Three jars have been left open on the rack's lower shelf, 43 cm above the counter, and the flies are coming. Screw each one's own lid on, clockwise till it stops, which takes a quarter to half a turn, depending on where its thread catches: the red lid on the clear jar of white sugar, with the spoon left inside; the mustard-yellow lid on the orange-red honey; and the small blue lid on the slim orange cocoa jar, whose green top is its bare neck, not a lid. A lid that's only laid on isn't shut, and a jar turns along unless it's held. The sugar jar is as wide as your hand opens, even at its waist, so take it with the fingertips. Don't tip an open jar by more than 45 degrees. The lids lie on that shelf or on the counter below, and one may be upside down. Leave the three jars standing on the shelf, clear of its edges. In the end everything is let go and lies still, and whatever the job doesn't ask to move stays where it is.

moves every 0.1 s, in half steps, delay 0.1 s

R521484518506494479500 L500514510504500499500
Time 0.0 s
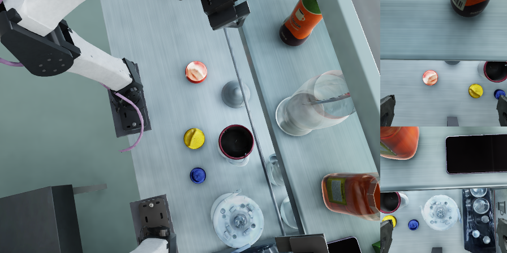C580 R549616214547587511521501402090 L520618333545589511525499403090

R542468537512490458500 L498526520509498498500
R534470566522484441500 L485568524509498504500
R519466589528478430500 L475596526511500508500
R504468605533474427500 L464622528508500510500
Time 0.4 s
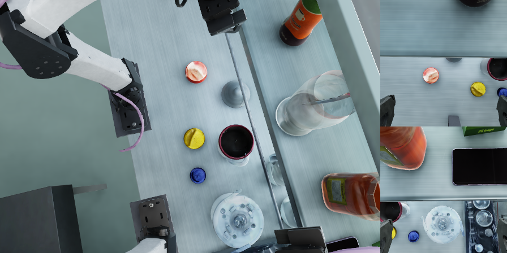C580 R551618218557580516525502403090 L518627334541590511525500403090

R501462610535472423500 L464632530508502510500
R506458605537474424500 L469634533509500506500
R507454599537478426500 L473632533511498504500
R504446593539478426500 L481642537509492504500
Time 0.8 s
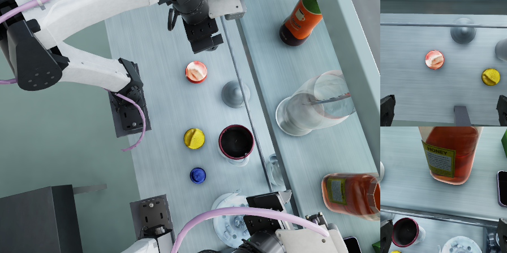C580 R546622235573558536541505409090 L509652337530595511527503404090

R501440588539480428500 L486652540505488505500
R497440579540482430500 L495656544503484507500
R494436574539482434500 L503656545501480506500
R492446570538484442500 L506652542499474504500
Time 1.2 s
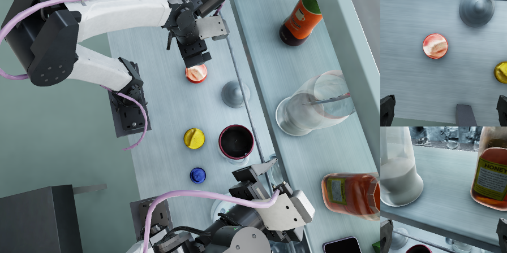C580 R543625249578532554556505417090 L502680339519598509532503405090

R491452566535484446500 L506650540500468502500
R486466558529486457500 L507644536500464500500
R484478552525488464500 L508638534500460498500
R486484538518490473500 L513628535501458494500
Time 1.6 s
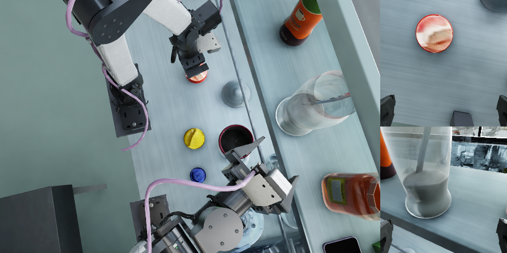C580 R540628260575513565566503425090 L499706341508600505545501411090

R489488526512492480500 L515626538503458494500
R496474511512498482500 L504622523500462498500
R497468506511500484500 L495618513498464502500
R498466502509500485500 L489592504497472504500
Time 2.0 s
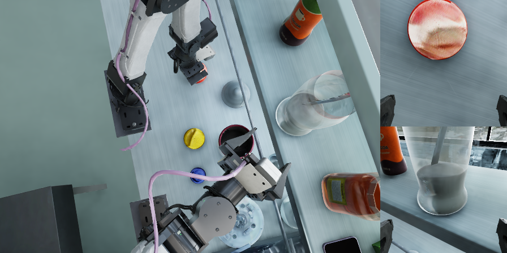C580 R539632265572509569569502428090 L497728342503600501560499420090

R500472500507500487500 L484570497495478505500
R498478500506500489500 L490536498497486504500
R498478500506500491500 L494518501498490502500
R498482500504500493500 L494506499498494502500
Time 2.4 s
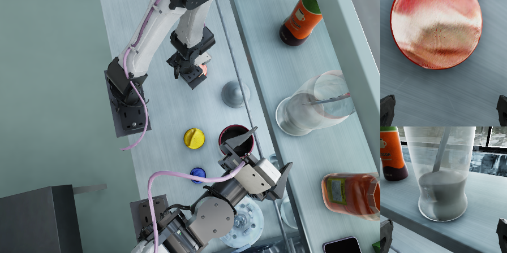C580 R539630265572506569569502428090 L495739342501600500567499426090

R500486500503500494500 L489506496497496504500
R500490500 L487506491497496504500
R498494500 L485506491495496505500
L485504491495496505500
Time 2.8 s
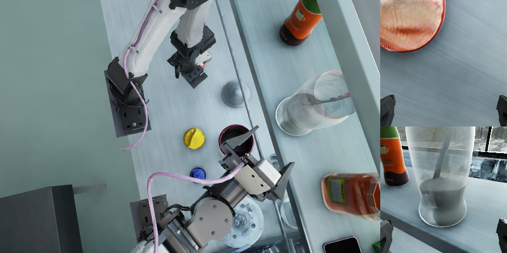C580 R539628265572503569569501428090 L496739343502600501568499427090

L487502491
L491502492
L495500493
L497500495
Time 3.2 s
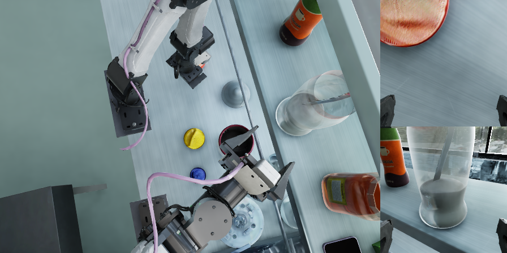C580 R539627265572502569569501428090 L495740342501600500569499428090

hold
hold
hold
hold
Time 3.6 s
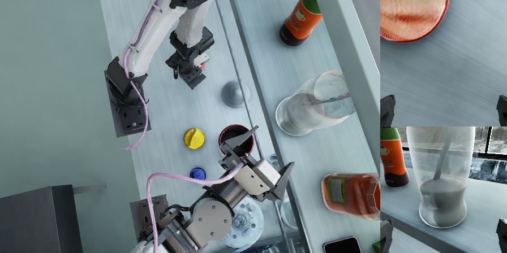C580 R539627265572502569569501428090 L494740342500600499569499428090

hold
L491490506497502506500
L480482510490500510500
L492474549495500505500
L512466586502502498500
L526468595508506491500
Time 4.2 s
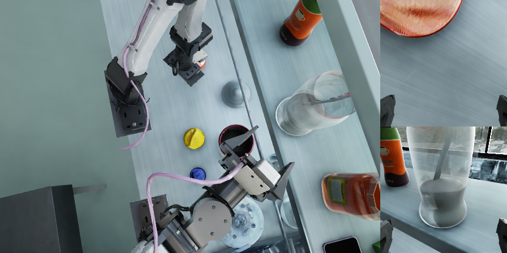C580 R539627265572502569569501428090 L492739345496600495571499430090

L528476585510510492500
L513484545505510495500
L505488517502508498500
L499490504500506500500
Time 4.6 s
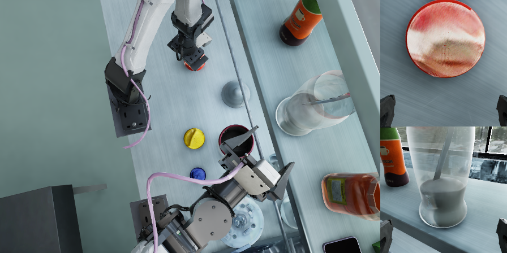C580 R539627265572502569569501428090 L496737357501600499571499429090

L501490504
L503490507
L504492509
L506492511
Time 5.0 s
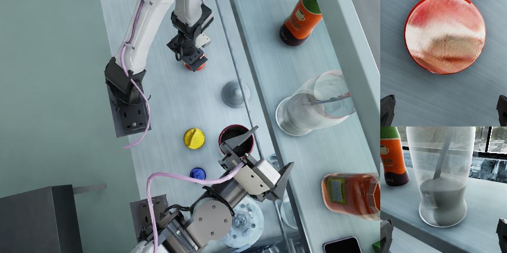C580 R539628265572502569569501428090 L495737357499600498570499428090

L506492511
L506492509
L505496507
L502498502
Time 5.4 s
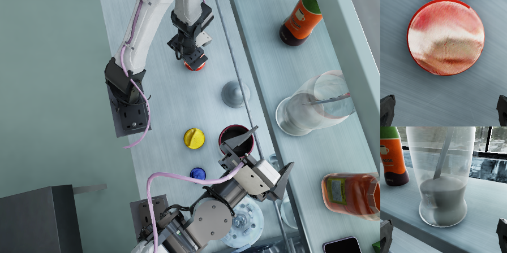C580 R539628265572502569569501428090 L496736358500600499569499428090

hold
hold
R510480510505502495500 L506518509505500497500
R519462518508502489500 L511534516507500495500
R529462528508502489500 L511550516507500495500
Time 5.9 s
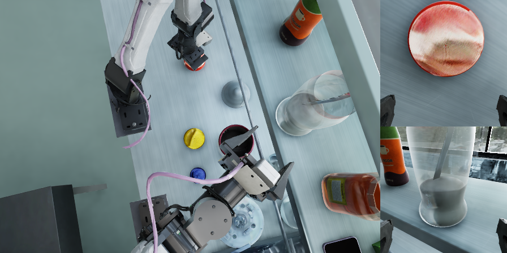C580 R539628266572502569569501428090 L497736358501600500569499428090

R536462534510502490500 L503562505
R536458536511502488500 L492564490498500502500
R535456538511500488500 L487562485495500505500
R537452538513500486500 L490558488493500505500
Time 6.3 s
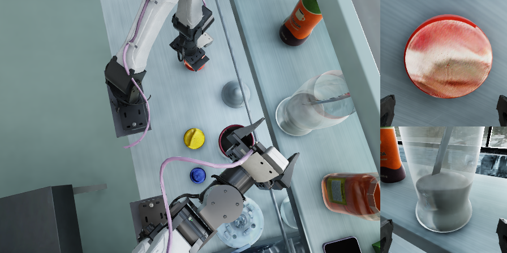C580 R544631271572506569569501427090 L498743360502600502569499428090

R541454541513500488500 L494556489493502507500
R543462543511500488500 L501542494493502507500
R544466543508500489500 L509532496490502508500
R544470543508500491500 L517524505495502505500
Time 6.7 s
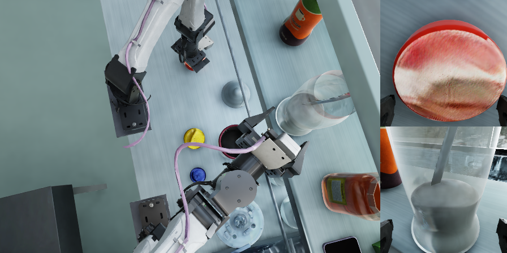C580 R549632277572506569569501427090 L499749362501600500569499428090

R543474541505500493500 L522524512497500504500
R530478526505500493500 L508520500
R514486513505500495500 L496516489495498505500
R505482505505500495500 L484516477493498507500
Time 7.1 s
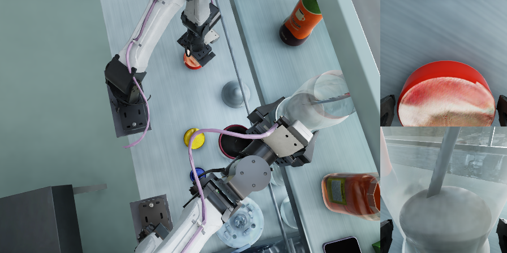C580 R554633281572507569569501427090 L505749368503600502569499427090

R505482505505500495500 L483518474493498507500
R505484505505500495500 L484518477495498505500
R505484505505500495500 L486518479495498505500
R505484505505500495500 L486518479495498505500
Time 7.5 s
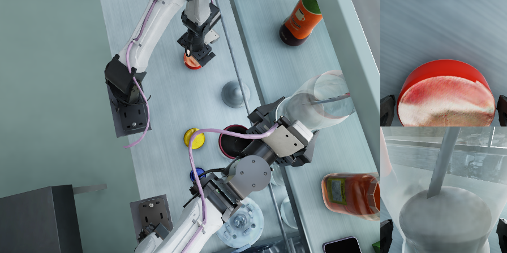C580 R555633281572506569569501427090 L504749367503600502569499427090

R505484505505500495500 L486518479495498505500
R505486505503500494500 L486516479495498505500
R504488503 L489512484
R504488503 L494506491
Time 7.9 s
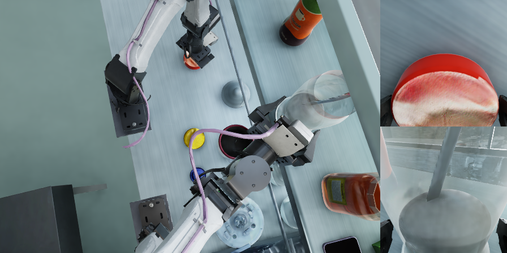C580 R555632282573505569569501427090 L503750366501600500569499428090

R502488502
R502492502
hold
hold
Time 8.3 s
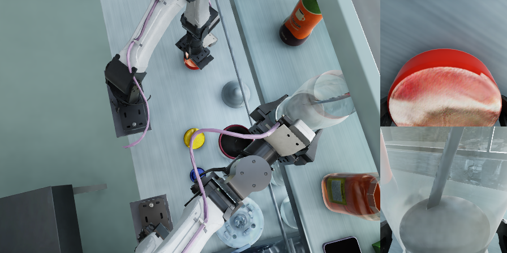C580 R555630282573503569569501427090 L502751365500600499569499428090

hold
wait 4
R500502500500500502460 L500500500500500500460
R500502500500500502460 L500500500500500500460
R495506495492500511460 L493472482492500500460
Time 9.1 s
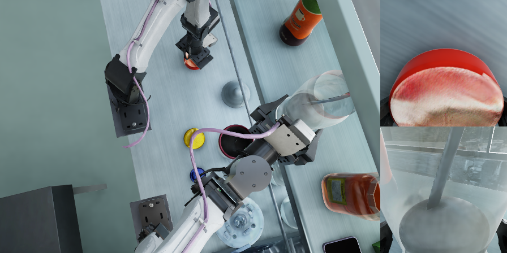C580 R555630282573503568568500427089 L502751365500600499569499428087

R490508490484500519460 L487442465484500501460
R460498488473494515460 L486394448476484497460
R429492486466488510490 L500354449473470491490
R387488492457472490490 L513322454474448485490
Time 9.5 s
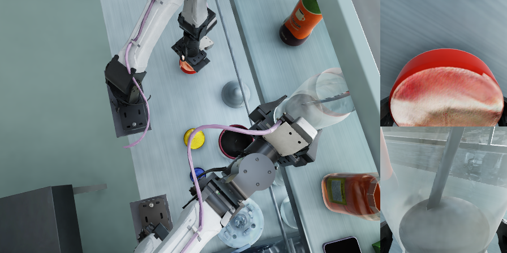C580 R553630281572511569569499428089 L498743358497600491571496430087

R360482499452460474490 L510312447472432484490
R344468514468446455490 L492310429465418491490
R338456527485434442490 L482314417460410498490
R382506538495442452490 L486312416459410502490
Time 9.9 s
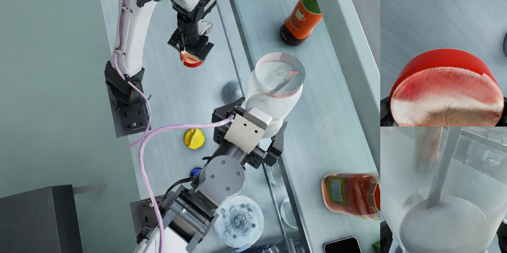C580 R531627283557520580582477447089 L500715352510598485588484455086

R426552545497454463490 L494310417458412504490
R473580542501470476490 L496310418460416508490
R497570536508480481490 L496310416459418512490
R506554532513486486490 L496308416458422516490
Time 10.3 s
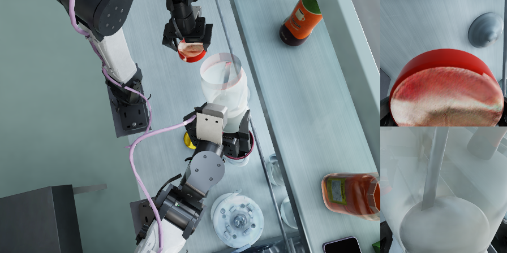C580 R519647288537530588590466474089 L500687344519596478598479496086

R512538533519490487490 L493310409458424518490
R513522527518492489490 L494314407458428518490
R512514521516496493490 L494320407460430519490
R509474516521496488490 L504330405464434515490
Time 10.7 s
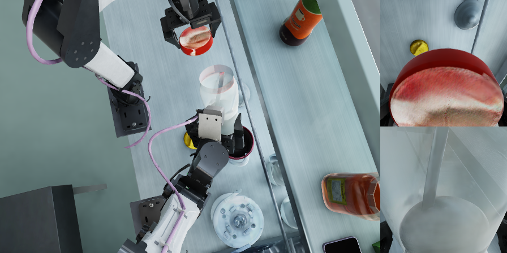C580 R519668290531542585593469481089 L503659336524593473594485531086

R509446516525496485490 L515340405469436512490
R507436514527498485490 L520364386471444513490
R506440511525498487490 L523386370471448515490
R504448509523498488490 L515420381473456515490
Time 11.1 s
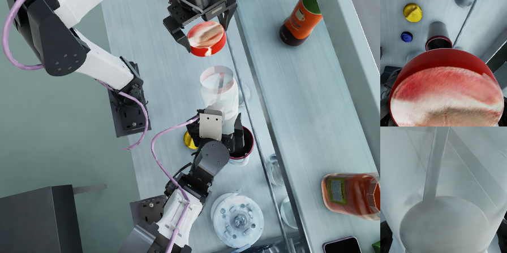C580 R519669291531540586593468481089 L509636322527592470584493553086

R505452507520498490490 L506440405477460514490
R505456507518498491490 L498462449484468511490
R505462507516498493490 L493470474489476504490
R503468507512500492490 L492476488492484500490
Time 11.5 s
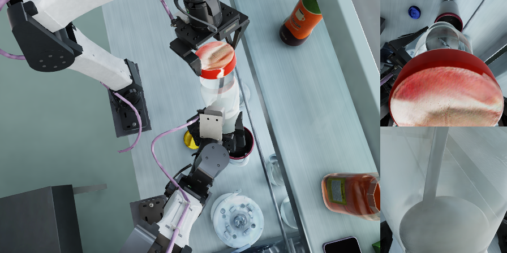C580 R520666292531535588592467480089 L512630308524591465576505565086

R501474504509500494490 L491478492494490497490
R502484502505500497490 L491478492497494495490
R502494500 L491478492497498495490
R500502500 L493480493497498493490
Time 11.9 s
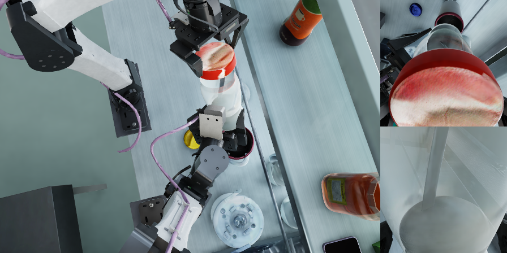C580 R520663292532530590591465479089 L511629308524591465573506568086

R500504500 L495486495
R500504500 L496494497
R500504500
R500504500
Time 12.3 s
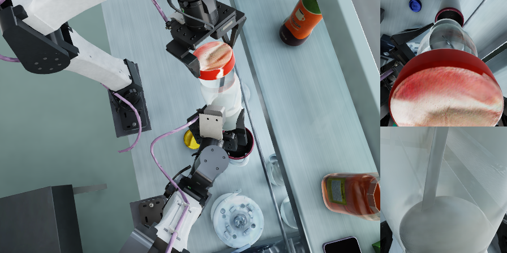C580 R520663293532530590591465479089 L510627307527589464573505568086

R500504500
R500504500
R500504500
hold
hold
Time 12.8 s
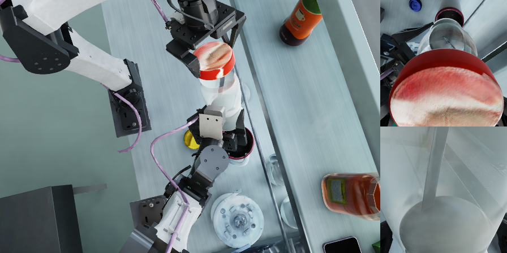C580 R520663292532531590592465479089 L510627307527589464573505568086

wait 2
R502496502
R502496502
R502496502 L515518509508502500490
L527532518515504499490
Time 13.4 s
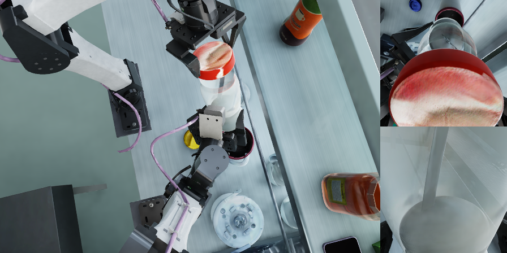C580 R520664292532532589592466479089 L511627307527589464573505568086

R502496500 L522544512515506499490
R502498500 L514548503512508500490
L509540498509508498490
L507528495509508496490
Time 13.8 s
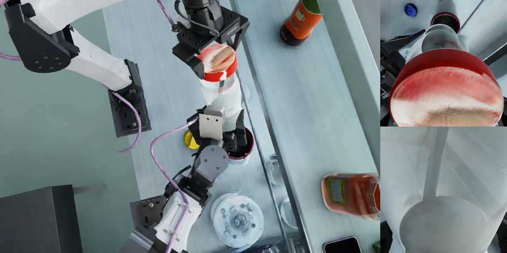C580 R520663292532531589592466479089 L513633308526591467574503567086

L509520496509508494490
R502496502 L507520493509508494490
R502492502 L505524493509508496490
R501490504 L505526495509508496490
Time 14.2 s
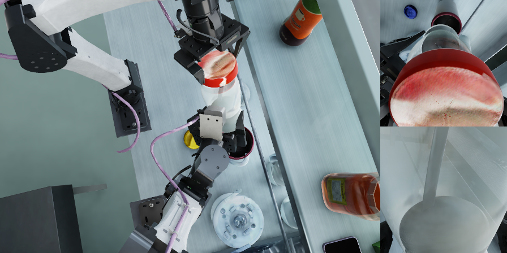C580 R520665292532534588592466479089 L513636306526591467577501564086

R501486506507498495490 L505526495509508498490
R499486506507498497490 L501524494509508498490
R499492504 L497512495504506499490
R499492504 L493506493502504502490
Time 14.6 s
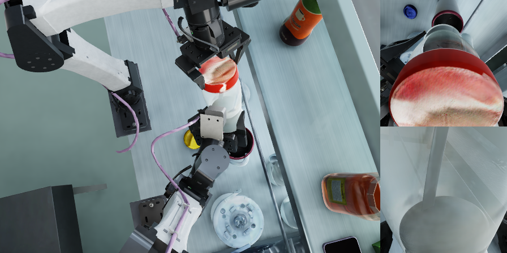C580 R521664292533533588591466479089 L514638304527590466579499561086

R497492506 L493506495
R497492504 L493506495
R497492504 L493506495
R497492504 L493506495
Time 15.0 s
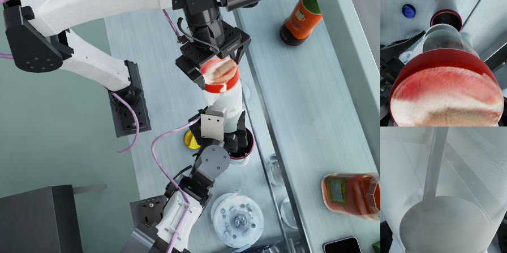C580 R521664292533533588591466478089 L515638304527590466579499561086

R497492504 L493506495
R497492504 L493506495
R497492504 L493506496
R497492504 L493506496
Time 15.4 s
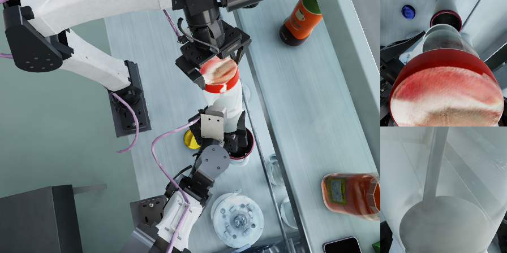C580 R521664292533533589591466478089 L515638304527590467580498561086

R497492504 L494506497
R497492504 L494506497
R497492504 L494506499
R497492504 L494506499
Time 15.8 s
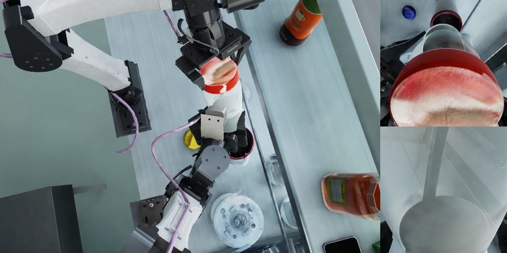C580 R521665292533533589591466478089 L514638303527591467580498560086

R497492504 L494506499
R500492502 L496506499
R500492502 L496506499
R500492502 L498504500
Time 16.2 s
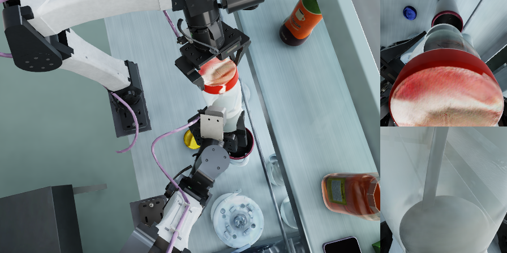C580 R520665292532533589592466479089 L514638303526591467580499560086

R502492502 L498504500
R502490502 L498504500
R502490502
R502490502
R502490502
R504490503
R504490503
R502490502 L502496500506516491508
R502490502 L506490499509530483500
R504490503 L506500499517554475500
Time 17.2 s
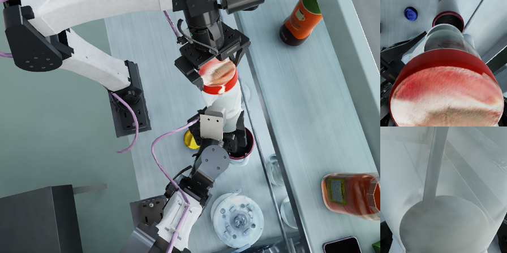C580 R520665292532533589592466479089 L514638303526591467582498558087

R504490503 L505510497523574468500
R502490502 L503512496530598461500
R504486503 L503510496534618454500
R505480505507502495490 L503504496537628448500
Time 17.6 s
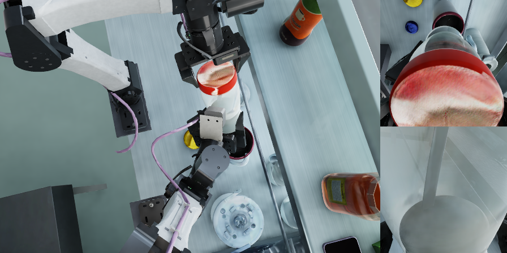C580 R520666291532535588592467480089 L513640303525591467595484526087

R505478507509502496490 L503500496535634446500
R505476507509500496490 L503496496535636446500
R505476507509500494490 L501494496535636446500
R505476507510500492490 L501494496535638448500
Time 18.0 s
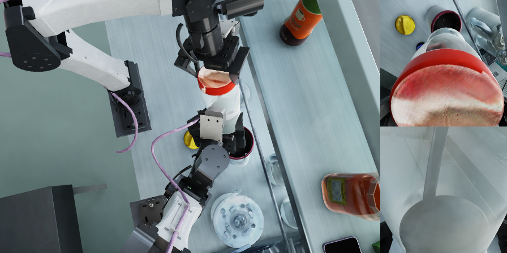C580 R520667291532535588592468480089 L514641303525591467585463463087

R507480505507500493490 L504492499533636447500
R507482504505502493490 L506488501533634445500
R507482504505500493490 L508486502533634445500
R507482504505500493490 L508484500525598458500
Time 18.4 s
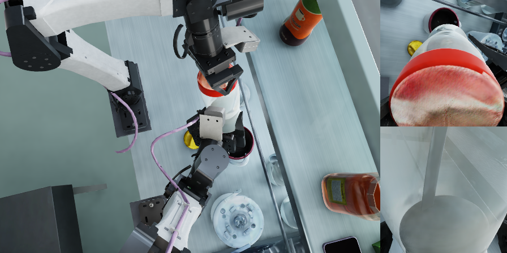C580 R520666292532534588592468479089 L513641303524591467535460415087

R506482503505500493490 L508486500514560472500
R506484503505500495490 L508486500505530483500
R506484503505500495490 L510486500502516488500
R505484505505500495490 L510486500500508490500
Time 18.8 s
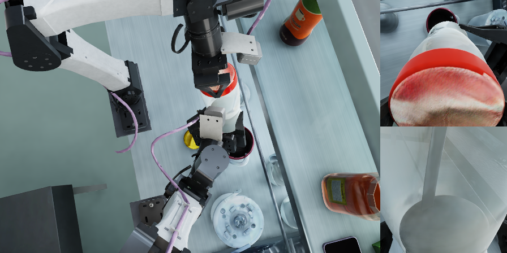C580 R520666292532534588592467480089 L513641303523591466502465406087

R503484505505500497490 L510486500498504491500
R503486505505500497490 L510486500498502491500
R504488503 L510488500497500493500
R502490502 L510490500497498493500
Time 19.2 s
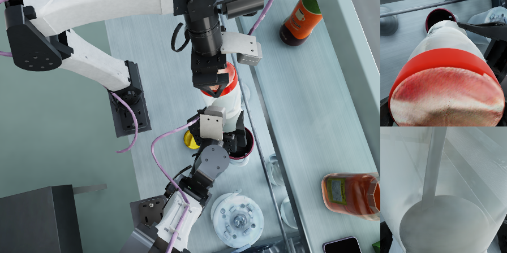C580 R520665292532533589592466479089 L513640303523591466498466406087

R502492502 L508492500
R500494502 L506494499
R500494502 L506496499
R500496502 L504496499
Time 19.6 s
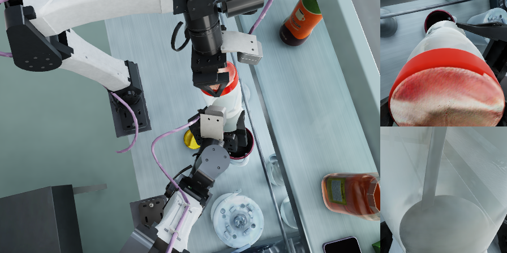C580 R520664292532533589592466479089 L513640303524591465497465406087

R500496502 L504496499
R500496502 L504496499
R500496502 L504496499
R500496502 L504498499
L504498499
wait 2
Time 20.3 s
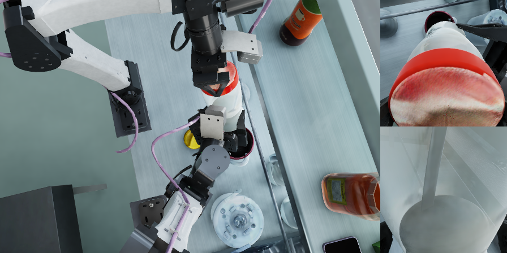C580 R521664292533532589591465479089 L513640303525590465498465406087

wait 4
L502502498508526489500
L502504498514552478500
L502504500525592464500
L502504500536622454500
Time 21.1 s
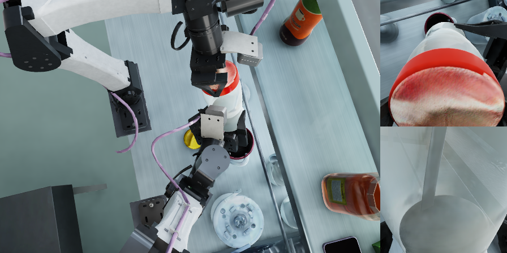C580 R521664292533532589591465478089 L514639303526590465485468406087

R496498501 L500504500527598465500
R496500501 L498504500518566479500
R494500501 L496506499510536490500
R494500501 L496506499507520497500
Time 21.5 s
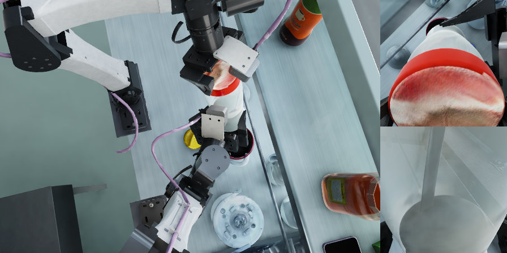C580 R521664292534532589591466477089 L514639303526590465445484418087

R494500501 L494506499504514499500
R494500501 L494506499502510500500
R496500501 L494506499502508502500
R496500501 L494506499502506502500
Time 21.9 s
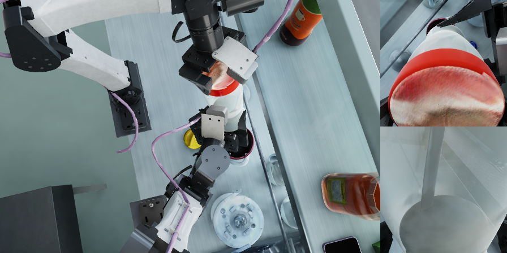C580 R521664292534532589591466477089 L514639303526590465440487421087

R494500501 L494506499
R496500501 L494506499
R496500501 L494506499
R496500501 L496506499
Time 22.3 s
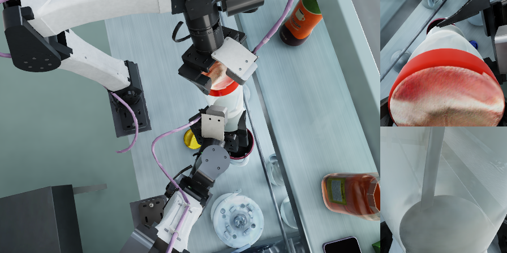C580 R521664292534532589591466477089 L514639303526590465439488422087

R496500501 L496506499
R496500501 L498506500505518497500
L502504498511538488500
L502504498519564477500
L502502498524584470500
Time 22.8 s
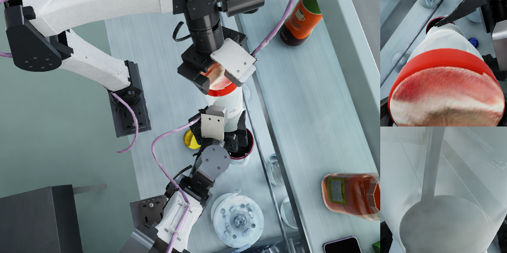C580 R521664292533532589591466478089 L514640303525590465432491427087

L504500499520570473500
L504500499514550480500
R498496502 L504498501511534486500
R498496502 L502498500509530487500
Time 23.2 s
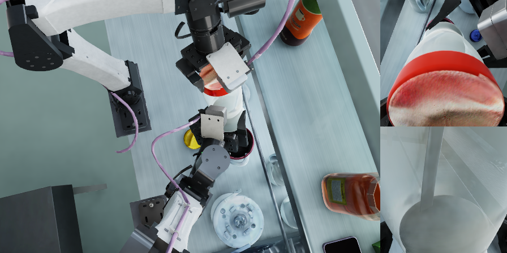C580 R521664292534532588591465478089 L514640303524591465418499442086

R498496502 L502498500509528487500
R496496501 L502498500509528487500
R496496501 L502498500509528487500
R496496501 L502498500508526489500
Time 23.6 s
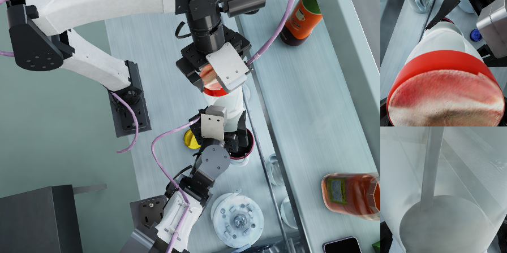C580 R521664292534532588591464478089 L514640303524591465417500444087

R496496501 L502498498508524489500
R496496501 L502498498506522491500
R496498501 L502498498506520491508
R496498501 L502498498505518493500
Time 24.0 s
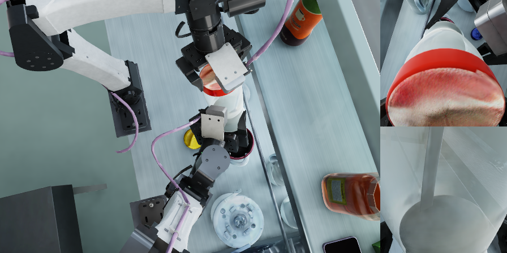C580 R521664292534532588591464478089 L514640303524591465415502447087

R496498501 L502498498505516493500
R496498501 L500498498503512494500
R496498501 L500498498503510496500
R496498501 L501498496501506496500
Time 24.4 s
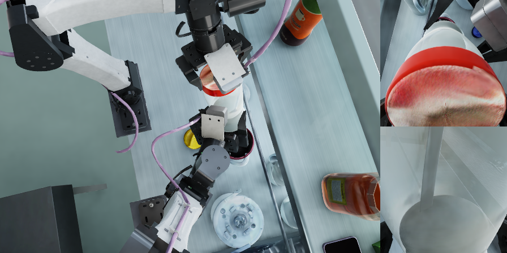C580 R521664292534532588591465477089 L514640303524591466413505451088

R496498501 L501498496500504498508
R496498501 L501498496
R496500501 L501498496
R498500502 L500498498
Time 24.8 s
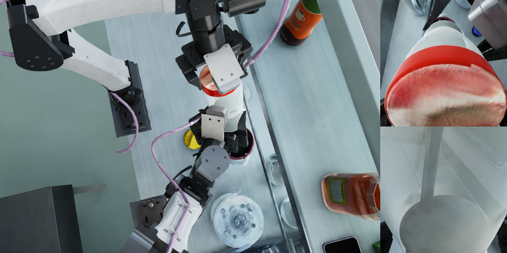C580 R521664292534532588591465477089 L514640303524591466411506454089

R497500504 L500498498
L500496498
L502496498498494502500
L502498498498494502500
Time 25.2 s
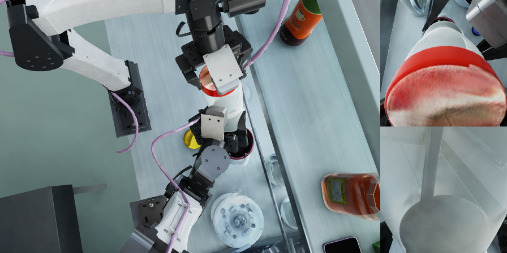C580 R521664292534532589591466478089 L514640303524591466410507456089

L492488498498494502500
L482480497495494503500
L486478499496494501500
L493476503498496500500
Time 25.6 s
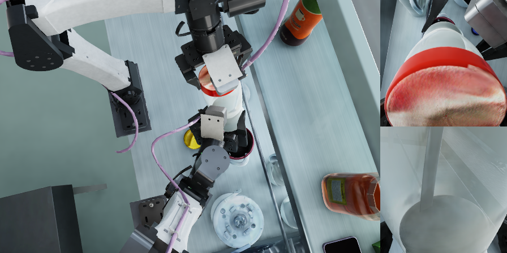C580 R521663292533531589591466478089 L514640303523591466410507457089

R502504498 L497480504504514493500
R502508498 L499486504507532485500
R501512496 L499490506512544482500
R503514496494504501490 L501492506512548480508
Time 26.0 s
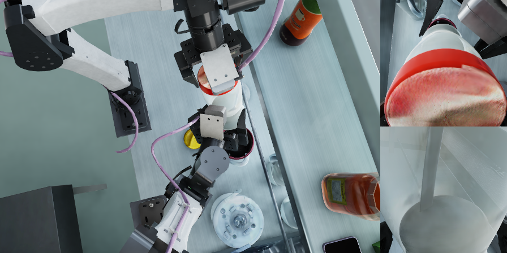C580 R520662293531529591591465479089 L513638302523591465406512469089

R509514494494508501490 L506494511509526485500
R518514489494512501490 L515494517506502491500
R518516489494512501490 L515492519503490494500
R516514489494512501490 L515492519503484496500
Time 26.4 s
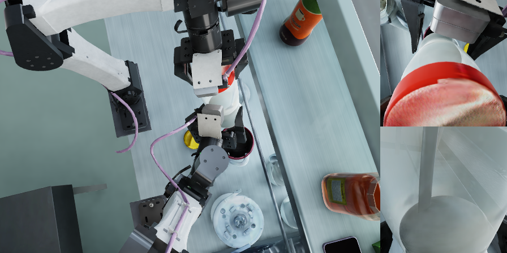C580 R519662293529528591592465482089 L512638301520591463402519492089

R516514491494510501490 L513492519500482498500
R514514491495510503490 L511492516500480500500
R512516490495508503490 L509492516500480500500
R510516492495508503490 L507492514500480502500
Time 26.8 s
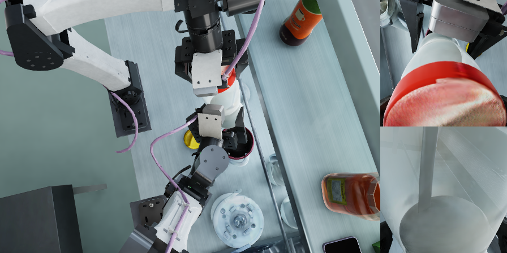C580 R519661293530528591591464481089 L512638301521591463402521494089

R510516492495508503490 L508492512500480502500
R510516492495508503490 L508494512500482502500
R508518489495508503490 L508496510500482502500
R506518489493506505490 L506496509500482502500
R506518489493506505490 L506498509500484502500
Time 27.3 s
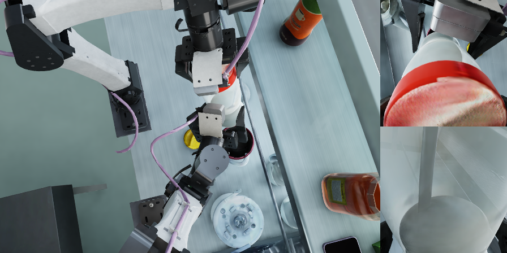C580 R520661294531527591591464480089 L513638302522590464403521492088

R502518490493504503490 L501500504500490502500
R500516492493500503490 L496502499
R497512493 L493502496
R495512493 L493502495
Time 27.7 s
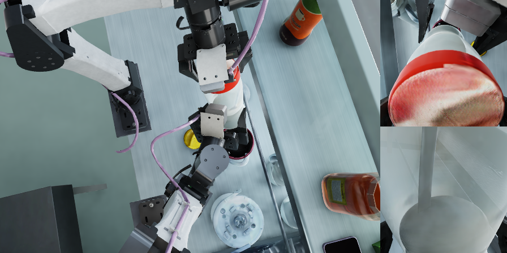C580 R521662293533529590591465477089 L514637304525591466403521486088

R493510496 L493502495
R494504499 L493502495
R496498501 L495502495
R496494501 L495502495
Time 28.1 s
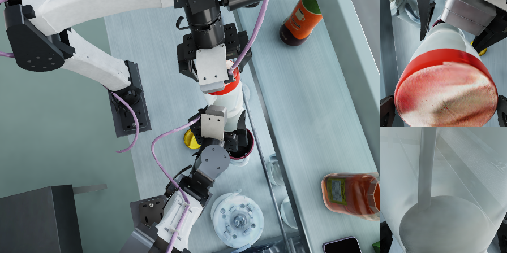C580 R521664292533532589591466478089 L514637304525591466403521486088

R497492504 L495502495
R497492504 L497502495
R498492502 L497502495
R500492502 L499500496
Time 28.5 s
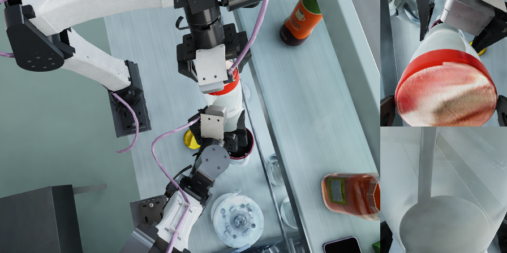C580 R521664292533532589592466479089 L514637304524591466403520486088

R500492502 L499500496
R500492502
R500492502
R500494502 L500500498503510496490
R500494502 L500500498505522493490
R500494502 L502500500506520491504
R500494502 L502500500505518493500
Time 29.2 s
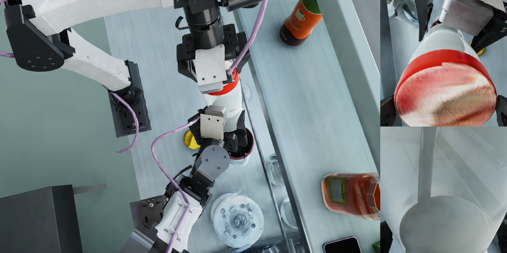C580 R521664292533532589591466479089 L514637303524591465403520487086

R499494504 L500502500505518493500
R499494504 L500502502505510497500
R499494504 L501502504504506499500
R500494502 L501502504
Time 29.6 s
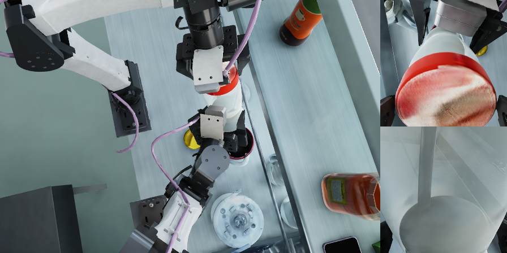C580 R521664292533532589591465479089 L513637303524590464403523494088

R500494502 L486482509501502504500
R500494502 L471462513498500510500
R502496502 L470446531497480506500
R504498501 L471444545495460503500
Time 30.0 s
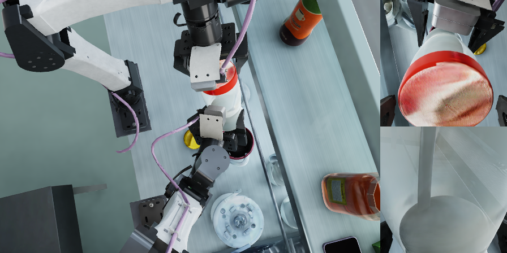C580 R520663292531531590592466480089 L513634304525590465403525496089

R503508486492508509490 L453480550487428516500
R501516474482510519490 L440508545477404526500
R507492463486518528490 L441522531474406530500
R515474456490526533490 L449526521471418531500
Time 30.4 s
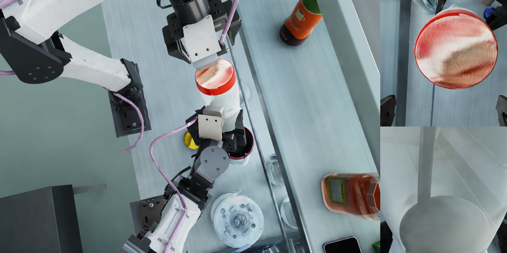C580 R518662291530533590593467481089 L508630314534590472410523463089

R524456452495534538490 L468518508479446524500
R535446448497542538490 L479512502484466517500
R539434447499546538490 L485508495489482512500
R539430445500550541490 L485506495492488511500
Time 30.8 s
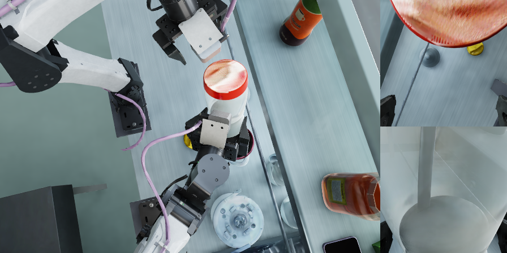C580 R519650286536532588593478470089 L505632316535590473420513441089

R547374458519550530490 L485506495492490509500
R555320470537548519490 L485506495494490509500
R592318488544550505490 L487504495494494509500
R625336498548552495490 L491502496497496506500
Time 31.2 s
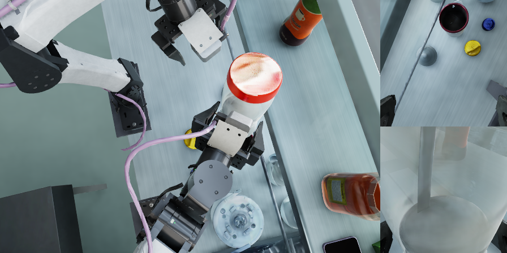C580 R524627282548524584588492453089 L504632316534590473422510438089

R649412501538550493490 L494500497
R655462500531546490490
R641502497524538491490
R627508496523532488490
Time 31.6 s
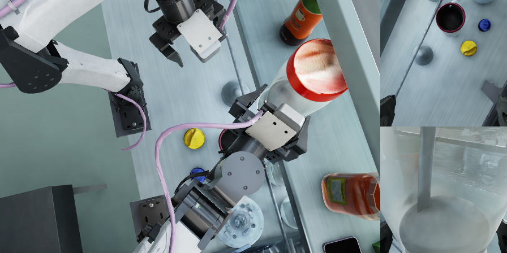C580 R544618284565512575576497435089 L503632315532590472423507436089

R603520496520526490490
R586534497516520493490
R558542495509516498490
R540544494506512503490
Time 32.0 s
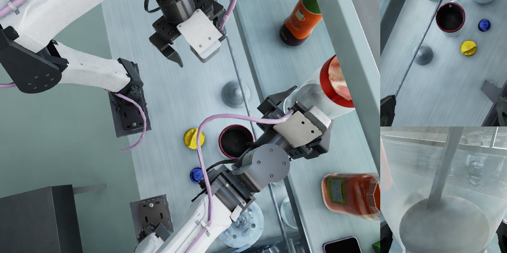C580 R559627285572509569569498428089 L503632315532590472423507436089

R524522492506510501490
R520508492506508501490
R518508489504510503490
R517508487504510503490
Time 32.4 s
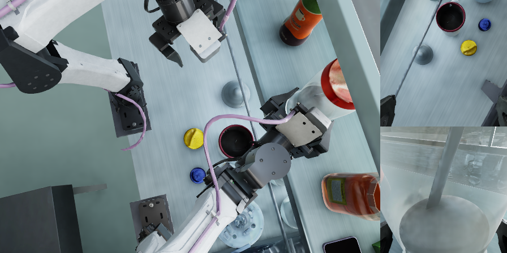C580 R561630286572509569569499428089 L503632315532591472423507436089

R519508487504510503490
R516508489504510503490
R516506491502508502490
R512506490500506502490
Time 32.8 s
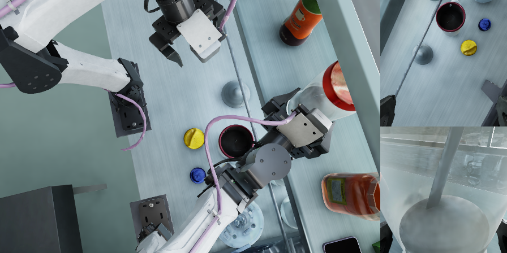C580 R562630285573508568568500427089 L503632315532591472423507436089

R507506493
R505506495
R502506500
R500506500
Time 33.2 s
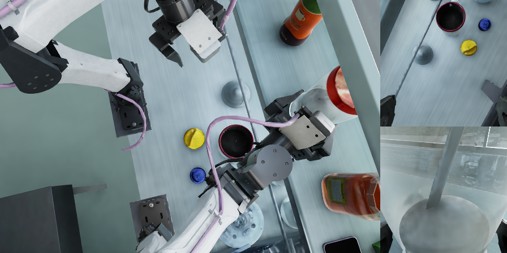C580 R563630284575507566566500425089 L503632315532591472423507436089

R500506502
R500506502
R500506502
R500504502
R500506500
R500504502
R500504500
R500504500
R500504502500500502514 L520522510509502494500
R500504502 L541542520519504487500
R482504486497500506500 L544594507516506493500
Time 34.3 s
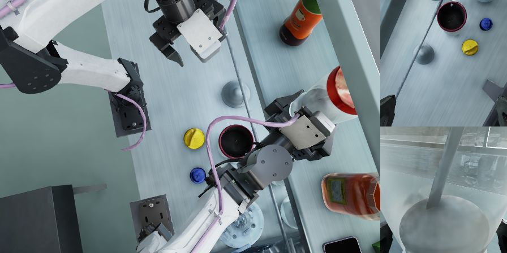C580 R563630284575507566566500425089 L504633316533591474423510437089

R467502471495502507500 L541632490511506498500
R454496454495504507500 L538668473505506505500
R446496441495508507500 L539680467505504507500
R457510416495524505500 L538678465506502503500
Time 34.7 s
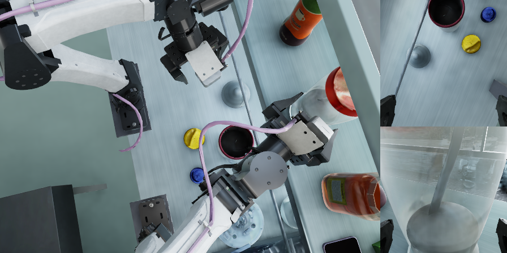C580 R559624280576503565565500424089 L506656311527593474418508444089

R470524394495540505500 L536674464504500501500
R481540370497554506500 L531660465505498495500
R488546355500562502500 L531648465506496491500
R506560356497564506500 L531632467506496489500
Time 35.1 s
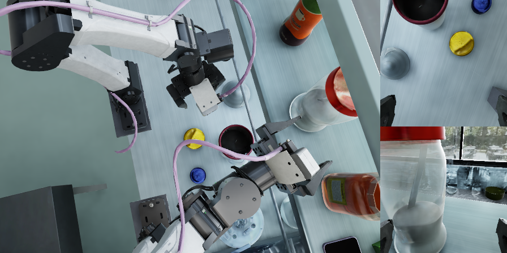C580 R554620264587497550550501413089 L505684302517595473414500449089

R521568361494562509500 L531622467505496487500
R530560390494552511500 L530610471505496485500
R525554415494538511500 L526604470503496482500
R511542453494520509500 L526594470503496482500
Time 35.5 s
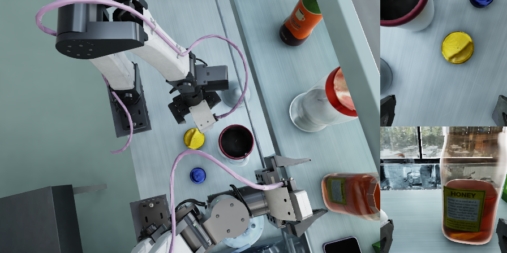C580 R557626245598498522522501402089 L504705296514596474413499451089

R505540476494510509500 L526588470502496480500
R498536491494504509500 L526586470502496480500
R497534495494502509500 L522586472502496482500
R494534497494500509500 L503590476502496490500
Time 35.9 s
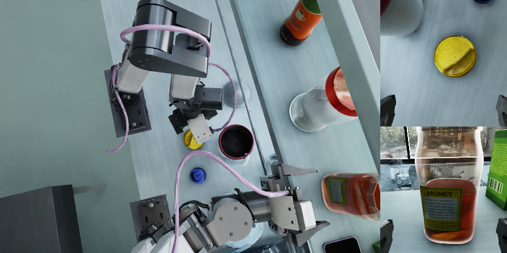C580 R559626241599498515515501401089 L503722291514596475412501453089

R494534499494500509500 L488594479502496498500
R496530499494498509500 L482578486502494502500
R498522500495500507500 L479560494501494504500
R498516500497500506500 L488530500500494500500
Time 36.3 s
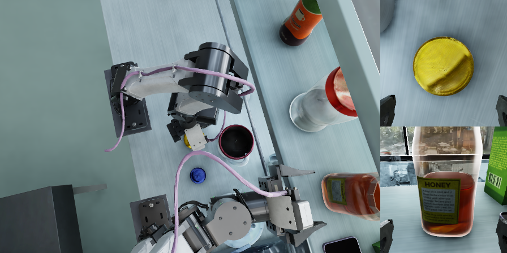C580 R559629240599501515515500401089 L500737287511597477411499454089

R498512502 L487514502
R498508500 L489506504
L485504503
L481506504
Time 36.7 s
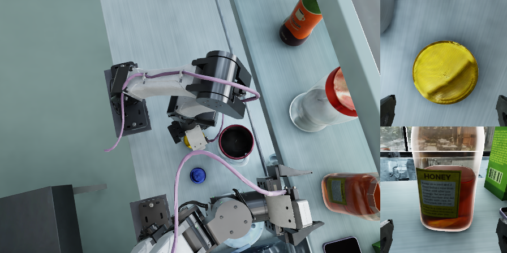C580 R558631240599503515515499401089 L501739287513596476412500453089

L478506506503496505500
R500496500 L478506506503498507500
R500494500 L482502507
R500496500 L489500504
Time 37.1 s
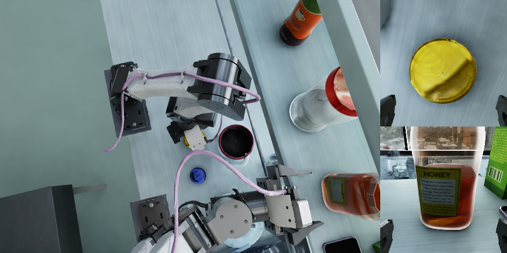C580 R558631240599504515515499401089 L499739287513596477412500452089

R500496500 L491500504
R500496500 L491500502
R500496500 L496500501
R500496500
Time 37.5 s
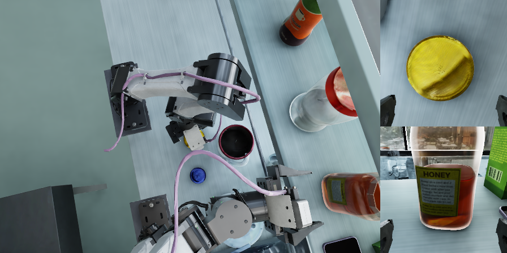C580 R558631240599504514514499401089 L498739287512597477412499452089

hold
hold
hold
hold
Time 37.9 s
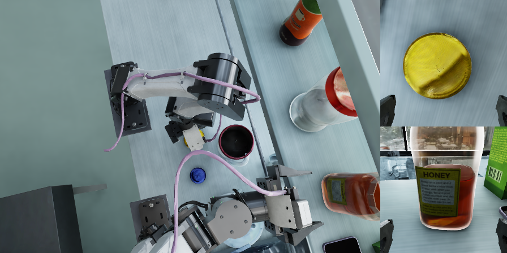C580 R558631240599503514514499401089 L498740287510597477412498452089

L504500499
L504500499
L504500499
L504500499
R511480498505506495500 L514508501497500495500
R521466498508514489500 L524516505493498493500
R531470510506512489500 L526526505493500493500
R538476526506508491500 L518532503495502495500
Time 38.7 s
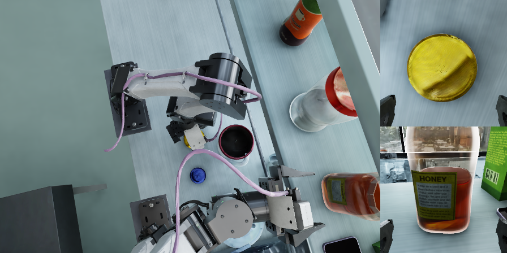C580 R560630240599502511511500401089 L499741288512597477413499451089

R544482525504500493500 L507536495496504497500
R553482521503498494500 L500538492496506499500
R558484514 L498538487500504502500
R565488511501498496500 L501536486502504502500
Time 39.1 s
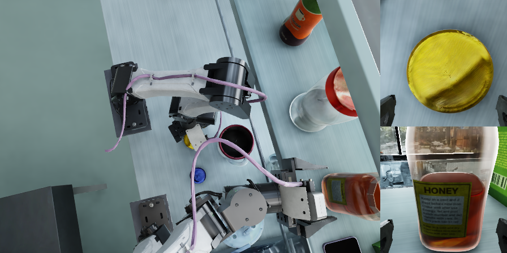C580 R566630243600501509509500400089 L500747289512597477413499450089

R561498510500498498500 L518522473
R557502509498498500500 L525510466500500498500
R536506503498500502500 L515506476
R518510500498502502500 L502504490
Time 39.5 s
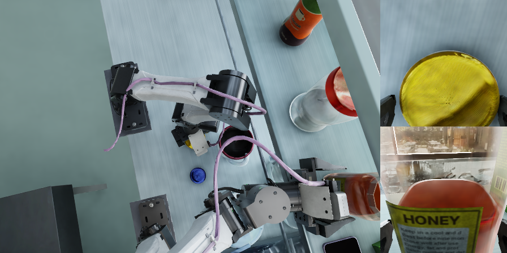C580 R575631242600502507507500400089 L503751285512597477411500454089

R506506499 L498504500
R506504501
R506508503
R506508503
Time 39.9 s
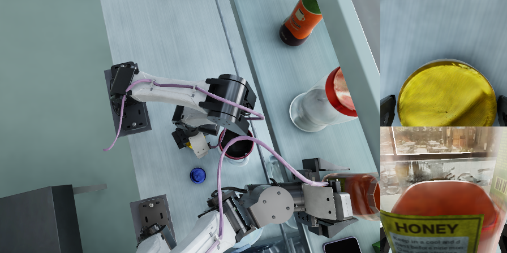C580 R576631242600501506506500400089 L503751284512597477412500453089

R506508503
R506508503
R506508503
R504504503
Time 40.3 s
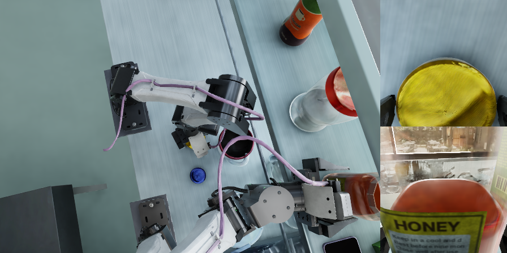C580 R576633242600502506506500400089 L502751284512597478412499452089

hold
R502496500
R502494500
R502494500
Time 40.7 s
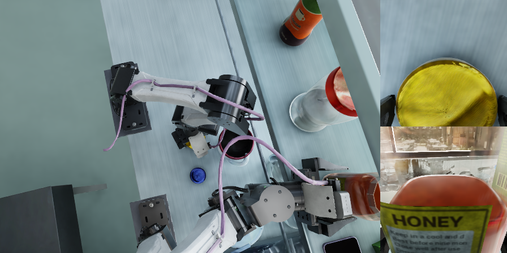C580 R576633242600503506506500400089 L503751284512597477412500452089

R502496500
hold
hold
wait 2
R500500500500500500460 L500500500498500500460
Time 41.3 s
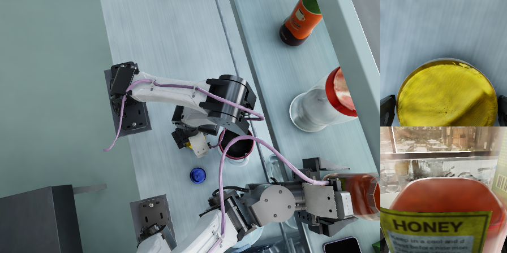C580 R577632242600502506506500400089 L503751284512597477412500452089

R500500500500500500460 L500500500498500500460
R500500502500498500460 L484478507500500508460
R500500502500498500460 L467456514503500515460
R500500502500498500460 L449422521505504517460
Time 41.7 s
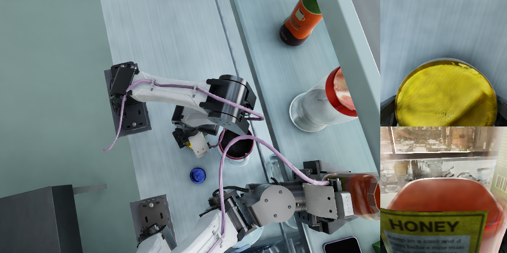C580 R577632242600502506506499400079 L502751284511597478412499452080

L443398521505510517490
L446386516499506516490
L449384510495502517490
L455388512492488521490
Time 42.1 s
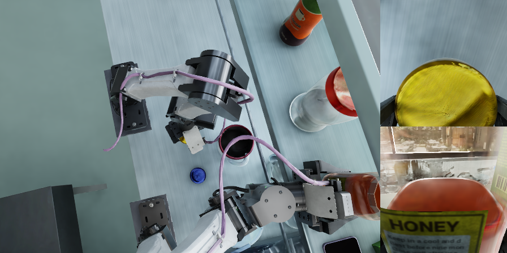C580 R577632242600502506506500400079 L496735287506598479412496452080

L455392512489480522490
R493492503496498507490 L469394512488470522490
R487484504493498513490 L478392510488462522490
R451476521493484513490 L476390509485456526490
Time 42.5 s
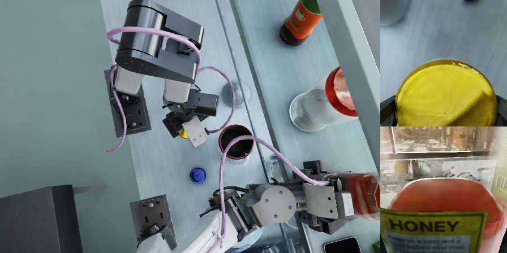C580 R577632242600504506506499400079 L497716289508597476418493443080

R418470535494472509490 L476388509483452525490
R380470550498458500490 L469382512480446527490
R358470560502450492490 L463376511480444529490
R349470564507444487490 L469360512477438524490
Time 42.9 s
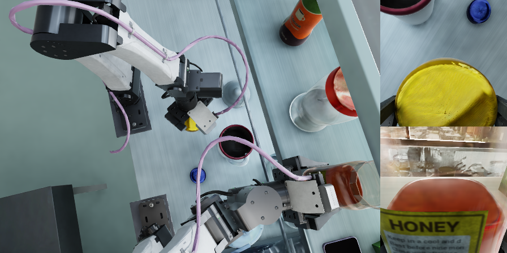C580 R564631247597512520521495402079 L500698293514595472435487425080

R348472568507442483490 L477346512473432521490
R349468574511434478490 L482334517470428517490
R348464580516428472490 L484326517469424514490
R371488587509428475490 L484324517467424512490
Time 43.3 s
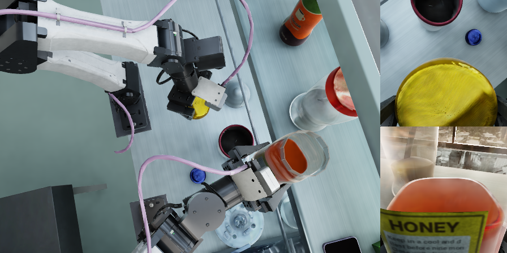C580 R539632259585508552553494415080 L503673298524592469465478409080

R392510591500432478490 L485322515466424510490
R434528585492444480490 L492326521464424505490
R464526579490452480490 L499330524465426499490
R482502580497456475490 L502362523473440495490
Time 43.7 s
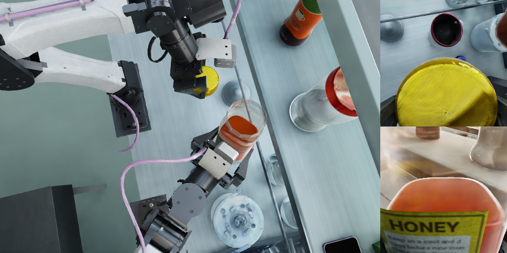C580 R523649272560523577580486442080 L506644304539587470502467406080

R489476586504456470490 L503392517477454493490
R493452597514454462490 L495442503484472499490
R497444609514452458490 L493468495488486500490
R507424607521460457490 L490484490492494498490
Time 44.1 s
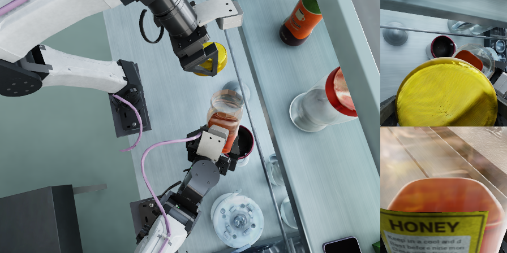C580 R518670280540546580592480466080 L508628309549583474523459412080

R513414598527468456490 L494486491494498497490
R516400576534478462490 L495484493497500495490
R513400558535486466490 L497484493497500493490
R512402543536492472490 L497484493499500494490
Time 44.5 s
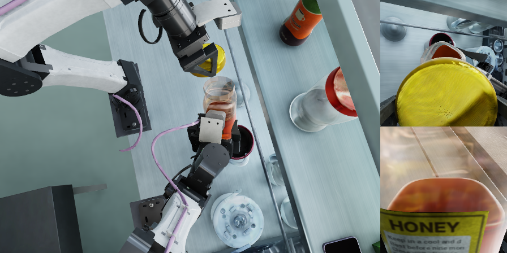C580 R519673288531547582594473481080 L507628308548584473525457413080

R513404539535494476490 L499488496
R511406537533496478490 L498490498
R511410537532496480490 L500496498
R511412535532498480490
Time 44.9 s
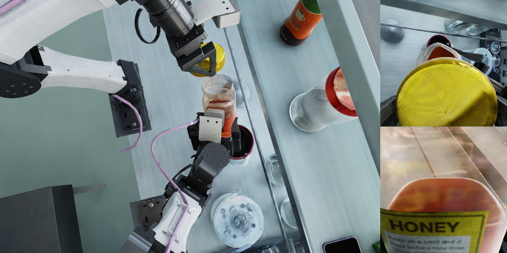C580 R518672289530545584594470482080 L507626308550582472524456413080

R513420529530498481490
R510432520525500485490
R510448512518500489490
R507462507514500493490
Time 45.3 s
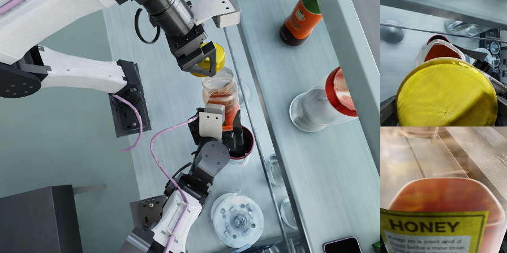C580 R519665292531536588592467481080 L507626308550582472524456413080

R505476505509500496490
R504490503
hold
R502504498
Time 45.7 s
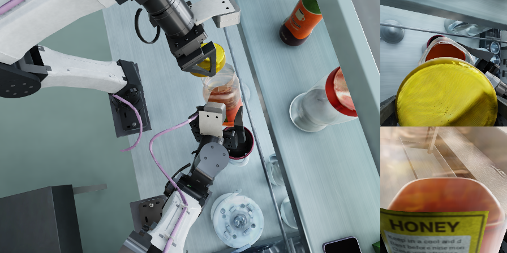C580 R520661294532530590591465479080 L507626308550582472524456413080

R502506498
R500506498
R500506498
R500506498
R500504498
R498504500
R498504500
R500504498
R500504498 L524512513507498497490
R500504498 L550524524513496494490
R498504500 L546530515513496494490
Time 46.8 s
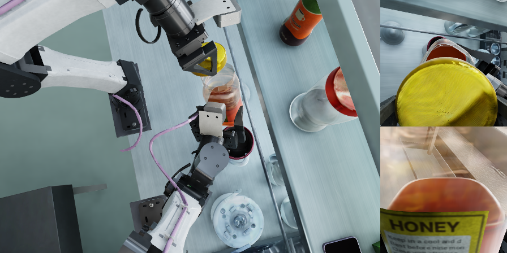C580 R520661294532530590591465479080 L509627308551582474524457413080

R500504498 L532528504509496494490
R500504498 L519522498505496493490
R500504498 L513518496504496493490
R498504500 L513518496503496494490
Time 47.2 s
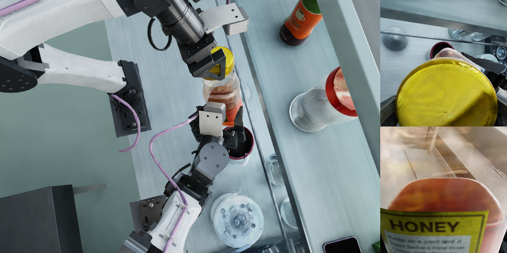C580 R520661294532530590591465479080 L513632308553582477523460411080

R498504500 L513520494
R500504500 L510524492502498500490
R500504498 L505524487500498502490
R500504498 L502518490497498506490
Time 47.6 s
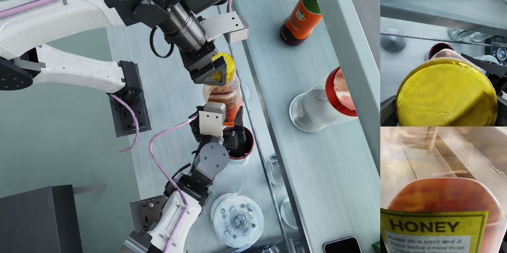C580 R520661294532531590591465479080 L513635306553582476523459412080

L503512494494498509490
L504508501496498507490
L502506500497500506490
hold
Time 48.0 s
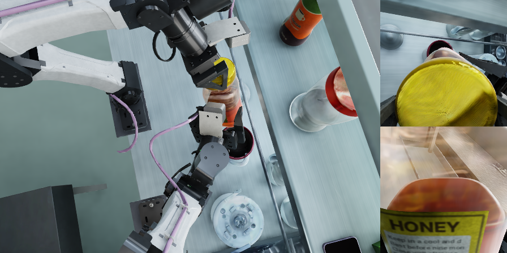C580 R520662293532531590592466480080 L514637304551582475524458412080

hold
hold
L498500500500500502514
L498500500500500502510
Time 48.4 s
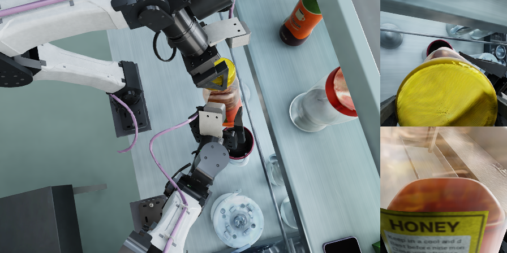C580 R520662293532531590592466480080 L514637304551582474524458413080

L462512497502498511509
L426522494505494517500
L425500496502478521500
L435480497495460524500
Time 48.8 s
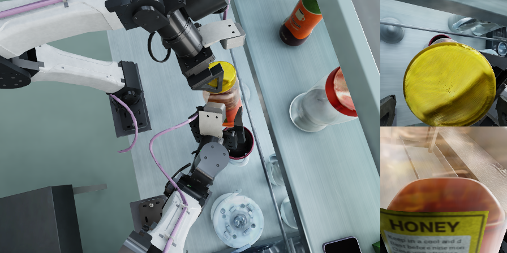C580 R520662293532531590592466480080 L509638304548584476527459413088

L472478488478434539500
L498480481465410552500
L512492478453392562500
L518496481448380565500
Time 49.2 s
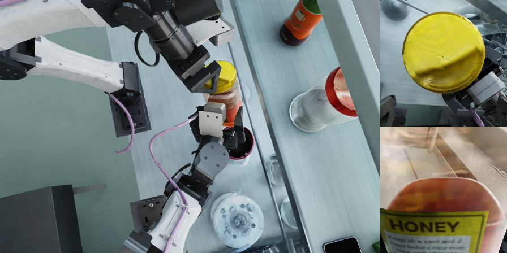C580 R520661294532531590592465480080 L506632300540589477555457428088

L519490485445374561500
L522482484444374556500
L531480490441374550500
L541484498442374546500
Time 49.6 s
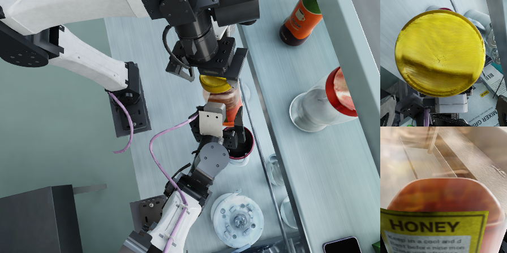C580 R520661294532531590592465479080 L512630297528592473593467482088

L538506505448380545500
L532526504453388544500
L504532511463416531500
L480532520473438521500
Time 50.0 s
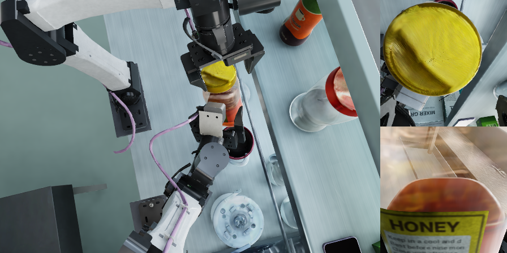C580 R520661294532531590592465479080 L518631298527590466590488541088

L464530528485462515500
L456522526492476511500
L472518517496488507500
L486516509498496508500
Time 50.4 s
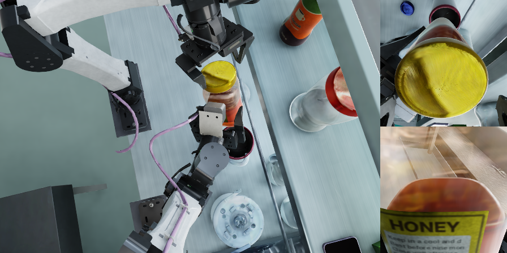C580 R520661294532531590592465479080 L515635304529590466579497561088

L492512500499500506500
L492512500499500506500
L492512500
L492512500499500506500
L492512500499500506500
L490512500499500506500
L492512500499500506500
L494510499
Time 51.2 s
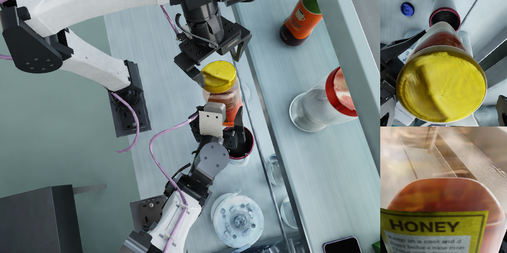C580 R520661294532531590592465479080 L514635304529590466579498562088

L494506499
L496502499
hold
hold
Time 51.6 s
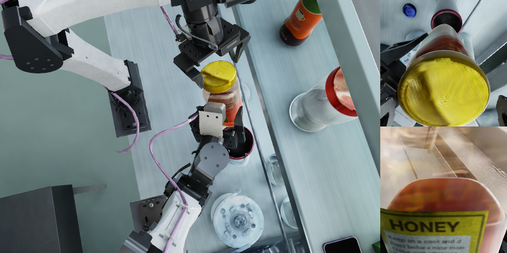C580 R520661294532531590592465479080 L514636304527590466579499562088

hold
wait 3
L504512499502502498500
L509524498507504495500
L510522500507504495500
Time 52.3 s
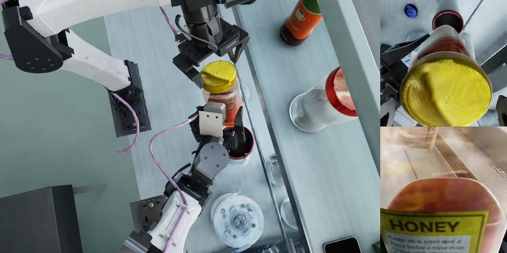C580 R520661294532531590592465479080 L513637304526590466579500562088

L510510502505504495500
L512496502505502493495
L510496502504502493495
L508496502503500494495
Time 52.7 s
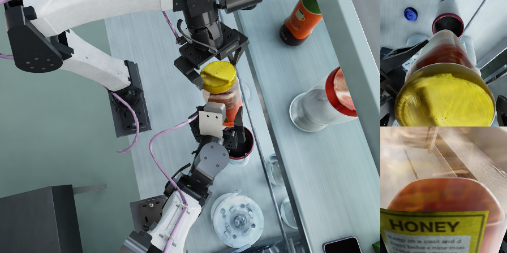C580 R520661293532531590592465479080 L514640304526591467579500561084

L508496502503500494495
L506498501503500496495
L504498501503500496495
L504496503503500496495
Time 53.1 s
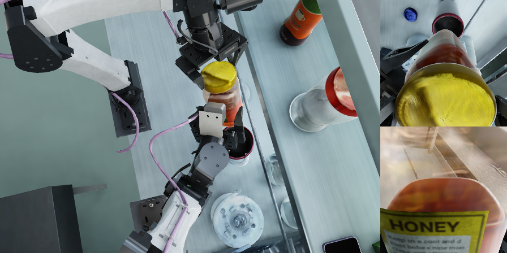C580 R520661293532531590592466479080 L514640304526591467580500560081

L504496503503500496495
L506498501506516489508
L510500502511532484500
L508504500519556475500
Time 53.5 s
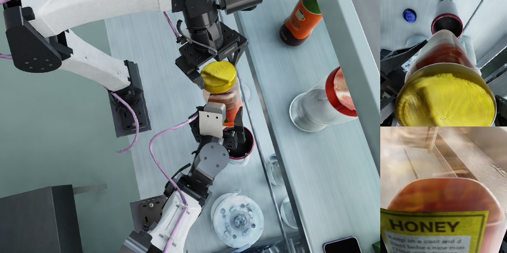C580 R520661293532531590592466479080 L514640304526591468581497558081

L509508498524574470500
L507508497530598463500
L503508496535616458500
L503506496538628452500
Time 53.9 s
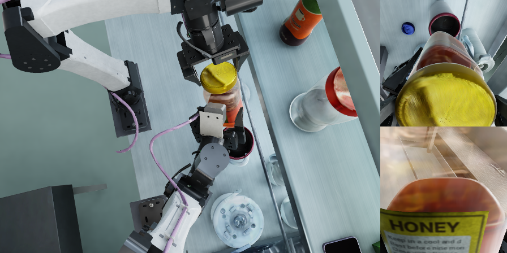C580 R520662293532531589591465479080 L514640304528591468594480526081

L501506496538634452500
L499506496538636452500
R500496502 L499506496540636453500
R500496502 L499506496538636452500
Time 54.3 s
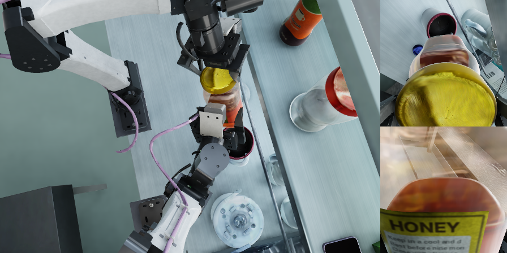C580 R520662293532531589591465479080 L515640304529590467584460464081

R500496502 L499504496539636455500
L497504495540640453500
R499498504 L495502495542646453500
L493502495531608467500
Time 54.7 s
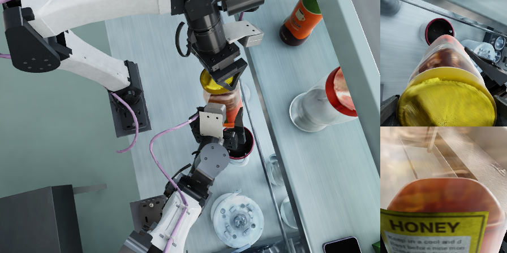C580 R520662293532531589591465479080 L517640304531589467538456418080

L489504494520576481500
R504498501 L483506495511546494500
R508494500502506500490 L481508494506526503500
R510494500502506498490 L483508495503514507500
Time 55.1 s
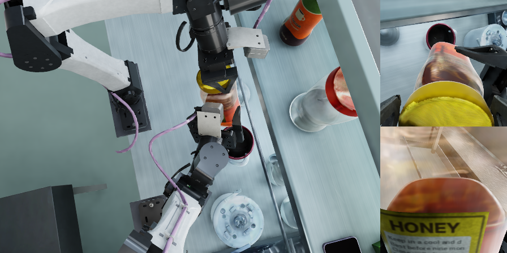C580 R518662294529532590592466482080 L518639303531589466501464407079

R508494500 L484506497500508508500
R506494499 L486506497498504508500
R506496499 L490504498499502506500
R506494499 L490502498
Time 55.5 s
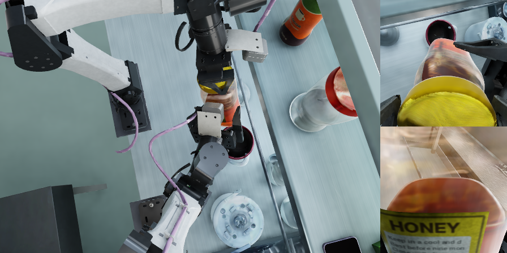C580 R518662294530532590592466482080 L517640303529589465496465406079

R506494499 L493502496
R506494499 L492502498497498506500
R506494499 L492502498
R506494499 L494502499
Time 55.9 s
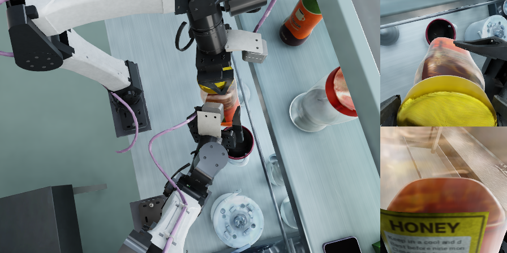C580 R518662294530532590592466482079 L516640303528590465495465406079

R506496499 L495502495
R506496499 L494502497
R506494499 L494500497
R504496499 L494500497
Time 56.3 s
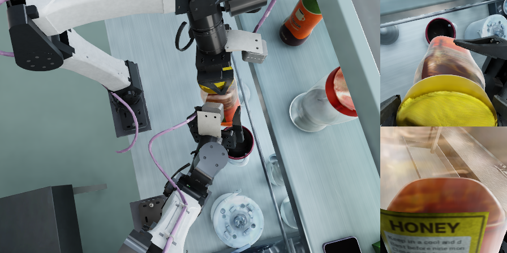C580 R519662294530531590592465481079 L516640303528590465496465406079

R504496501 L496500497
R504496501 L496500497
R504496501 L496500497
R504496501 L496500497
R502496500 L496500497
R502496500
R502496500
R502496500
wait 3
L488490500498498500500
L476480499498496500500
L479478502
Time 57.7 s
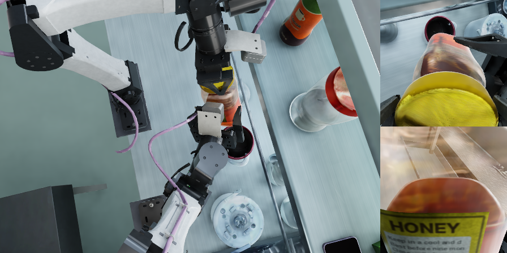C580 R519662294531531590592465481079 L515640303527590465497464407079

L487476504501502496500
R505504497 L491482502506520491500
R505508495495502503490 L495488503513538484500
R503512494495502505490 L495494503518552479500
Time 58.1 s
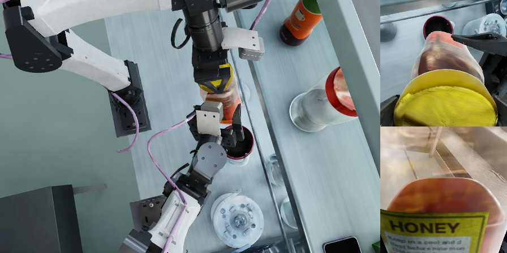C580 R519660295531528591591464481079 L514638303527589464496463407080

R503512494495502505490 L499496504523564476500
R501512494495502505490 L501496504520554480500
R499514496495500505490 L501496506518542483500
R496512497495498507490 L500494508515530485500
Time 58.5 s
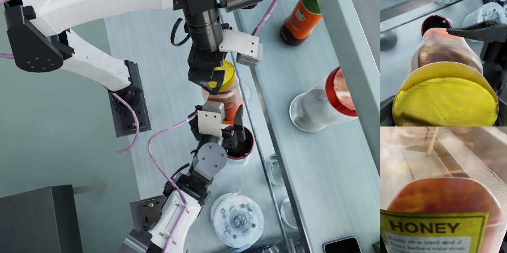C580 R520660294533528590590463479079 L514638303526589462479467408081

R494512499495496507490 L500494510515526487500
R494512499495496507490 L500494508515524487500
R492514498495496507490 L500494508514522489500
R492514498495496507490 L500494510514522489500
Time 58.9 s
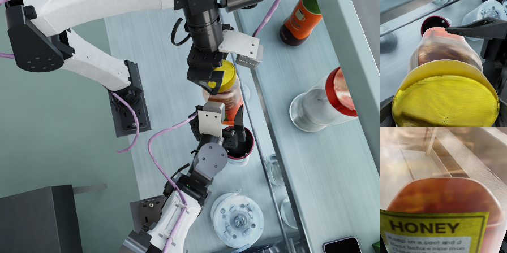C580 R520660294533528590590463478079 L514638302525589462476468409081

R492514500497496506490 L500494510514520489500
R492514500497496506490 L500494510513518488500
R492514498497496506490 L500496508512518490500
R492514498497496506490 L502496509512516490500
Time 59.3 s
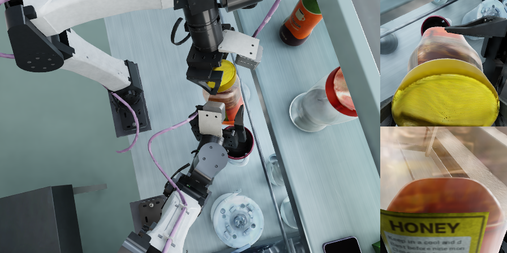C580 R520659294533528590590463478079 L514638303525589462474468409082

R492514500497496506490 L502496509512516490500
R492514500497496506490 L502496509512514490500
R492514500497498506490 L502496511515524487490
R492514500497498506490 L502494509516534483490
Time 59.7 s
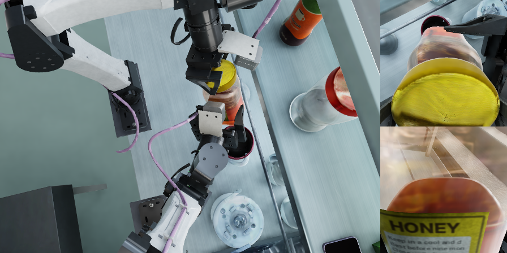C580 R520659294533528590590463479079 L514638303525589462472469409082

R492514500497498506490 L504494509516532483490
R490516498497498506490 L503496507516532483490
R488518498496496507490 L503498507515530485514
R488518500496496509490 L501498506515530487509
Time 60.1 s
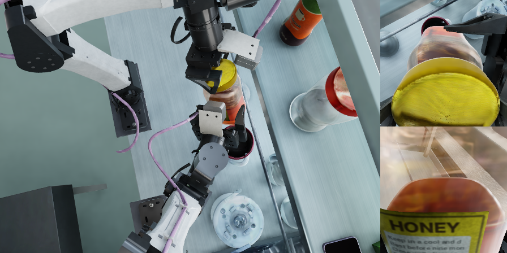C580 R521659294534528590590462478079 L514638303525589462468471410082

R488518500495496507490 L503496507513522488507
R480506506496490497490 L522494504505506487500
R477494512502488492490 L532492504501496486500
R479488512504486491490 L532492504498492487500
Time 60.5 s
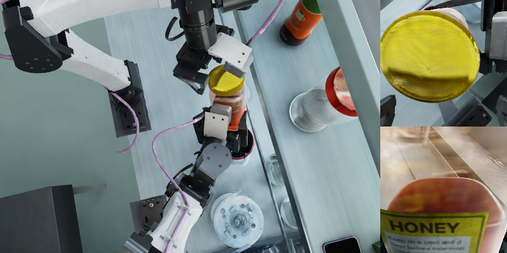C580 R522663292536534587591469474080 L510638303520591464455476414088

R481488513504488491490 L517480507494490497500
R488488508504490491490 L500468510488490508500
R495486505504494491490 L530438534497488485500
R497488504504498493490 L562420559507486463500
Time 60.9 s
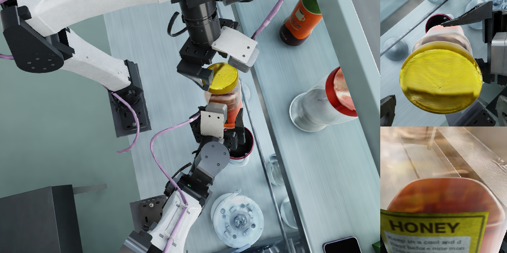C580 R520663293532533589592467479080 L512634305525590466455479413088

R500494500 L574424568515470442500
L578434570518456430500
R497504473498504502490 L572452559512448429500
R492510447493504503490 L572458557505444432500
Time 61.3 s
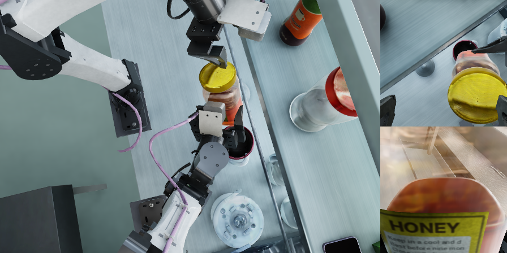C580 R520661294532530590591465479080 L520623314552582478464498407088

R493492421500510500490 L581464557497444434500
R501468413507516497490 L585466557492446435500
R515448413515526497490 L579466552489448433500
R524440419518530500490 L574460551487450430500
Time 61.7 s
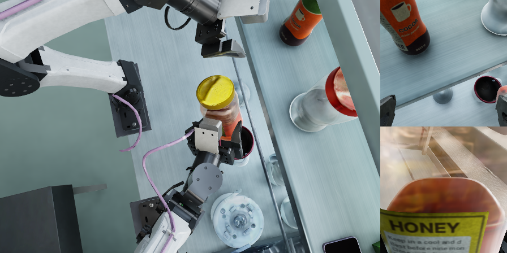C580 R519656283538525589589462473080 L528621320576564495488506401088

R539410418530538502490 L568456548487456430500
R551386416540542504490 L564450547486458428500
R575386409543552510490 L557452544486464428500
R598394405544556517490 L548454538488466428500
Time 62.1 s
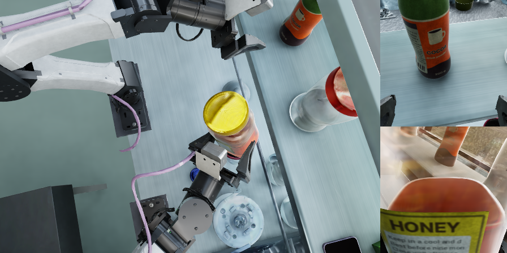C580 R523637271553501585579463451080 L535622325590542508509501400088

R630422407535562527490 L539462532491472433500
R648438409533564531490 L533468527494476436500
R653452414531562529490 L522474521501482441500
R653458416532560523490 L513480517508486447500
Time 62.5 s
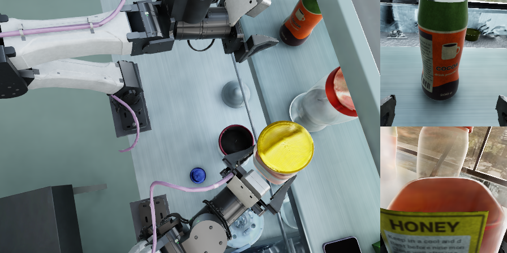C580 R543627257576496564562479425079 L540624328596521517519494402088

R646460419532554514490 L502496509512490458500
R644444422532552502490 L497510504515492466500
R620456440527540495490 L494514501513494476500
R599478454522530494490 L494516501511496484500
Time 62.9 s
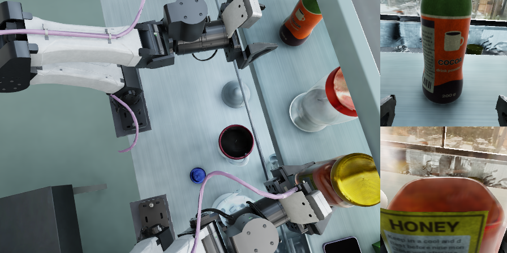C580 R566631246591505541542493409079 L541630328598508520521496402088

R560498473515518497490 L493498505509496485500
R535512487510510500490 L495488505505496487500
R518508491506508501490 L497488504502496490500
R512506490504506503490 L497492504502496492500
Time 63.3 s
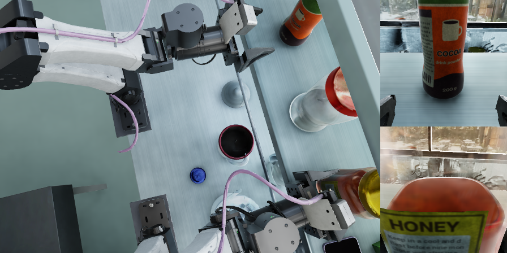C580 R575632243594502535535498406079 L541632327598504521521499402088

R510506490503506505490 L497494504500498492500
R511508488503506507490 L497494506500498492500
R508506489503506507490 L497498504499498494500
R508506489503506507490
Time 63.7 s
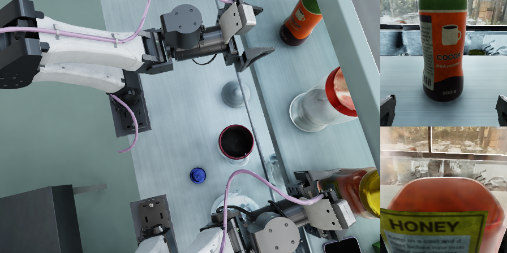C580 R575632243594502535535498406079 L540631327598502521521500402088

R508506489501506506490
R508506489501506506490
R508506491499506504490
R505506495
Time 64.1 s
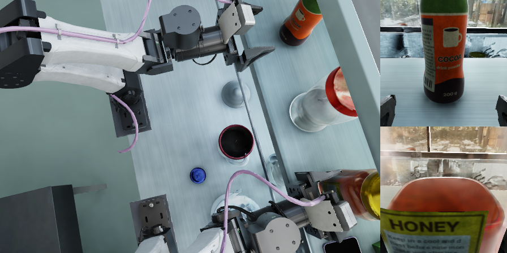C580 R576632242594502534534500406079 L540630328598500522522500402088

R502506498
R502506500
R500506502
R500506502
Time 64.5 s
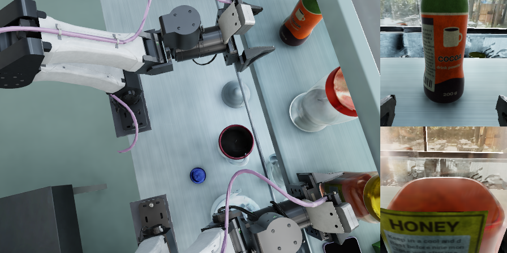C580 R576632242595503532532500405079 L540630328598500522522499402088

R500506502
R500504502
R500506502
R500504502
R500504502
R500504502
R500504502500498502514
R500504502500498502511
R478508496498498508510
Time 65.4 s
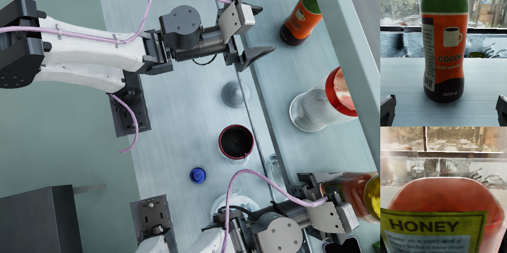C580 R577631242595501532532500405084 L540630328598500522522499402088

R457528490495500517500
R437548479493502525500
R430570474490502533500
R427610465485508546500
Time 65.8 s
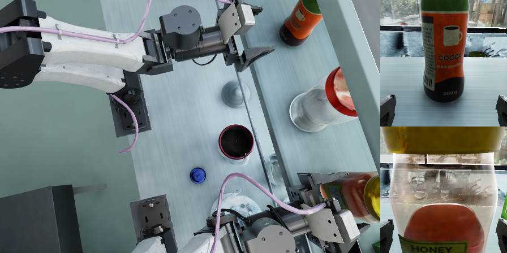C580 R571622240595494531531500405089 L540631328598501522522499402088

R426638463479512555500
R405658463470516559500
R388668468464514560500
R380680487450504555500
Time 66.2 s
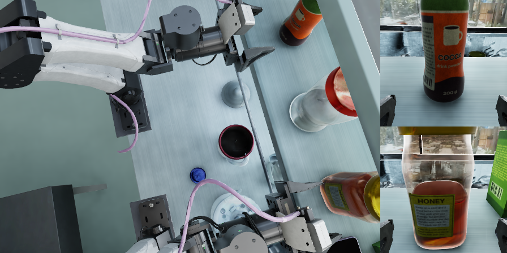C580 R559626236596503527527499404089 L540631328598501522522499402088

R382692497439496551500
R400726513423484558500
R413748518412478564500
R422756515407472567500
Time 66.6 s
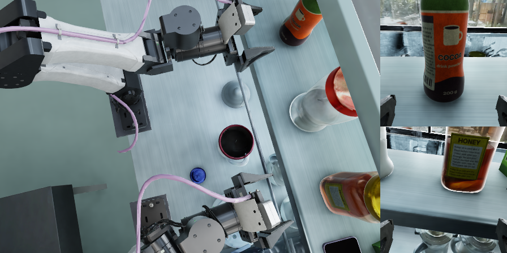C580 R542640241593519533536486408089 L540631328598501522522499402088

R419748517410466566500
R417726516420462564500
R417704518431458560500
R418680512442462556500
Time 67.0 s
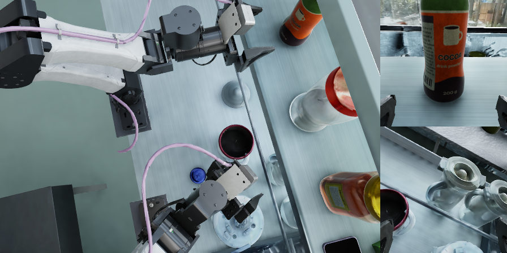C580 R533670248575557534558468425089 L540631328598501522522499402088

R420660513453464554500
R419644509459466553500
R423628509466470550500
R420626503468472551500
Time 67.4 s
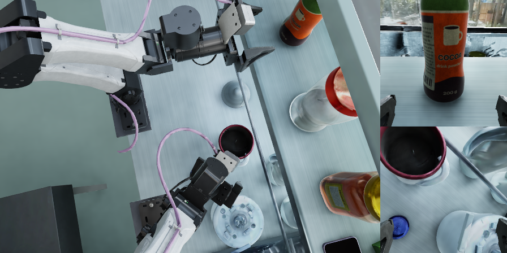C580 R523695252549583526578471445089 L540631328598501522522499402088

R412632489465474554500
R411636476464480556500
R410636470464482558500
R418634461465490554500
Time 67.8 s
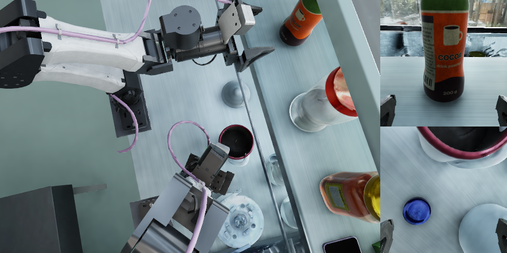C580 R516715255527595517588483456089 L540631328598501522522499402088

R422632452465494552500
R434608442467500544500
R442584434470504537500
R446546434476502530500
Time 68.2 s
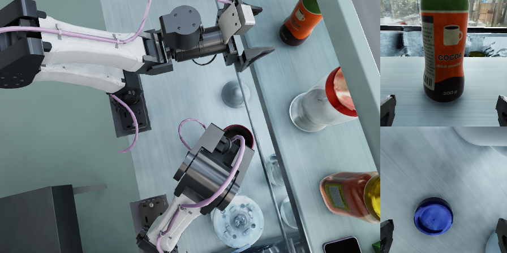C580 R513733258511599510591494460089 L540631328598501522522499402088

R500500500500500500500
R500500500500500500500
R494494491
R484498477493500505500
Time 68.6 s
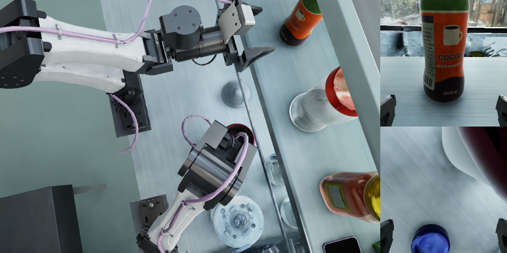C580 R518733265516597519591493459089 L540631328598501522522499402088

R472504458486500509500
R467506453484500511500
R467506453484500511500
R442500421471488523500
R417496392459478533500
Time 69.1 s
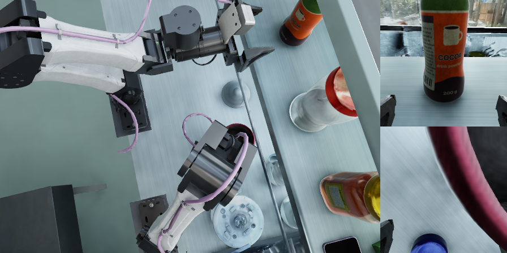C580 R519733267517596520591493458089 L540631328598501522522499402088

R411490383454464536500
R408490378452456537500
R422488397459450533500
R432488411464446528500
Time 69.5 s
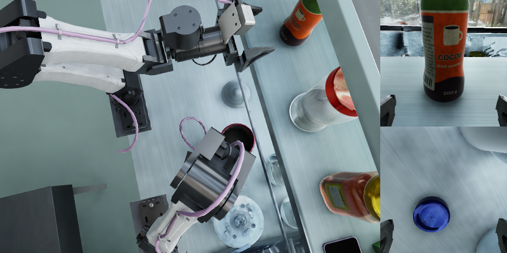C580 R512730257507599508596495472089 L540631328598501522522499402088

R441502425471450523500
R446516432476454520500
R453532440478462516500
R458544445480466517500
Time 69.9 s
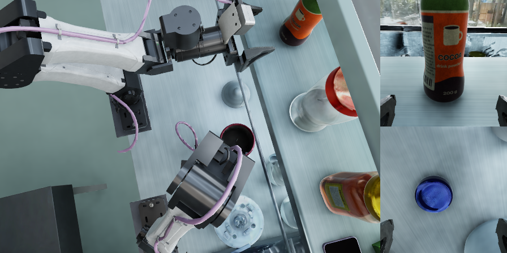C580 R509729252503600502600497493089 L540631328598501522522499402088

R455550440480472519500
R455546438480474519500
R459530447483482515500
R464518454485488515500
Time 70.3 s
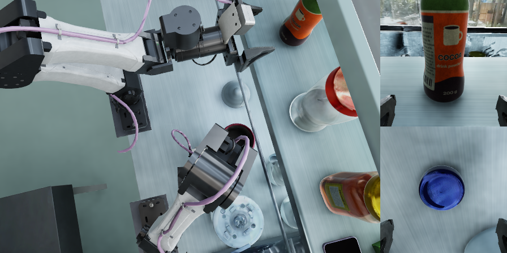C580 R506735249500600498600500505089 L540631328598501522522499402088

R467510461485492513500
R467508459485494513500
R464508456483496515500
R463508452483496515500
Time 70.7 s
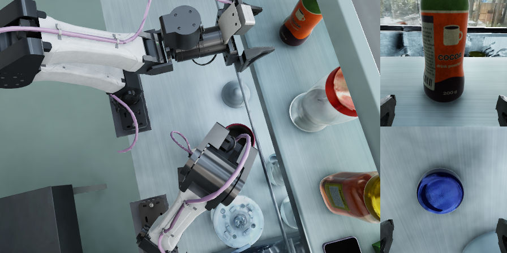C580 R506736249501600499600499508089 L540631328598501522522499402088

R466508457485496513500
R474504466487498512500
R480500478492498509500
R486500487495500505500
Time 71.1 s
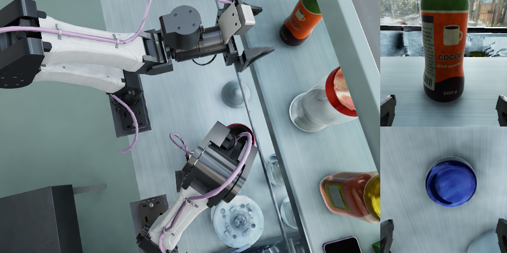C580 R503737245497600493599504510089 L540631328598501522522499402088

R493500493
R496500497
hold
hold
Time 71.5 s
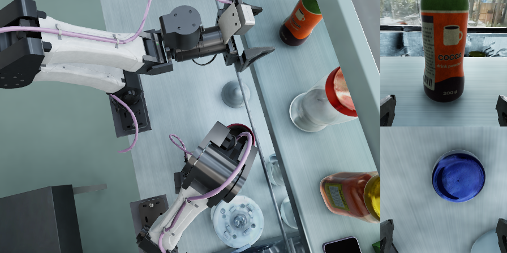C580 R503737244496600492599505510089 L540631328598501522522499402088

hold
R499502506506502499492 L513482505501500494500
R498506510511502496492 L527466507504502489500
R509512526516500493495 L540466512504502489500
R524516545518500491500 L549460512505502485500
R534524558518502489500 L550462514505502485500
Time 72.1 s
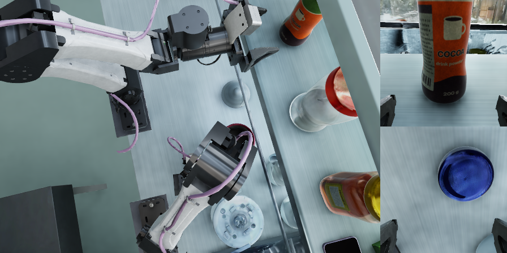C580 R501738243495600494599506510082 L544633329598503522522499402088

R534530558516502489500 L550468514505502487500
R524534541512502492500 L554470515502502488500
R515534527507502493500 L558470515502500488500
R512534521507502495500 L558476515502500490500
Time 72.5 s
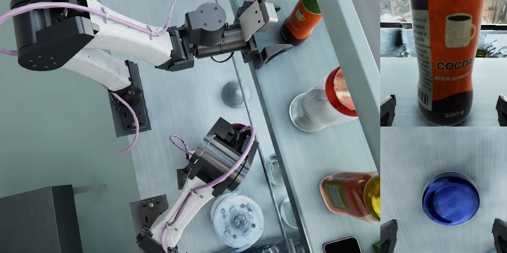C580 R504743248497600498599503510082 L552634331597503522522499402088

R512536523507500495500 L554482515504500493500
R511536518507500495500 L533486509503500494500
R509536516505502497500 L514488503501500496500
R511522514505502495500 L504484501
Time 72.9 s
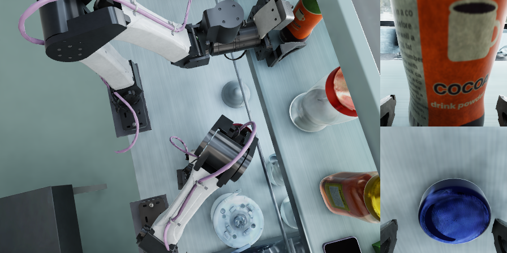C580 R504749247497600497599504510082 L559636333597504522522499402088

R515510515505502495500 L502482500501500494500
R517502518505502493500 L502482500501500494500
R517502518505502493500 L502482500501500494500
R515502519505502493500 L502482500501500494500
R517502518505502493500 L502482500503500494500
R517502518505502493500 L502482500503500494500
R517502518505502493500 L502484500501500494500
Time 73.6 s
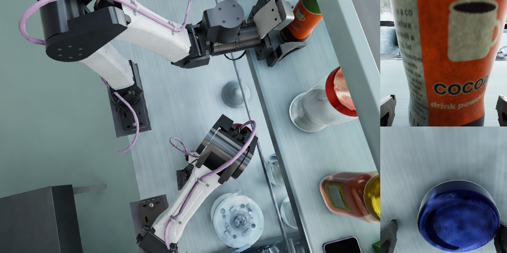C580 R503751247496600496599504510082 L559636333597504522522499402088

R517502518505502493500 L502486500
R517502518505502493500 L502488500
R517502518505502493500 L502490500
R517502518505502493500 L502494500
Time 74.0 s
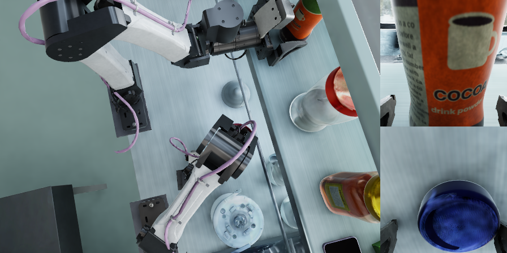C580 R503751247496600496599504510082 L559634333598502522522499402088

R517502518505502493500
R517502518505502493500
R517502518505502493500
R517502518505502493500
R515496517505502495495 L500500500500500500487
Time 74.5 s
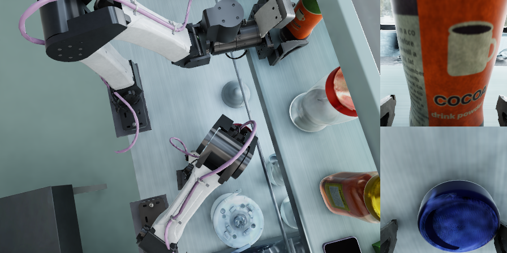C580 R503751247496600496599504510082 L560634333598502522522499402088

R513492515505502495495 L500500500500500500487
R511492514505502495460 L500500500500500500460
R511492514505502495460 L500500500500500500460
R511492514505502495460 L500500502500500500460
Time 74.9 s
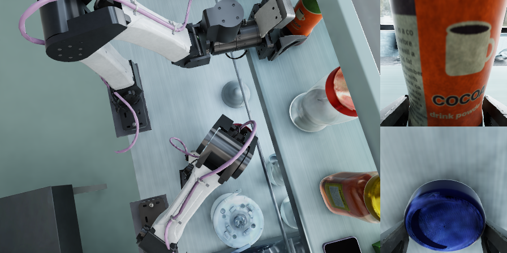C580 R503751247496600496599504510060 L560634333598502522522499402064

R511492514505502495460 L500500502500500500460
R511492514505502495460 L500500500500500500460
R511492514505502495490
R504480503498502498490
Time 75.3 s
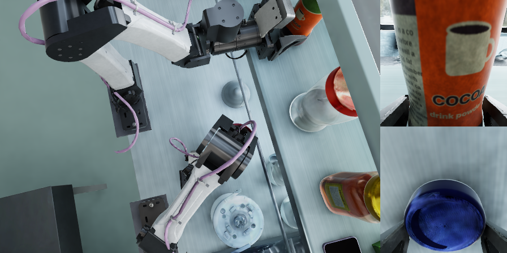C580 R503751247496600496599504509060 L560634333598502522522499402064

R494468489493500503490
R483446472486498509490
R475430460481494515490
R479410463481488515490
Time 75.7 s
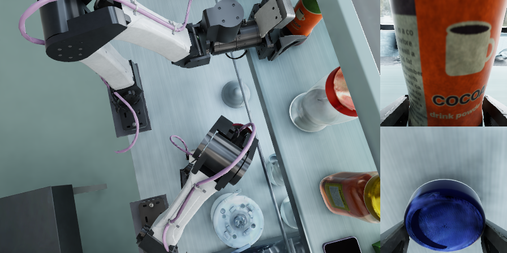C580 R503744247496600496600504509060 L560634333598502522522499402064

R483398470485480515490
R493390484489472512490
R500388492491468513490
R498388489491464515490 L498494491499506506490
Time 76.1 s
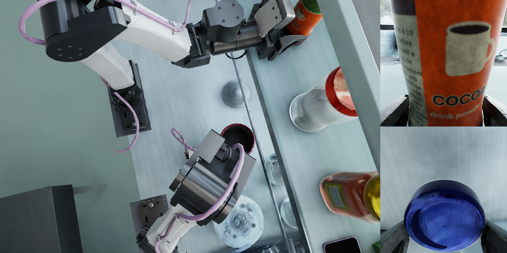C580 R504727248495600495599505516060 L560634333598502522522499402064

R495388485489462514490 L495490483497510514490
R495386485491460515490 L478484459497524516490
R493382482491458515490 L461482439495538513490
R494376480491456515490 L436476420496550507490
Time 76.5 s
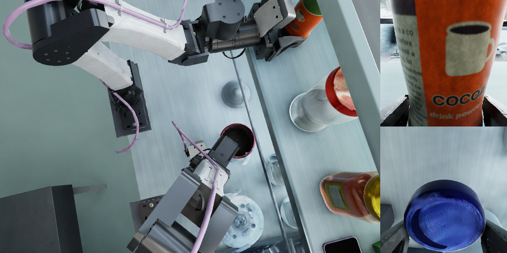C580 R508707250496600497594505534060 L557632329599508515515498401064

R492372480491454515490 L416478410500556502490
R491362482493450513490 L399494401502560502490
R491354482496448511490 L396502396502564502490
R495342485498444508490 L398510394504566501490
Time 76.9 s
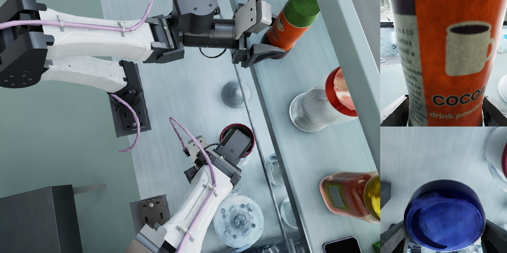C580 R510688252497600498587503550060 L545626319600506494494498400064

R496334489501440506490 L398514394505566497490
R500330492504438503490 L402516395512566492490
R502330492504436501490 L406514396515566485490
R504342493504438499490 L429540405519566487490
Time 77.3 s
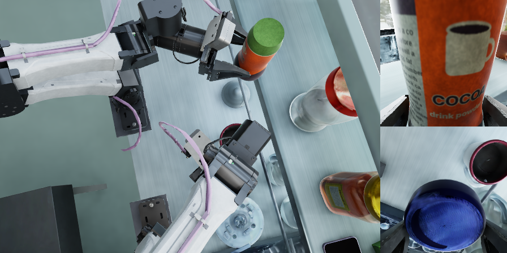C580 R514661255502600505571495570060 L529625306594502467467502406064

R503352496505440497490 L450572411522564490490
R506364501505444493490 L473596421521560498490
R511370506509446487490 L484606427520554500490
R513402507506456489490 L490584429520548494490
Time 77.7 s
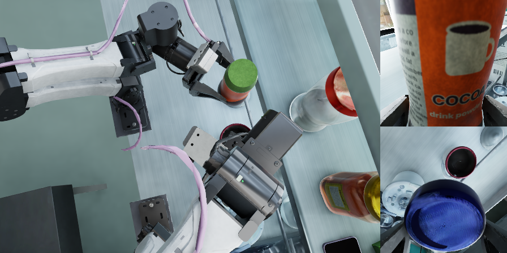C580 R518635257509599514550483585060 L523637294582505442442507419064

R513430507504466491490 L493564431521544486490
R504468501498476498490 L499542431520542480490
R500488500496484501490 L504528427520544473490
R500498500495490503490 L503526413514548478490
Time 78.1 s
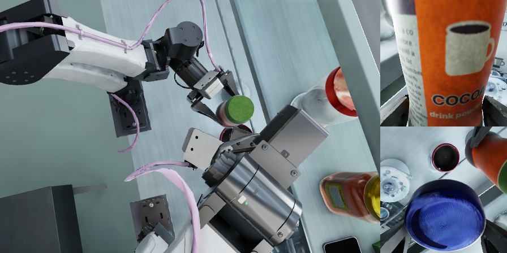C580 R520624258513597519536477591060 L523652284567513427425508434064

R502498502498494502490 L503520403512550480490
R503496505 L503508411508544481490
R503496505 L500504427503536486490
R503498505 L498498459500522490490
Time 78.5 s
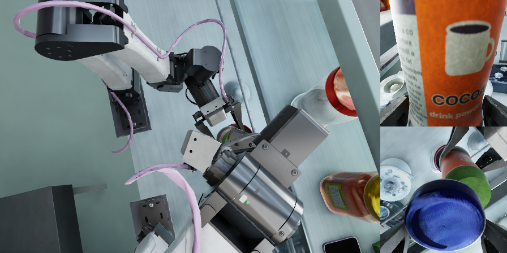C580 R520624257512598518534479592060 L523658269547516413412512454064

L498494479500512492490
L497492493500508492490
L497494495499506494490
L495494495499506494490
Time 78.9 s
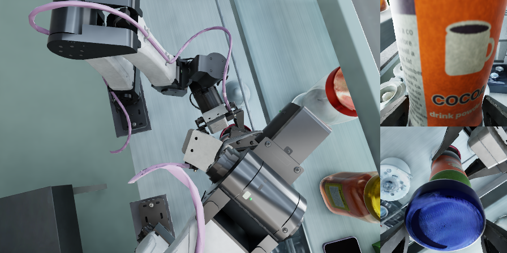C580 R520624258511598518532479592060 L524659266543516411410513459064

L495496495499506496490
L495498495499506496490
L494498497
L494498497
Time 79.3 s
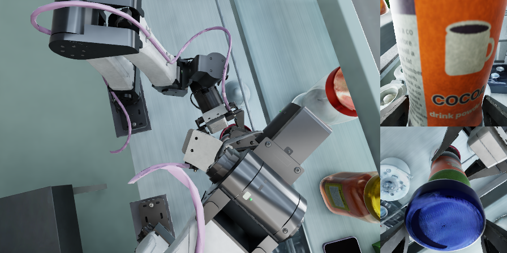C580 R520624258511598519532479592060 L524658265542515411410515460064

L496498497
hold
hold
hold
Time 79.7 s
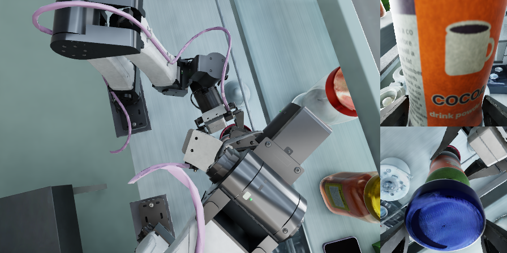C580 R520624258511598519532479592060 L523658265541514410409516461064

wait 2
R517510509499500496490
R531522516498500491490
R528524514500500490490
R519524508500498488490
R511522504500498488490
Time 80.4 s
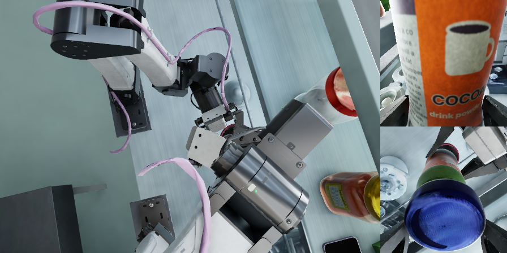C580 R522626260512598518532479592060 L523658265541514410409516461064

R509518504502498488490
R509516504502498488490
R509518506502498490490
R507520507502496492490
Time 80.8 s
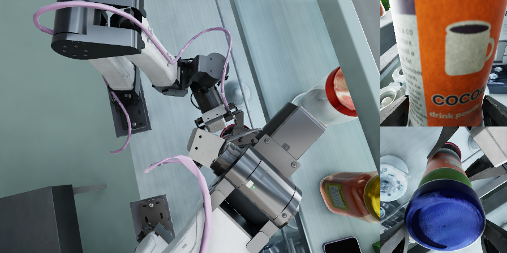C580 R522630259513598518532479592060 L523658265541514410409516461064

R502524502499496494490
R502518502498496498490
R499518504496496501490 L500496500
R499516504495496503490 L500494500
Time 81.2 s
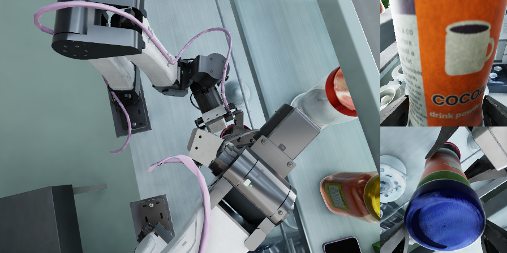C580 R522632260514597519532478592060 L523659265541515410409515461064

R499516504495498503490 L500494500
R499516504 L500494500
R499514504 L500494500
R499514504 L500494500
R499514504 L500494500
R499514504 L500492500
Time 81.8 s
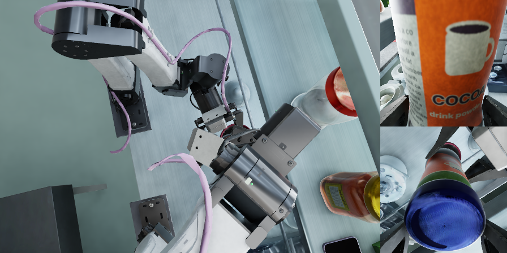C580 R522632260513598518532479592060 L523659265541515410409515461064

R499512504 L500492500
R497510504 L500490500
R497510504 L502490500
R498508502 L502490500
R498510502 L500490498
R498510502 L500490498
R498508502 L500490498
R498508502 L502490500
R498508502 L500490498
R498508502 L500490498
R498508502 L500490498
R498508502 L502490500
R500502502499508504508 L500492498
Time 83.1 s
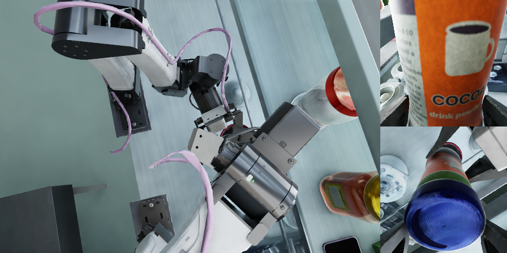C580 R522633260513598517531480593060 L523660265542516410409514460064

R500496502501518506500 L500492498
R498498500508546512500 L500492498
R496502497513572515500 L502494498
R493508495519604520500 L500498498
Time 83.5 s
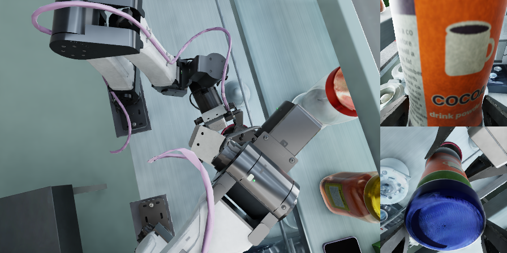C580 R522632260513598517540479589060 L523659265542515410409514460064

R491512494521626527500 L502498498
R491514496520642531500
R490514498522650533500
R490514500522654535500
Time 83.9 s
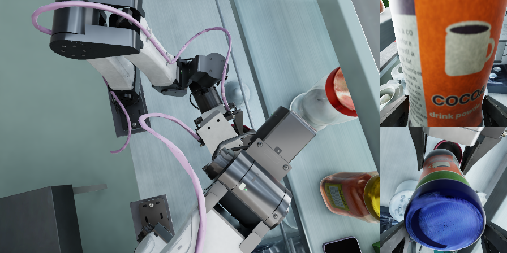C580 R521632259514597518582479553060 L523659265541515410409514460064

R490514500522656535500
R492512500520656534500
R492510500518656534500
R489506502518656532500
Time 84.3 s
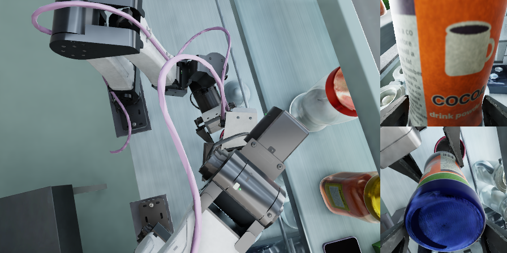C580 R520633259512598518598491483060 L523658265542514410410516460064

R489502502518658532500 L498504500
R491500502518658532500 L498508500
R493498503518658532500 L498508500
R498498502514618523500 L498508502
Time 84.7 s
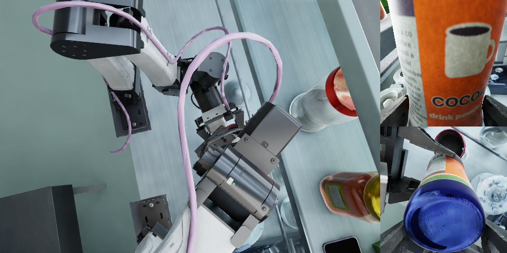C580 R518633260511598519562508422060 L524657265541513410409517461064

R500498498507576514500 L500508502
R501498496503542507500 L500508502
R503498494501524504500 L500508502
R503498494500514502500 L500508502
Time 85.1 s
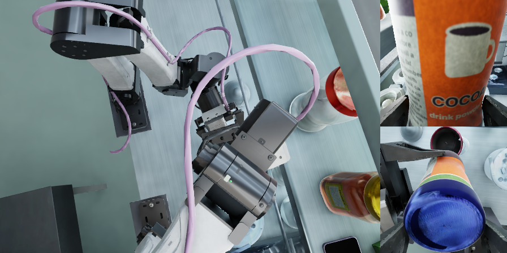C580 R517633261511598519530515406060 L523657265541513410409517462064

R504498493498510500500 L500508502
R504498493498508500500 L500508502
R503498494 L500506502
R501498494 L500508502
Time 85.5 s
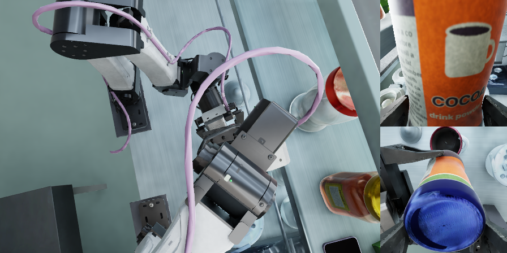C580 R517633261511598519525516405060 L523657265540513410409517462064

R501498496 L500506502
R501498496 L500506502
L500506502
L500506502
L500506502
L500506502
L500506502
L500506502
L500506502
L500506502
R500502502504524503500 L500506502
R499506506507550507500 L500506502
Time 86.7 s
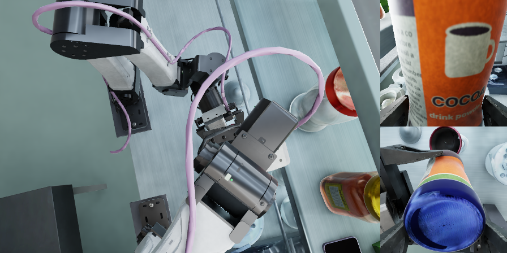C580 R517633261511598519523516404060 L523657265541513410409516462064

R498506508513592517500 L500506502
R501504506515626525500 L500504502
R501504504512604521500 L500504502
R505502505509574514500
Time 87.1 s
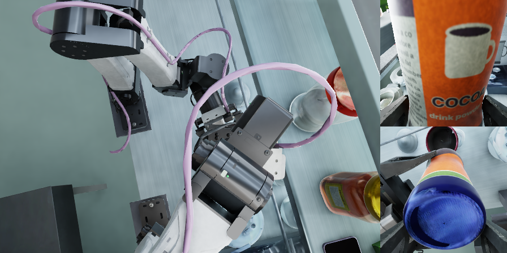C580 R516633262510598518488519403059 L523658265540514410409515462064

R506500501507542505500
R506498501504524501500 L496496499
R506498499502514498500 L494496497
R506498499502510498500 L494496497
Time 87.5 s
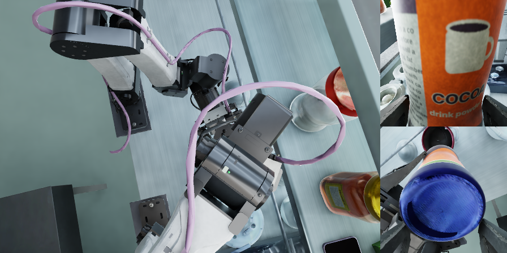C580 R516634262510598518466520408058 L524659265542515411410515460064

R506498499502506498500 L494496497
R506498499 L494496497
R506498499 L494496497
R506498499 L494496497
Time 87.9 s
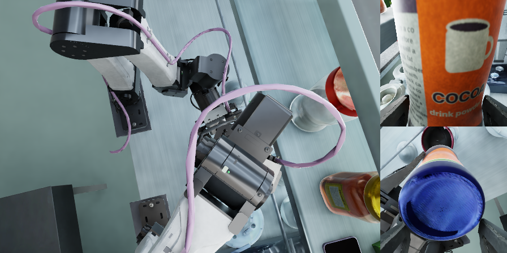C580 R516634262510598518463521409058 L524659265542515411410515460064

R506498499 L494496497
R506498499 L494496497
R506498499 L494496497
R504498501 L494496497
L494496497
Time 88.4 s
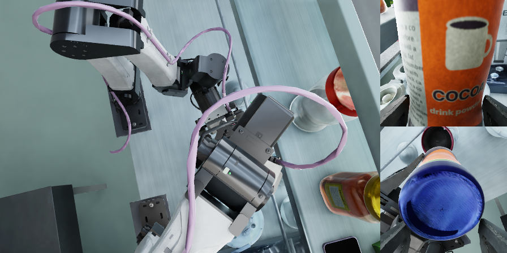C580 R516634262510598518462521410058 L524658265542515410410515460064

R499500504
R499500504
R495490493500498500500
R491482482502500502500
R495480485502502502500
R498478489502504502500
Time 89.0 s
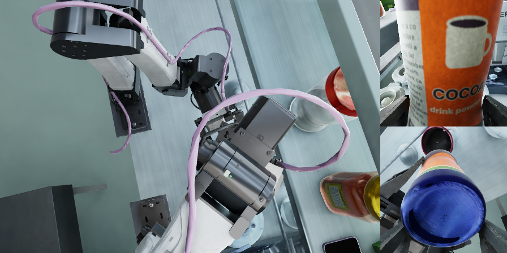C580 R516633261510598519461521410058 L523658265541514410409516461064

R503480494501522504500 L502504500
R506484499505542505500 L502506500
R510486502507558507500 L504510503501496504490
R511488504509566508500 L506510503503494507490
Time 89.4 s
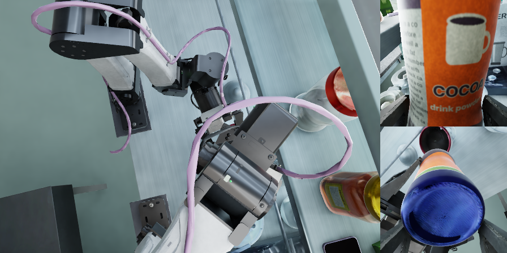C580 R516632260509598519453521414058 L523657265539512409409518463064

R511488504507550505500 L505510505501494506490
R509488504506534503500 L506510503501494506490
R509488506504522501500 L507510505501494506490
R507490505502514500500 L506510503501494506490
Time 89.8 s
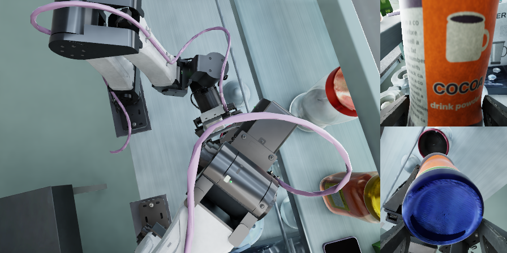C580 R516632260510598519436521426058 L523657265539513409409518463064

R507490505502510500500 L506508503501494506490
R505490505502508500500 L506508503501496506490
R503490505 L504508503501496506490
R502492502 L504508503
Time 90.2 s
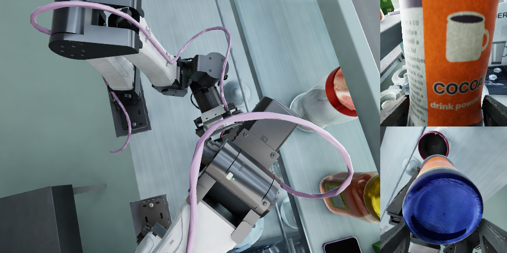C580 R517632260510598518433520428058 L523657265540513409409517462064

R502492502 L502508502
R500494502 L502506502
R491502502500494502500
R487506502499492504500 L500494498
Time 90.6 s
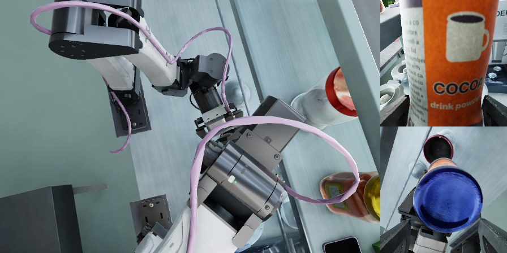C580 R519630260514597519431523432058 L523659265541515410409514461064

R488506500499492504500 L500492498
R490506500499494504500 L500492498
R490506500499494504500 L500492498
R490506498499496504500 L500494498
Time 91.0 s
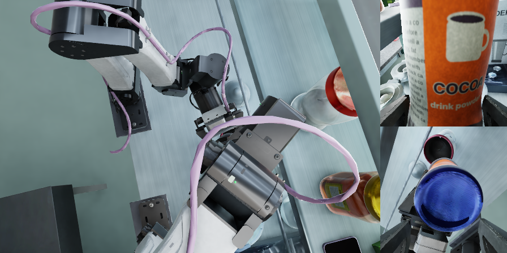C580 R519630260514597519431523431058 L523659265541515410409514461064

R490506498 L500494498
R492506498 L500494500
R494502499 L500494500
R496502499 L500496500
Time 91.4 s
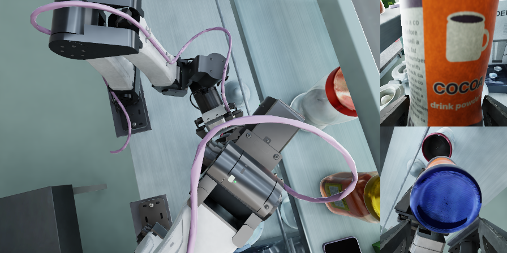C580 R518630260512597519432522430058 L523658265541515410409515461064

hold
hold
hold
hold
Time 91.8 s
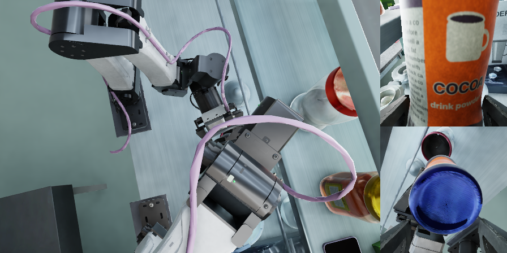C580 R518631261512597519432522430058 L523658265541515410409515461064

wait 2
R500500498502512502490
R500500500503524505490
R504498503503522505523
R504500503504520503524
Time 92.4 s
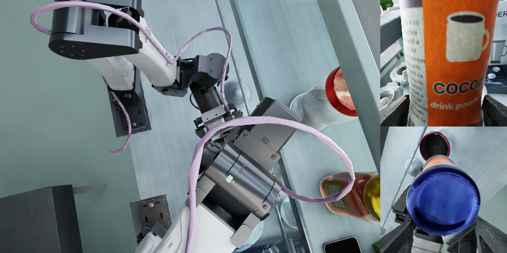C580 R517631260511598518430521431057 L523658265540514409409515462064

R506500501502514502515 L504500501
R506500501502510500500 L504500501
R506500501502508500500 L504500501
R506500503502506500500 L504500501
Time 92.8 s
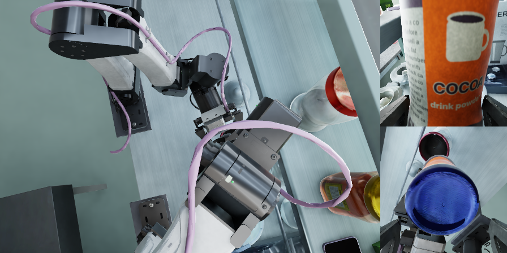C580 R517631260511598518427521435076 L523658265540514409409515462064

R495484493497506504500 L504500501
R485470483495502507500 L504500501
R495448483500500502500
R509438485505498497500
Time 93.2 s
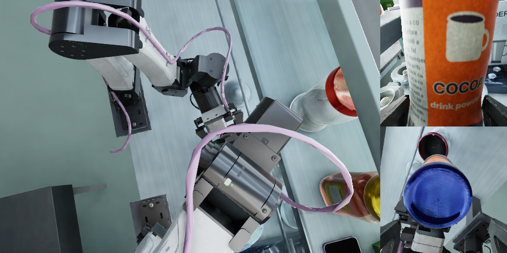C580 R516628259511598518425520437076 L523658265541514410409515462064

R521466447498484491514 L493490515497494506490
R524496409489470486514 L484482528494488511490
R517514403482464488508 L487452555486474511490
R508514420484460489500 L489436575481464513490
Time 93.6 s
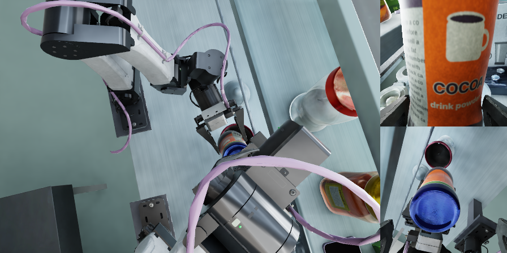C580 R520623251515597519427524436089 L523654268545513412411516457064

R504506458487466491500 L501420598475448511490
R503508482491476496500 L513412611469438512490
R503504494494484497500 L526406629464426509490
R503504494494490497500 L539402644458418508490
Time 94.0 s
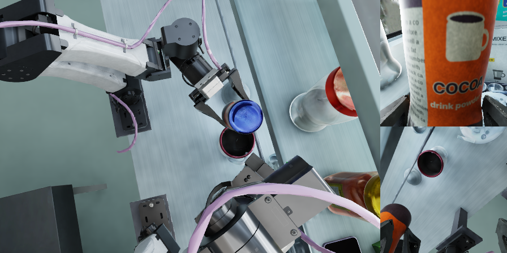C580 R520623244516597517436523426089 L525637284568501427428517433064

R503502494496492499500 L561430657459412512490
R503502496496494497500 L580450663461410513490
R503500496 L590474654467412510490
R503500496 L590486646476414506490
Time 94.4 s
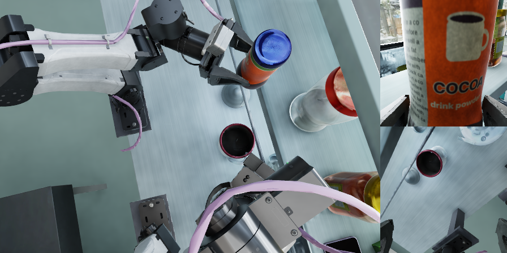C580 R520624243515597517439523424089 L533624305591492460460504408064

L581488636487416502490
L573476624499420496490
L571466608506428491490
L571464594511434488490
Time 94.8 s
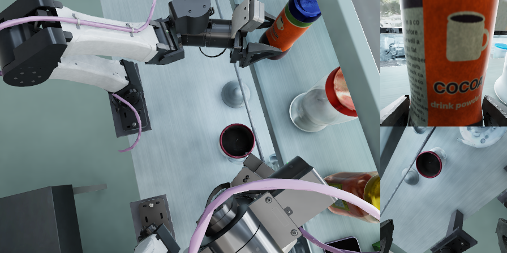C580 R521624243516597516440522423089 L548628323600500497497493400064

L564480568512450490490
L558492546512464490490
L537506532509476494490
L520514520507486495490
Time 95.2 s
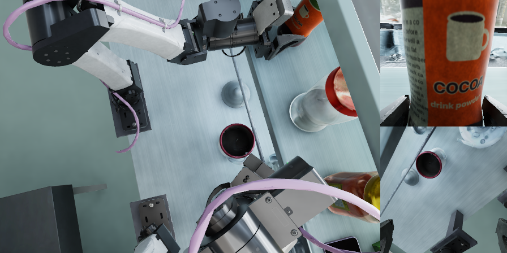C580 R521624243516597516440522423089 L559632331598503517517497402064

L507500514505490493490
L502500511505494497490
L498498508504494499490
L499498506504496499490
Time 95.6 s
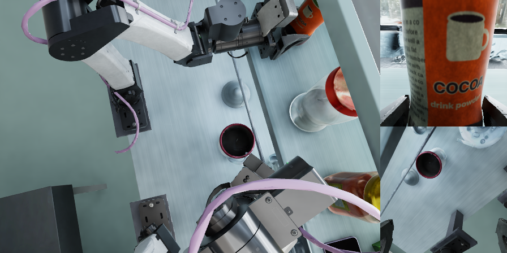C580 R521624243516597516440522423089 L561633333598501520520498402064

L499500506
L499498506
L499500506
L499498504
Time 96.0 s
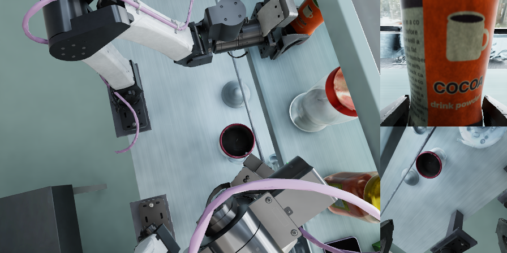C580 R521624243516597516440522423089 L561633333598501521521499402064

hold
hold
hold
hold
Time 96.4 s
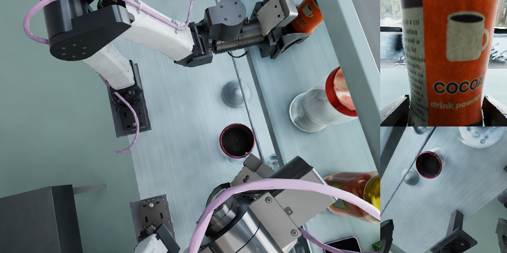C580 R521624243516597516440522423089 L561633334597500522522500403064

hold
L498500500498500500526
L498500500498500500526
L479502494497500504524
L461516490495502513500
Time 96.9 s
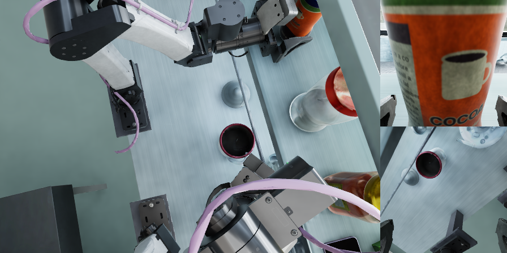C580 R521624243516597516440522423089 L561631334597497523523500403088

L442528485494502521500
L434544481491502527500
L434540481491502525500
L434532483493502523500
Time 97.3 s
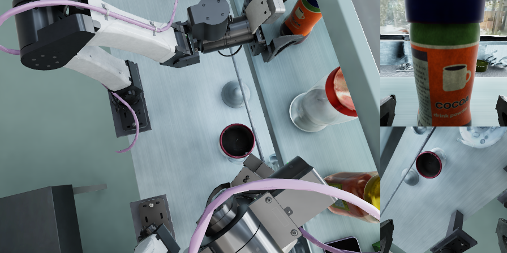C580 R521624243516597516440522423089 L553626331597495523523500403088

L442514485495500515500
L451504488496500509500
L473526493495500513500
L488548498494500519500
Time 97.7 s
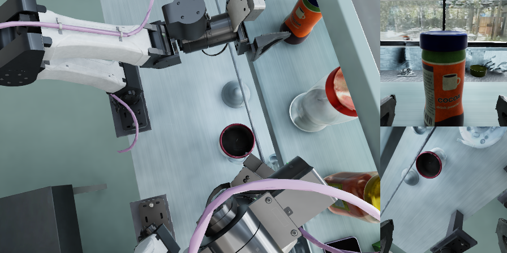C580 R521624243516597516440522423089 L543618329597490522523500403088

L498562500493502523500
L498560500493502523500
L498556500494502521500
L498554500494500519500
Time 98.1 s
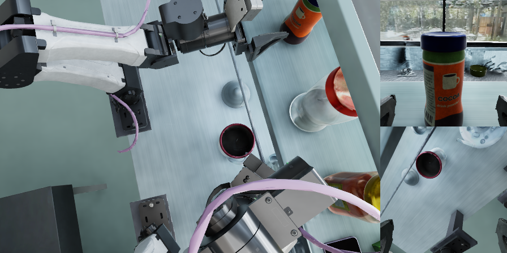C580 R521624243516597516440522423089 L543619329597491522523500403088

L498546500495500517500
L498530500496500511500
L500516500496500507500
L500506500
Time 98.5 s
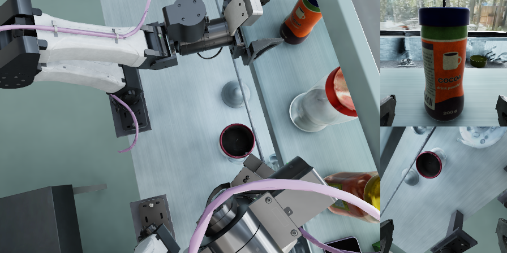C580 R521624243516597516440522423089 L543624329597499523523500403088

hold
L500496500
L500494500
L500492500
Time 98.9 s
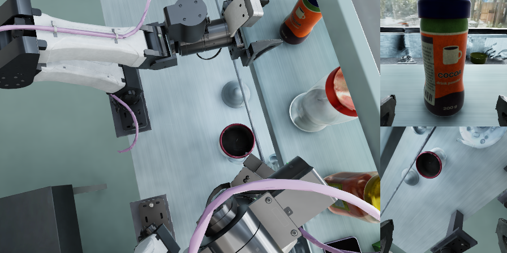C580 R521624243516597516440522423089 L543626329597501523523500403088

L500494500
L500494500
L500496500
L500496500
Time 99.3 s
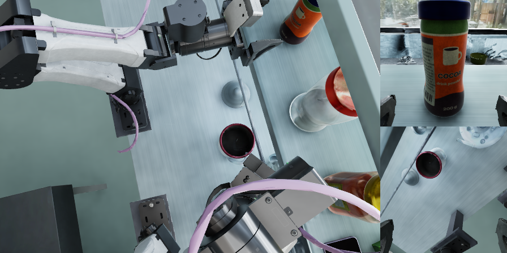C580 R521624243516597516440522423089 L542625329597501523523499403088

L500496500
L500496500
L500496500
hold
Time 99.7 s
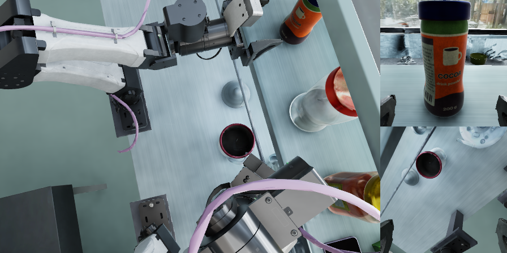C580 R521624243516597516440522423089 L542625329597500523523499403088

hold
hold
hold
hold
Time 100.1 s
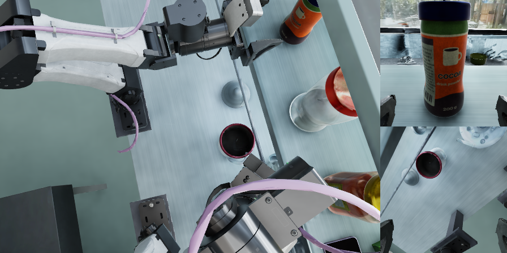C580 R521624243516597516440522423089 L542625329597500523523499403088

done
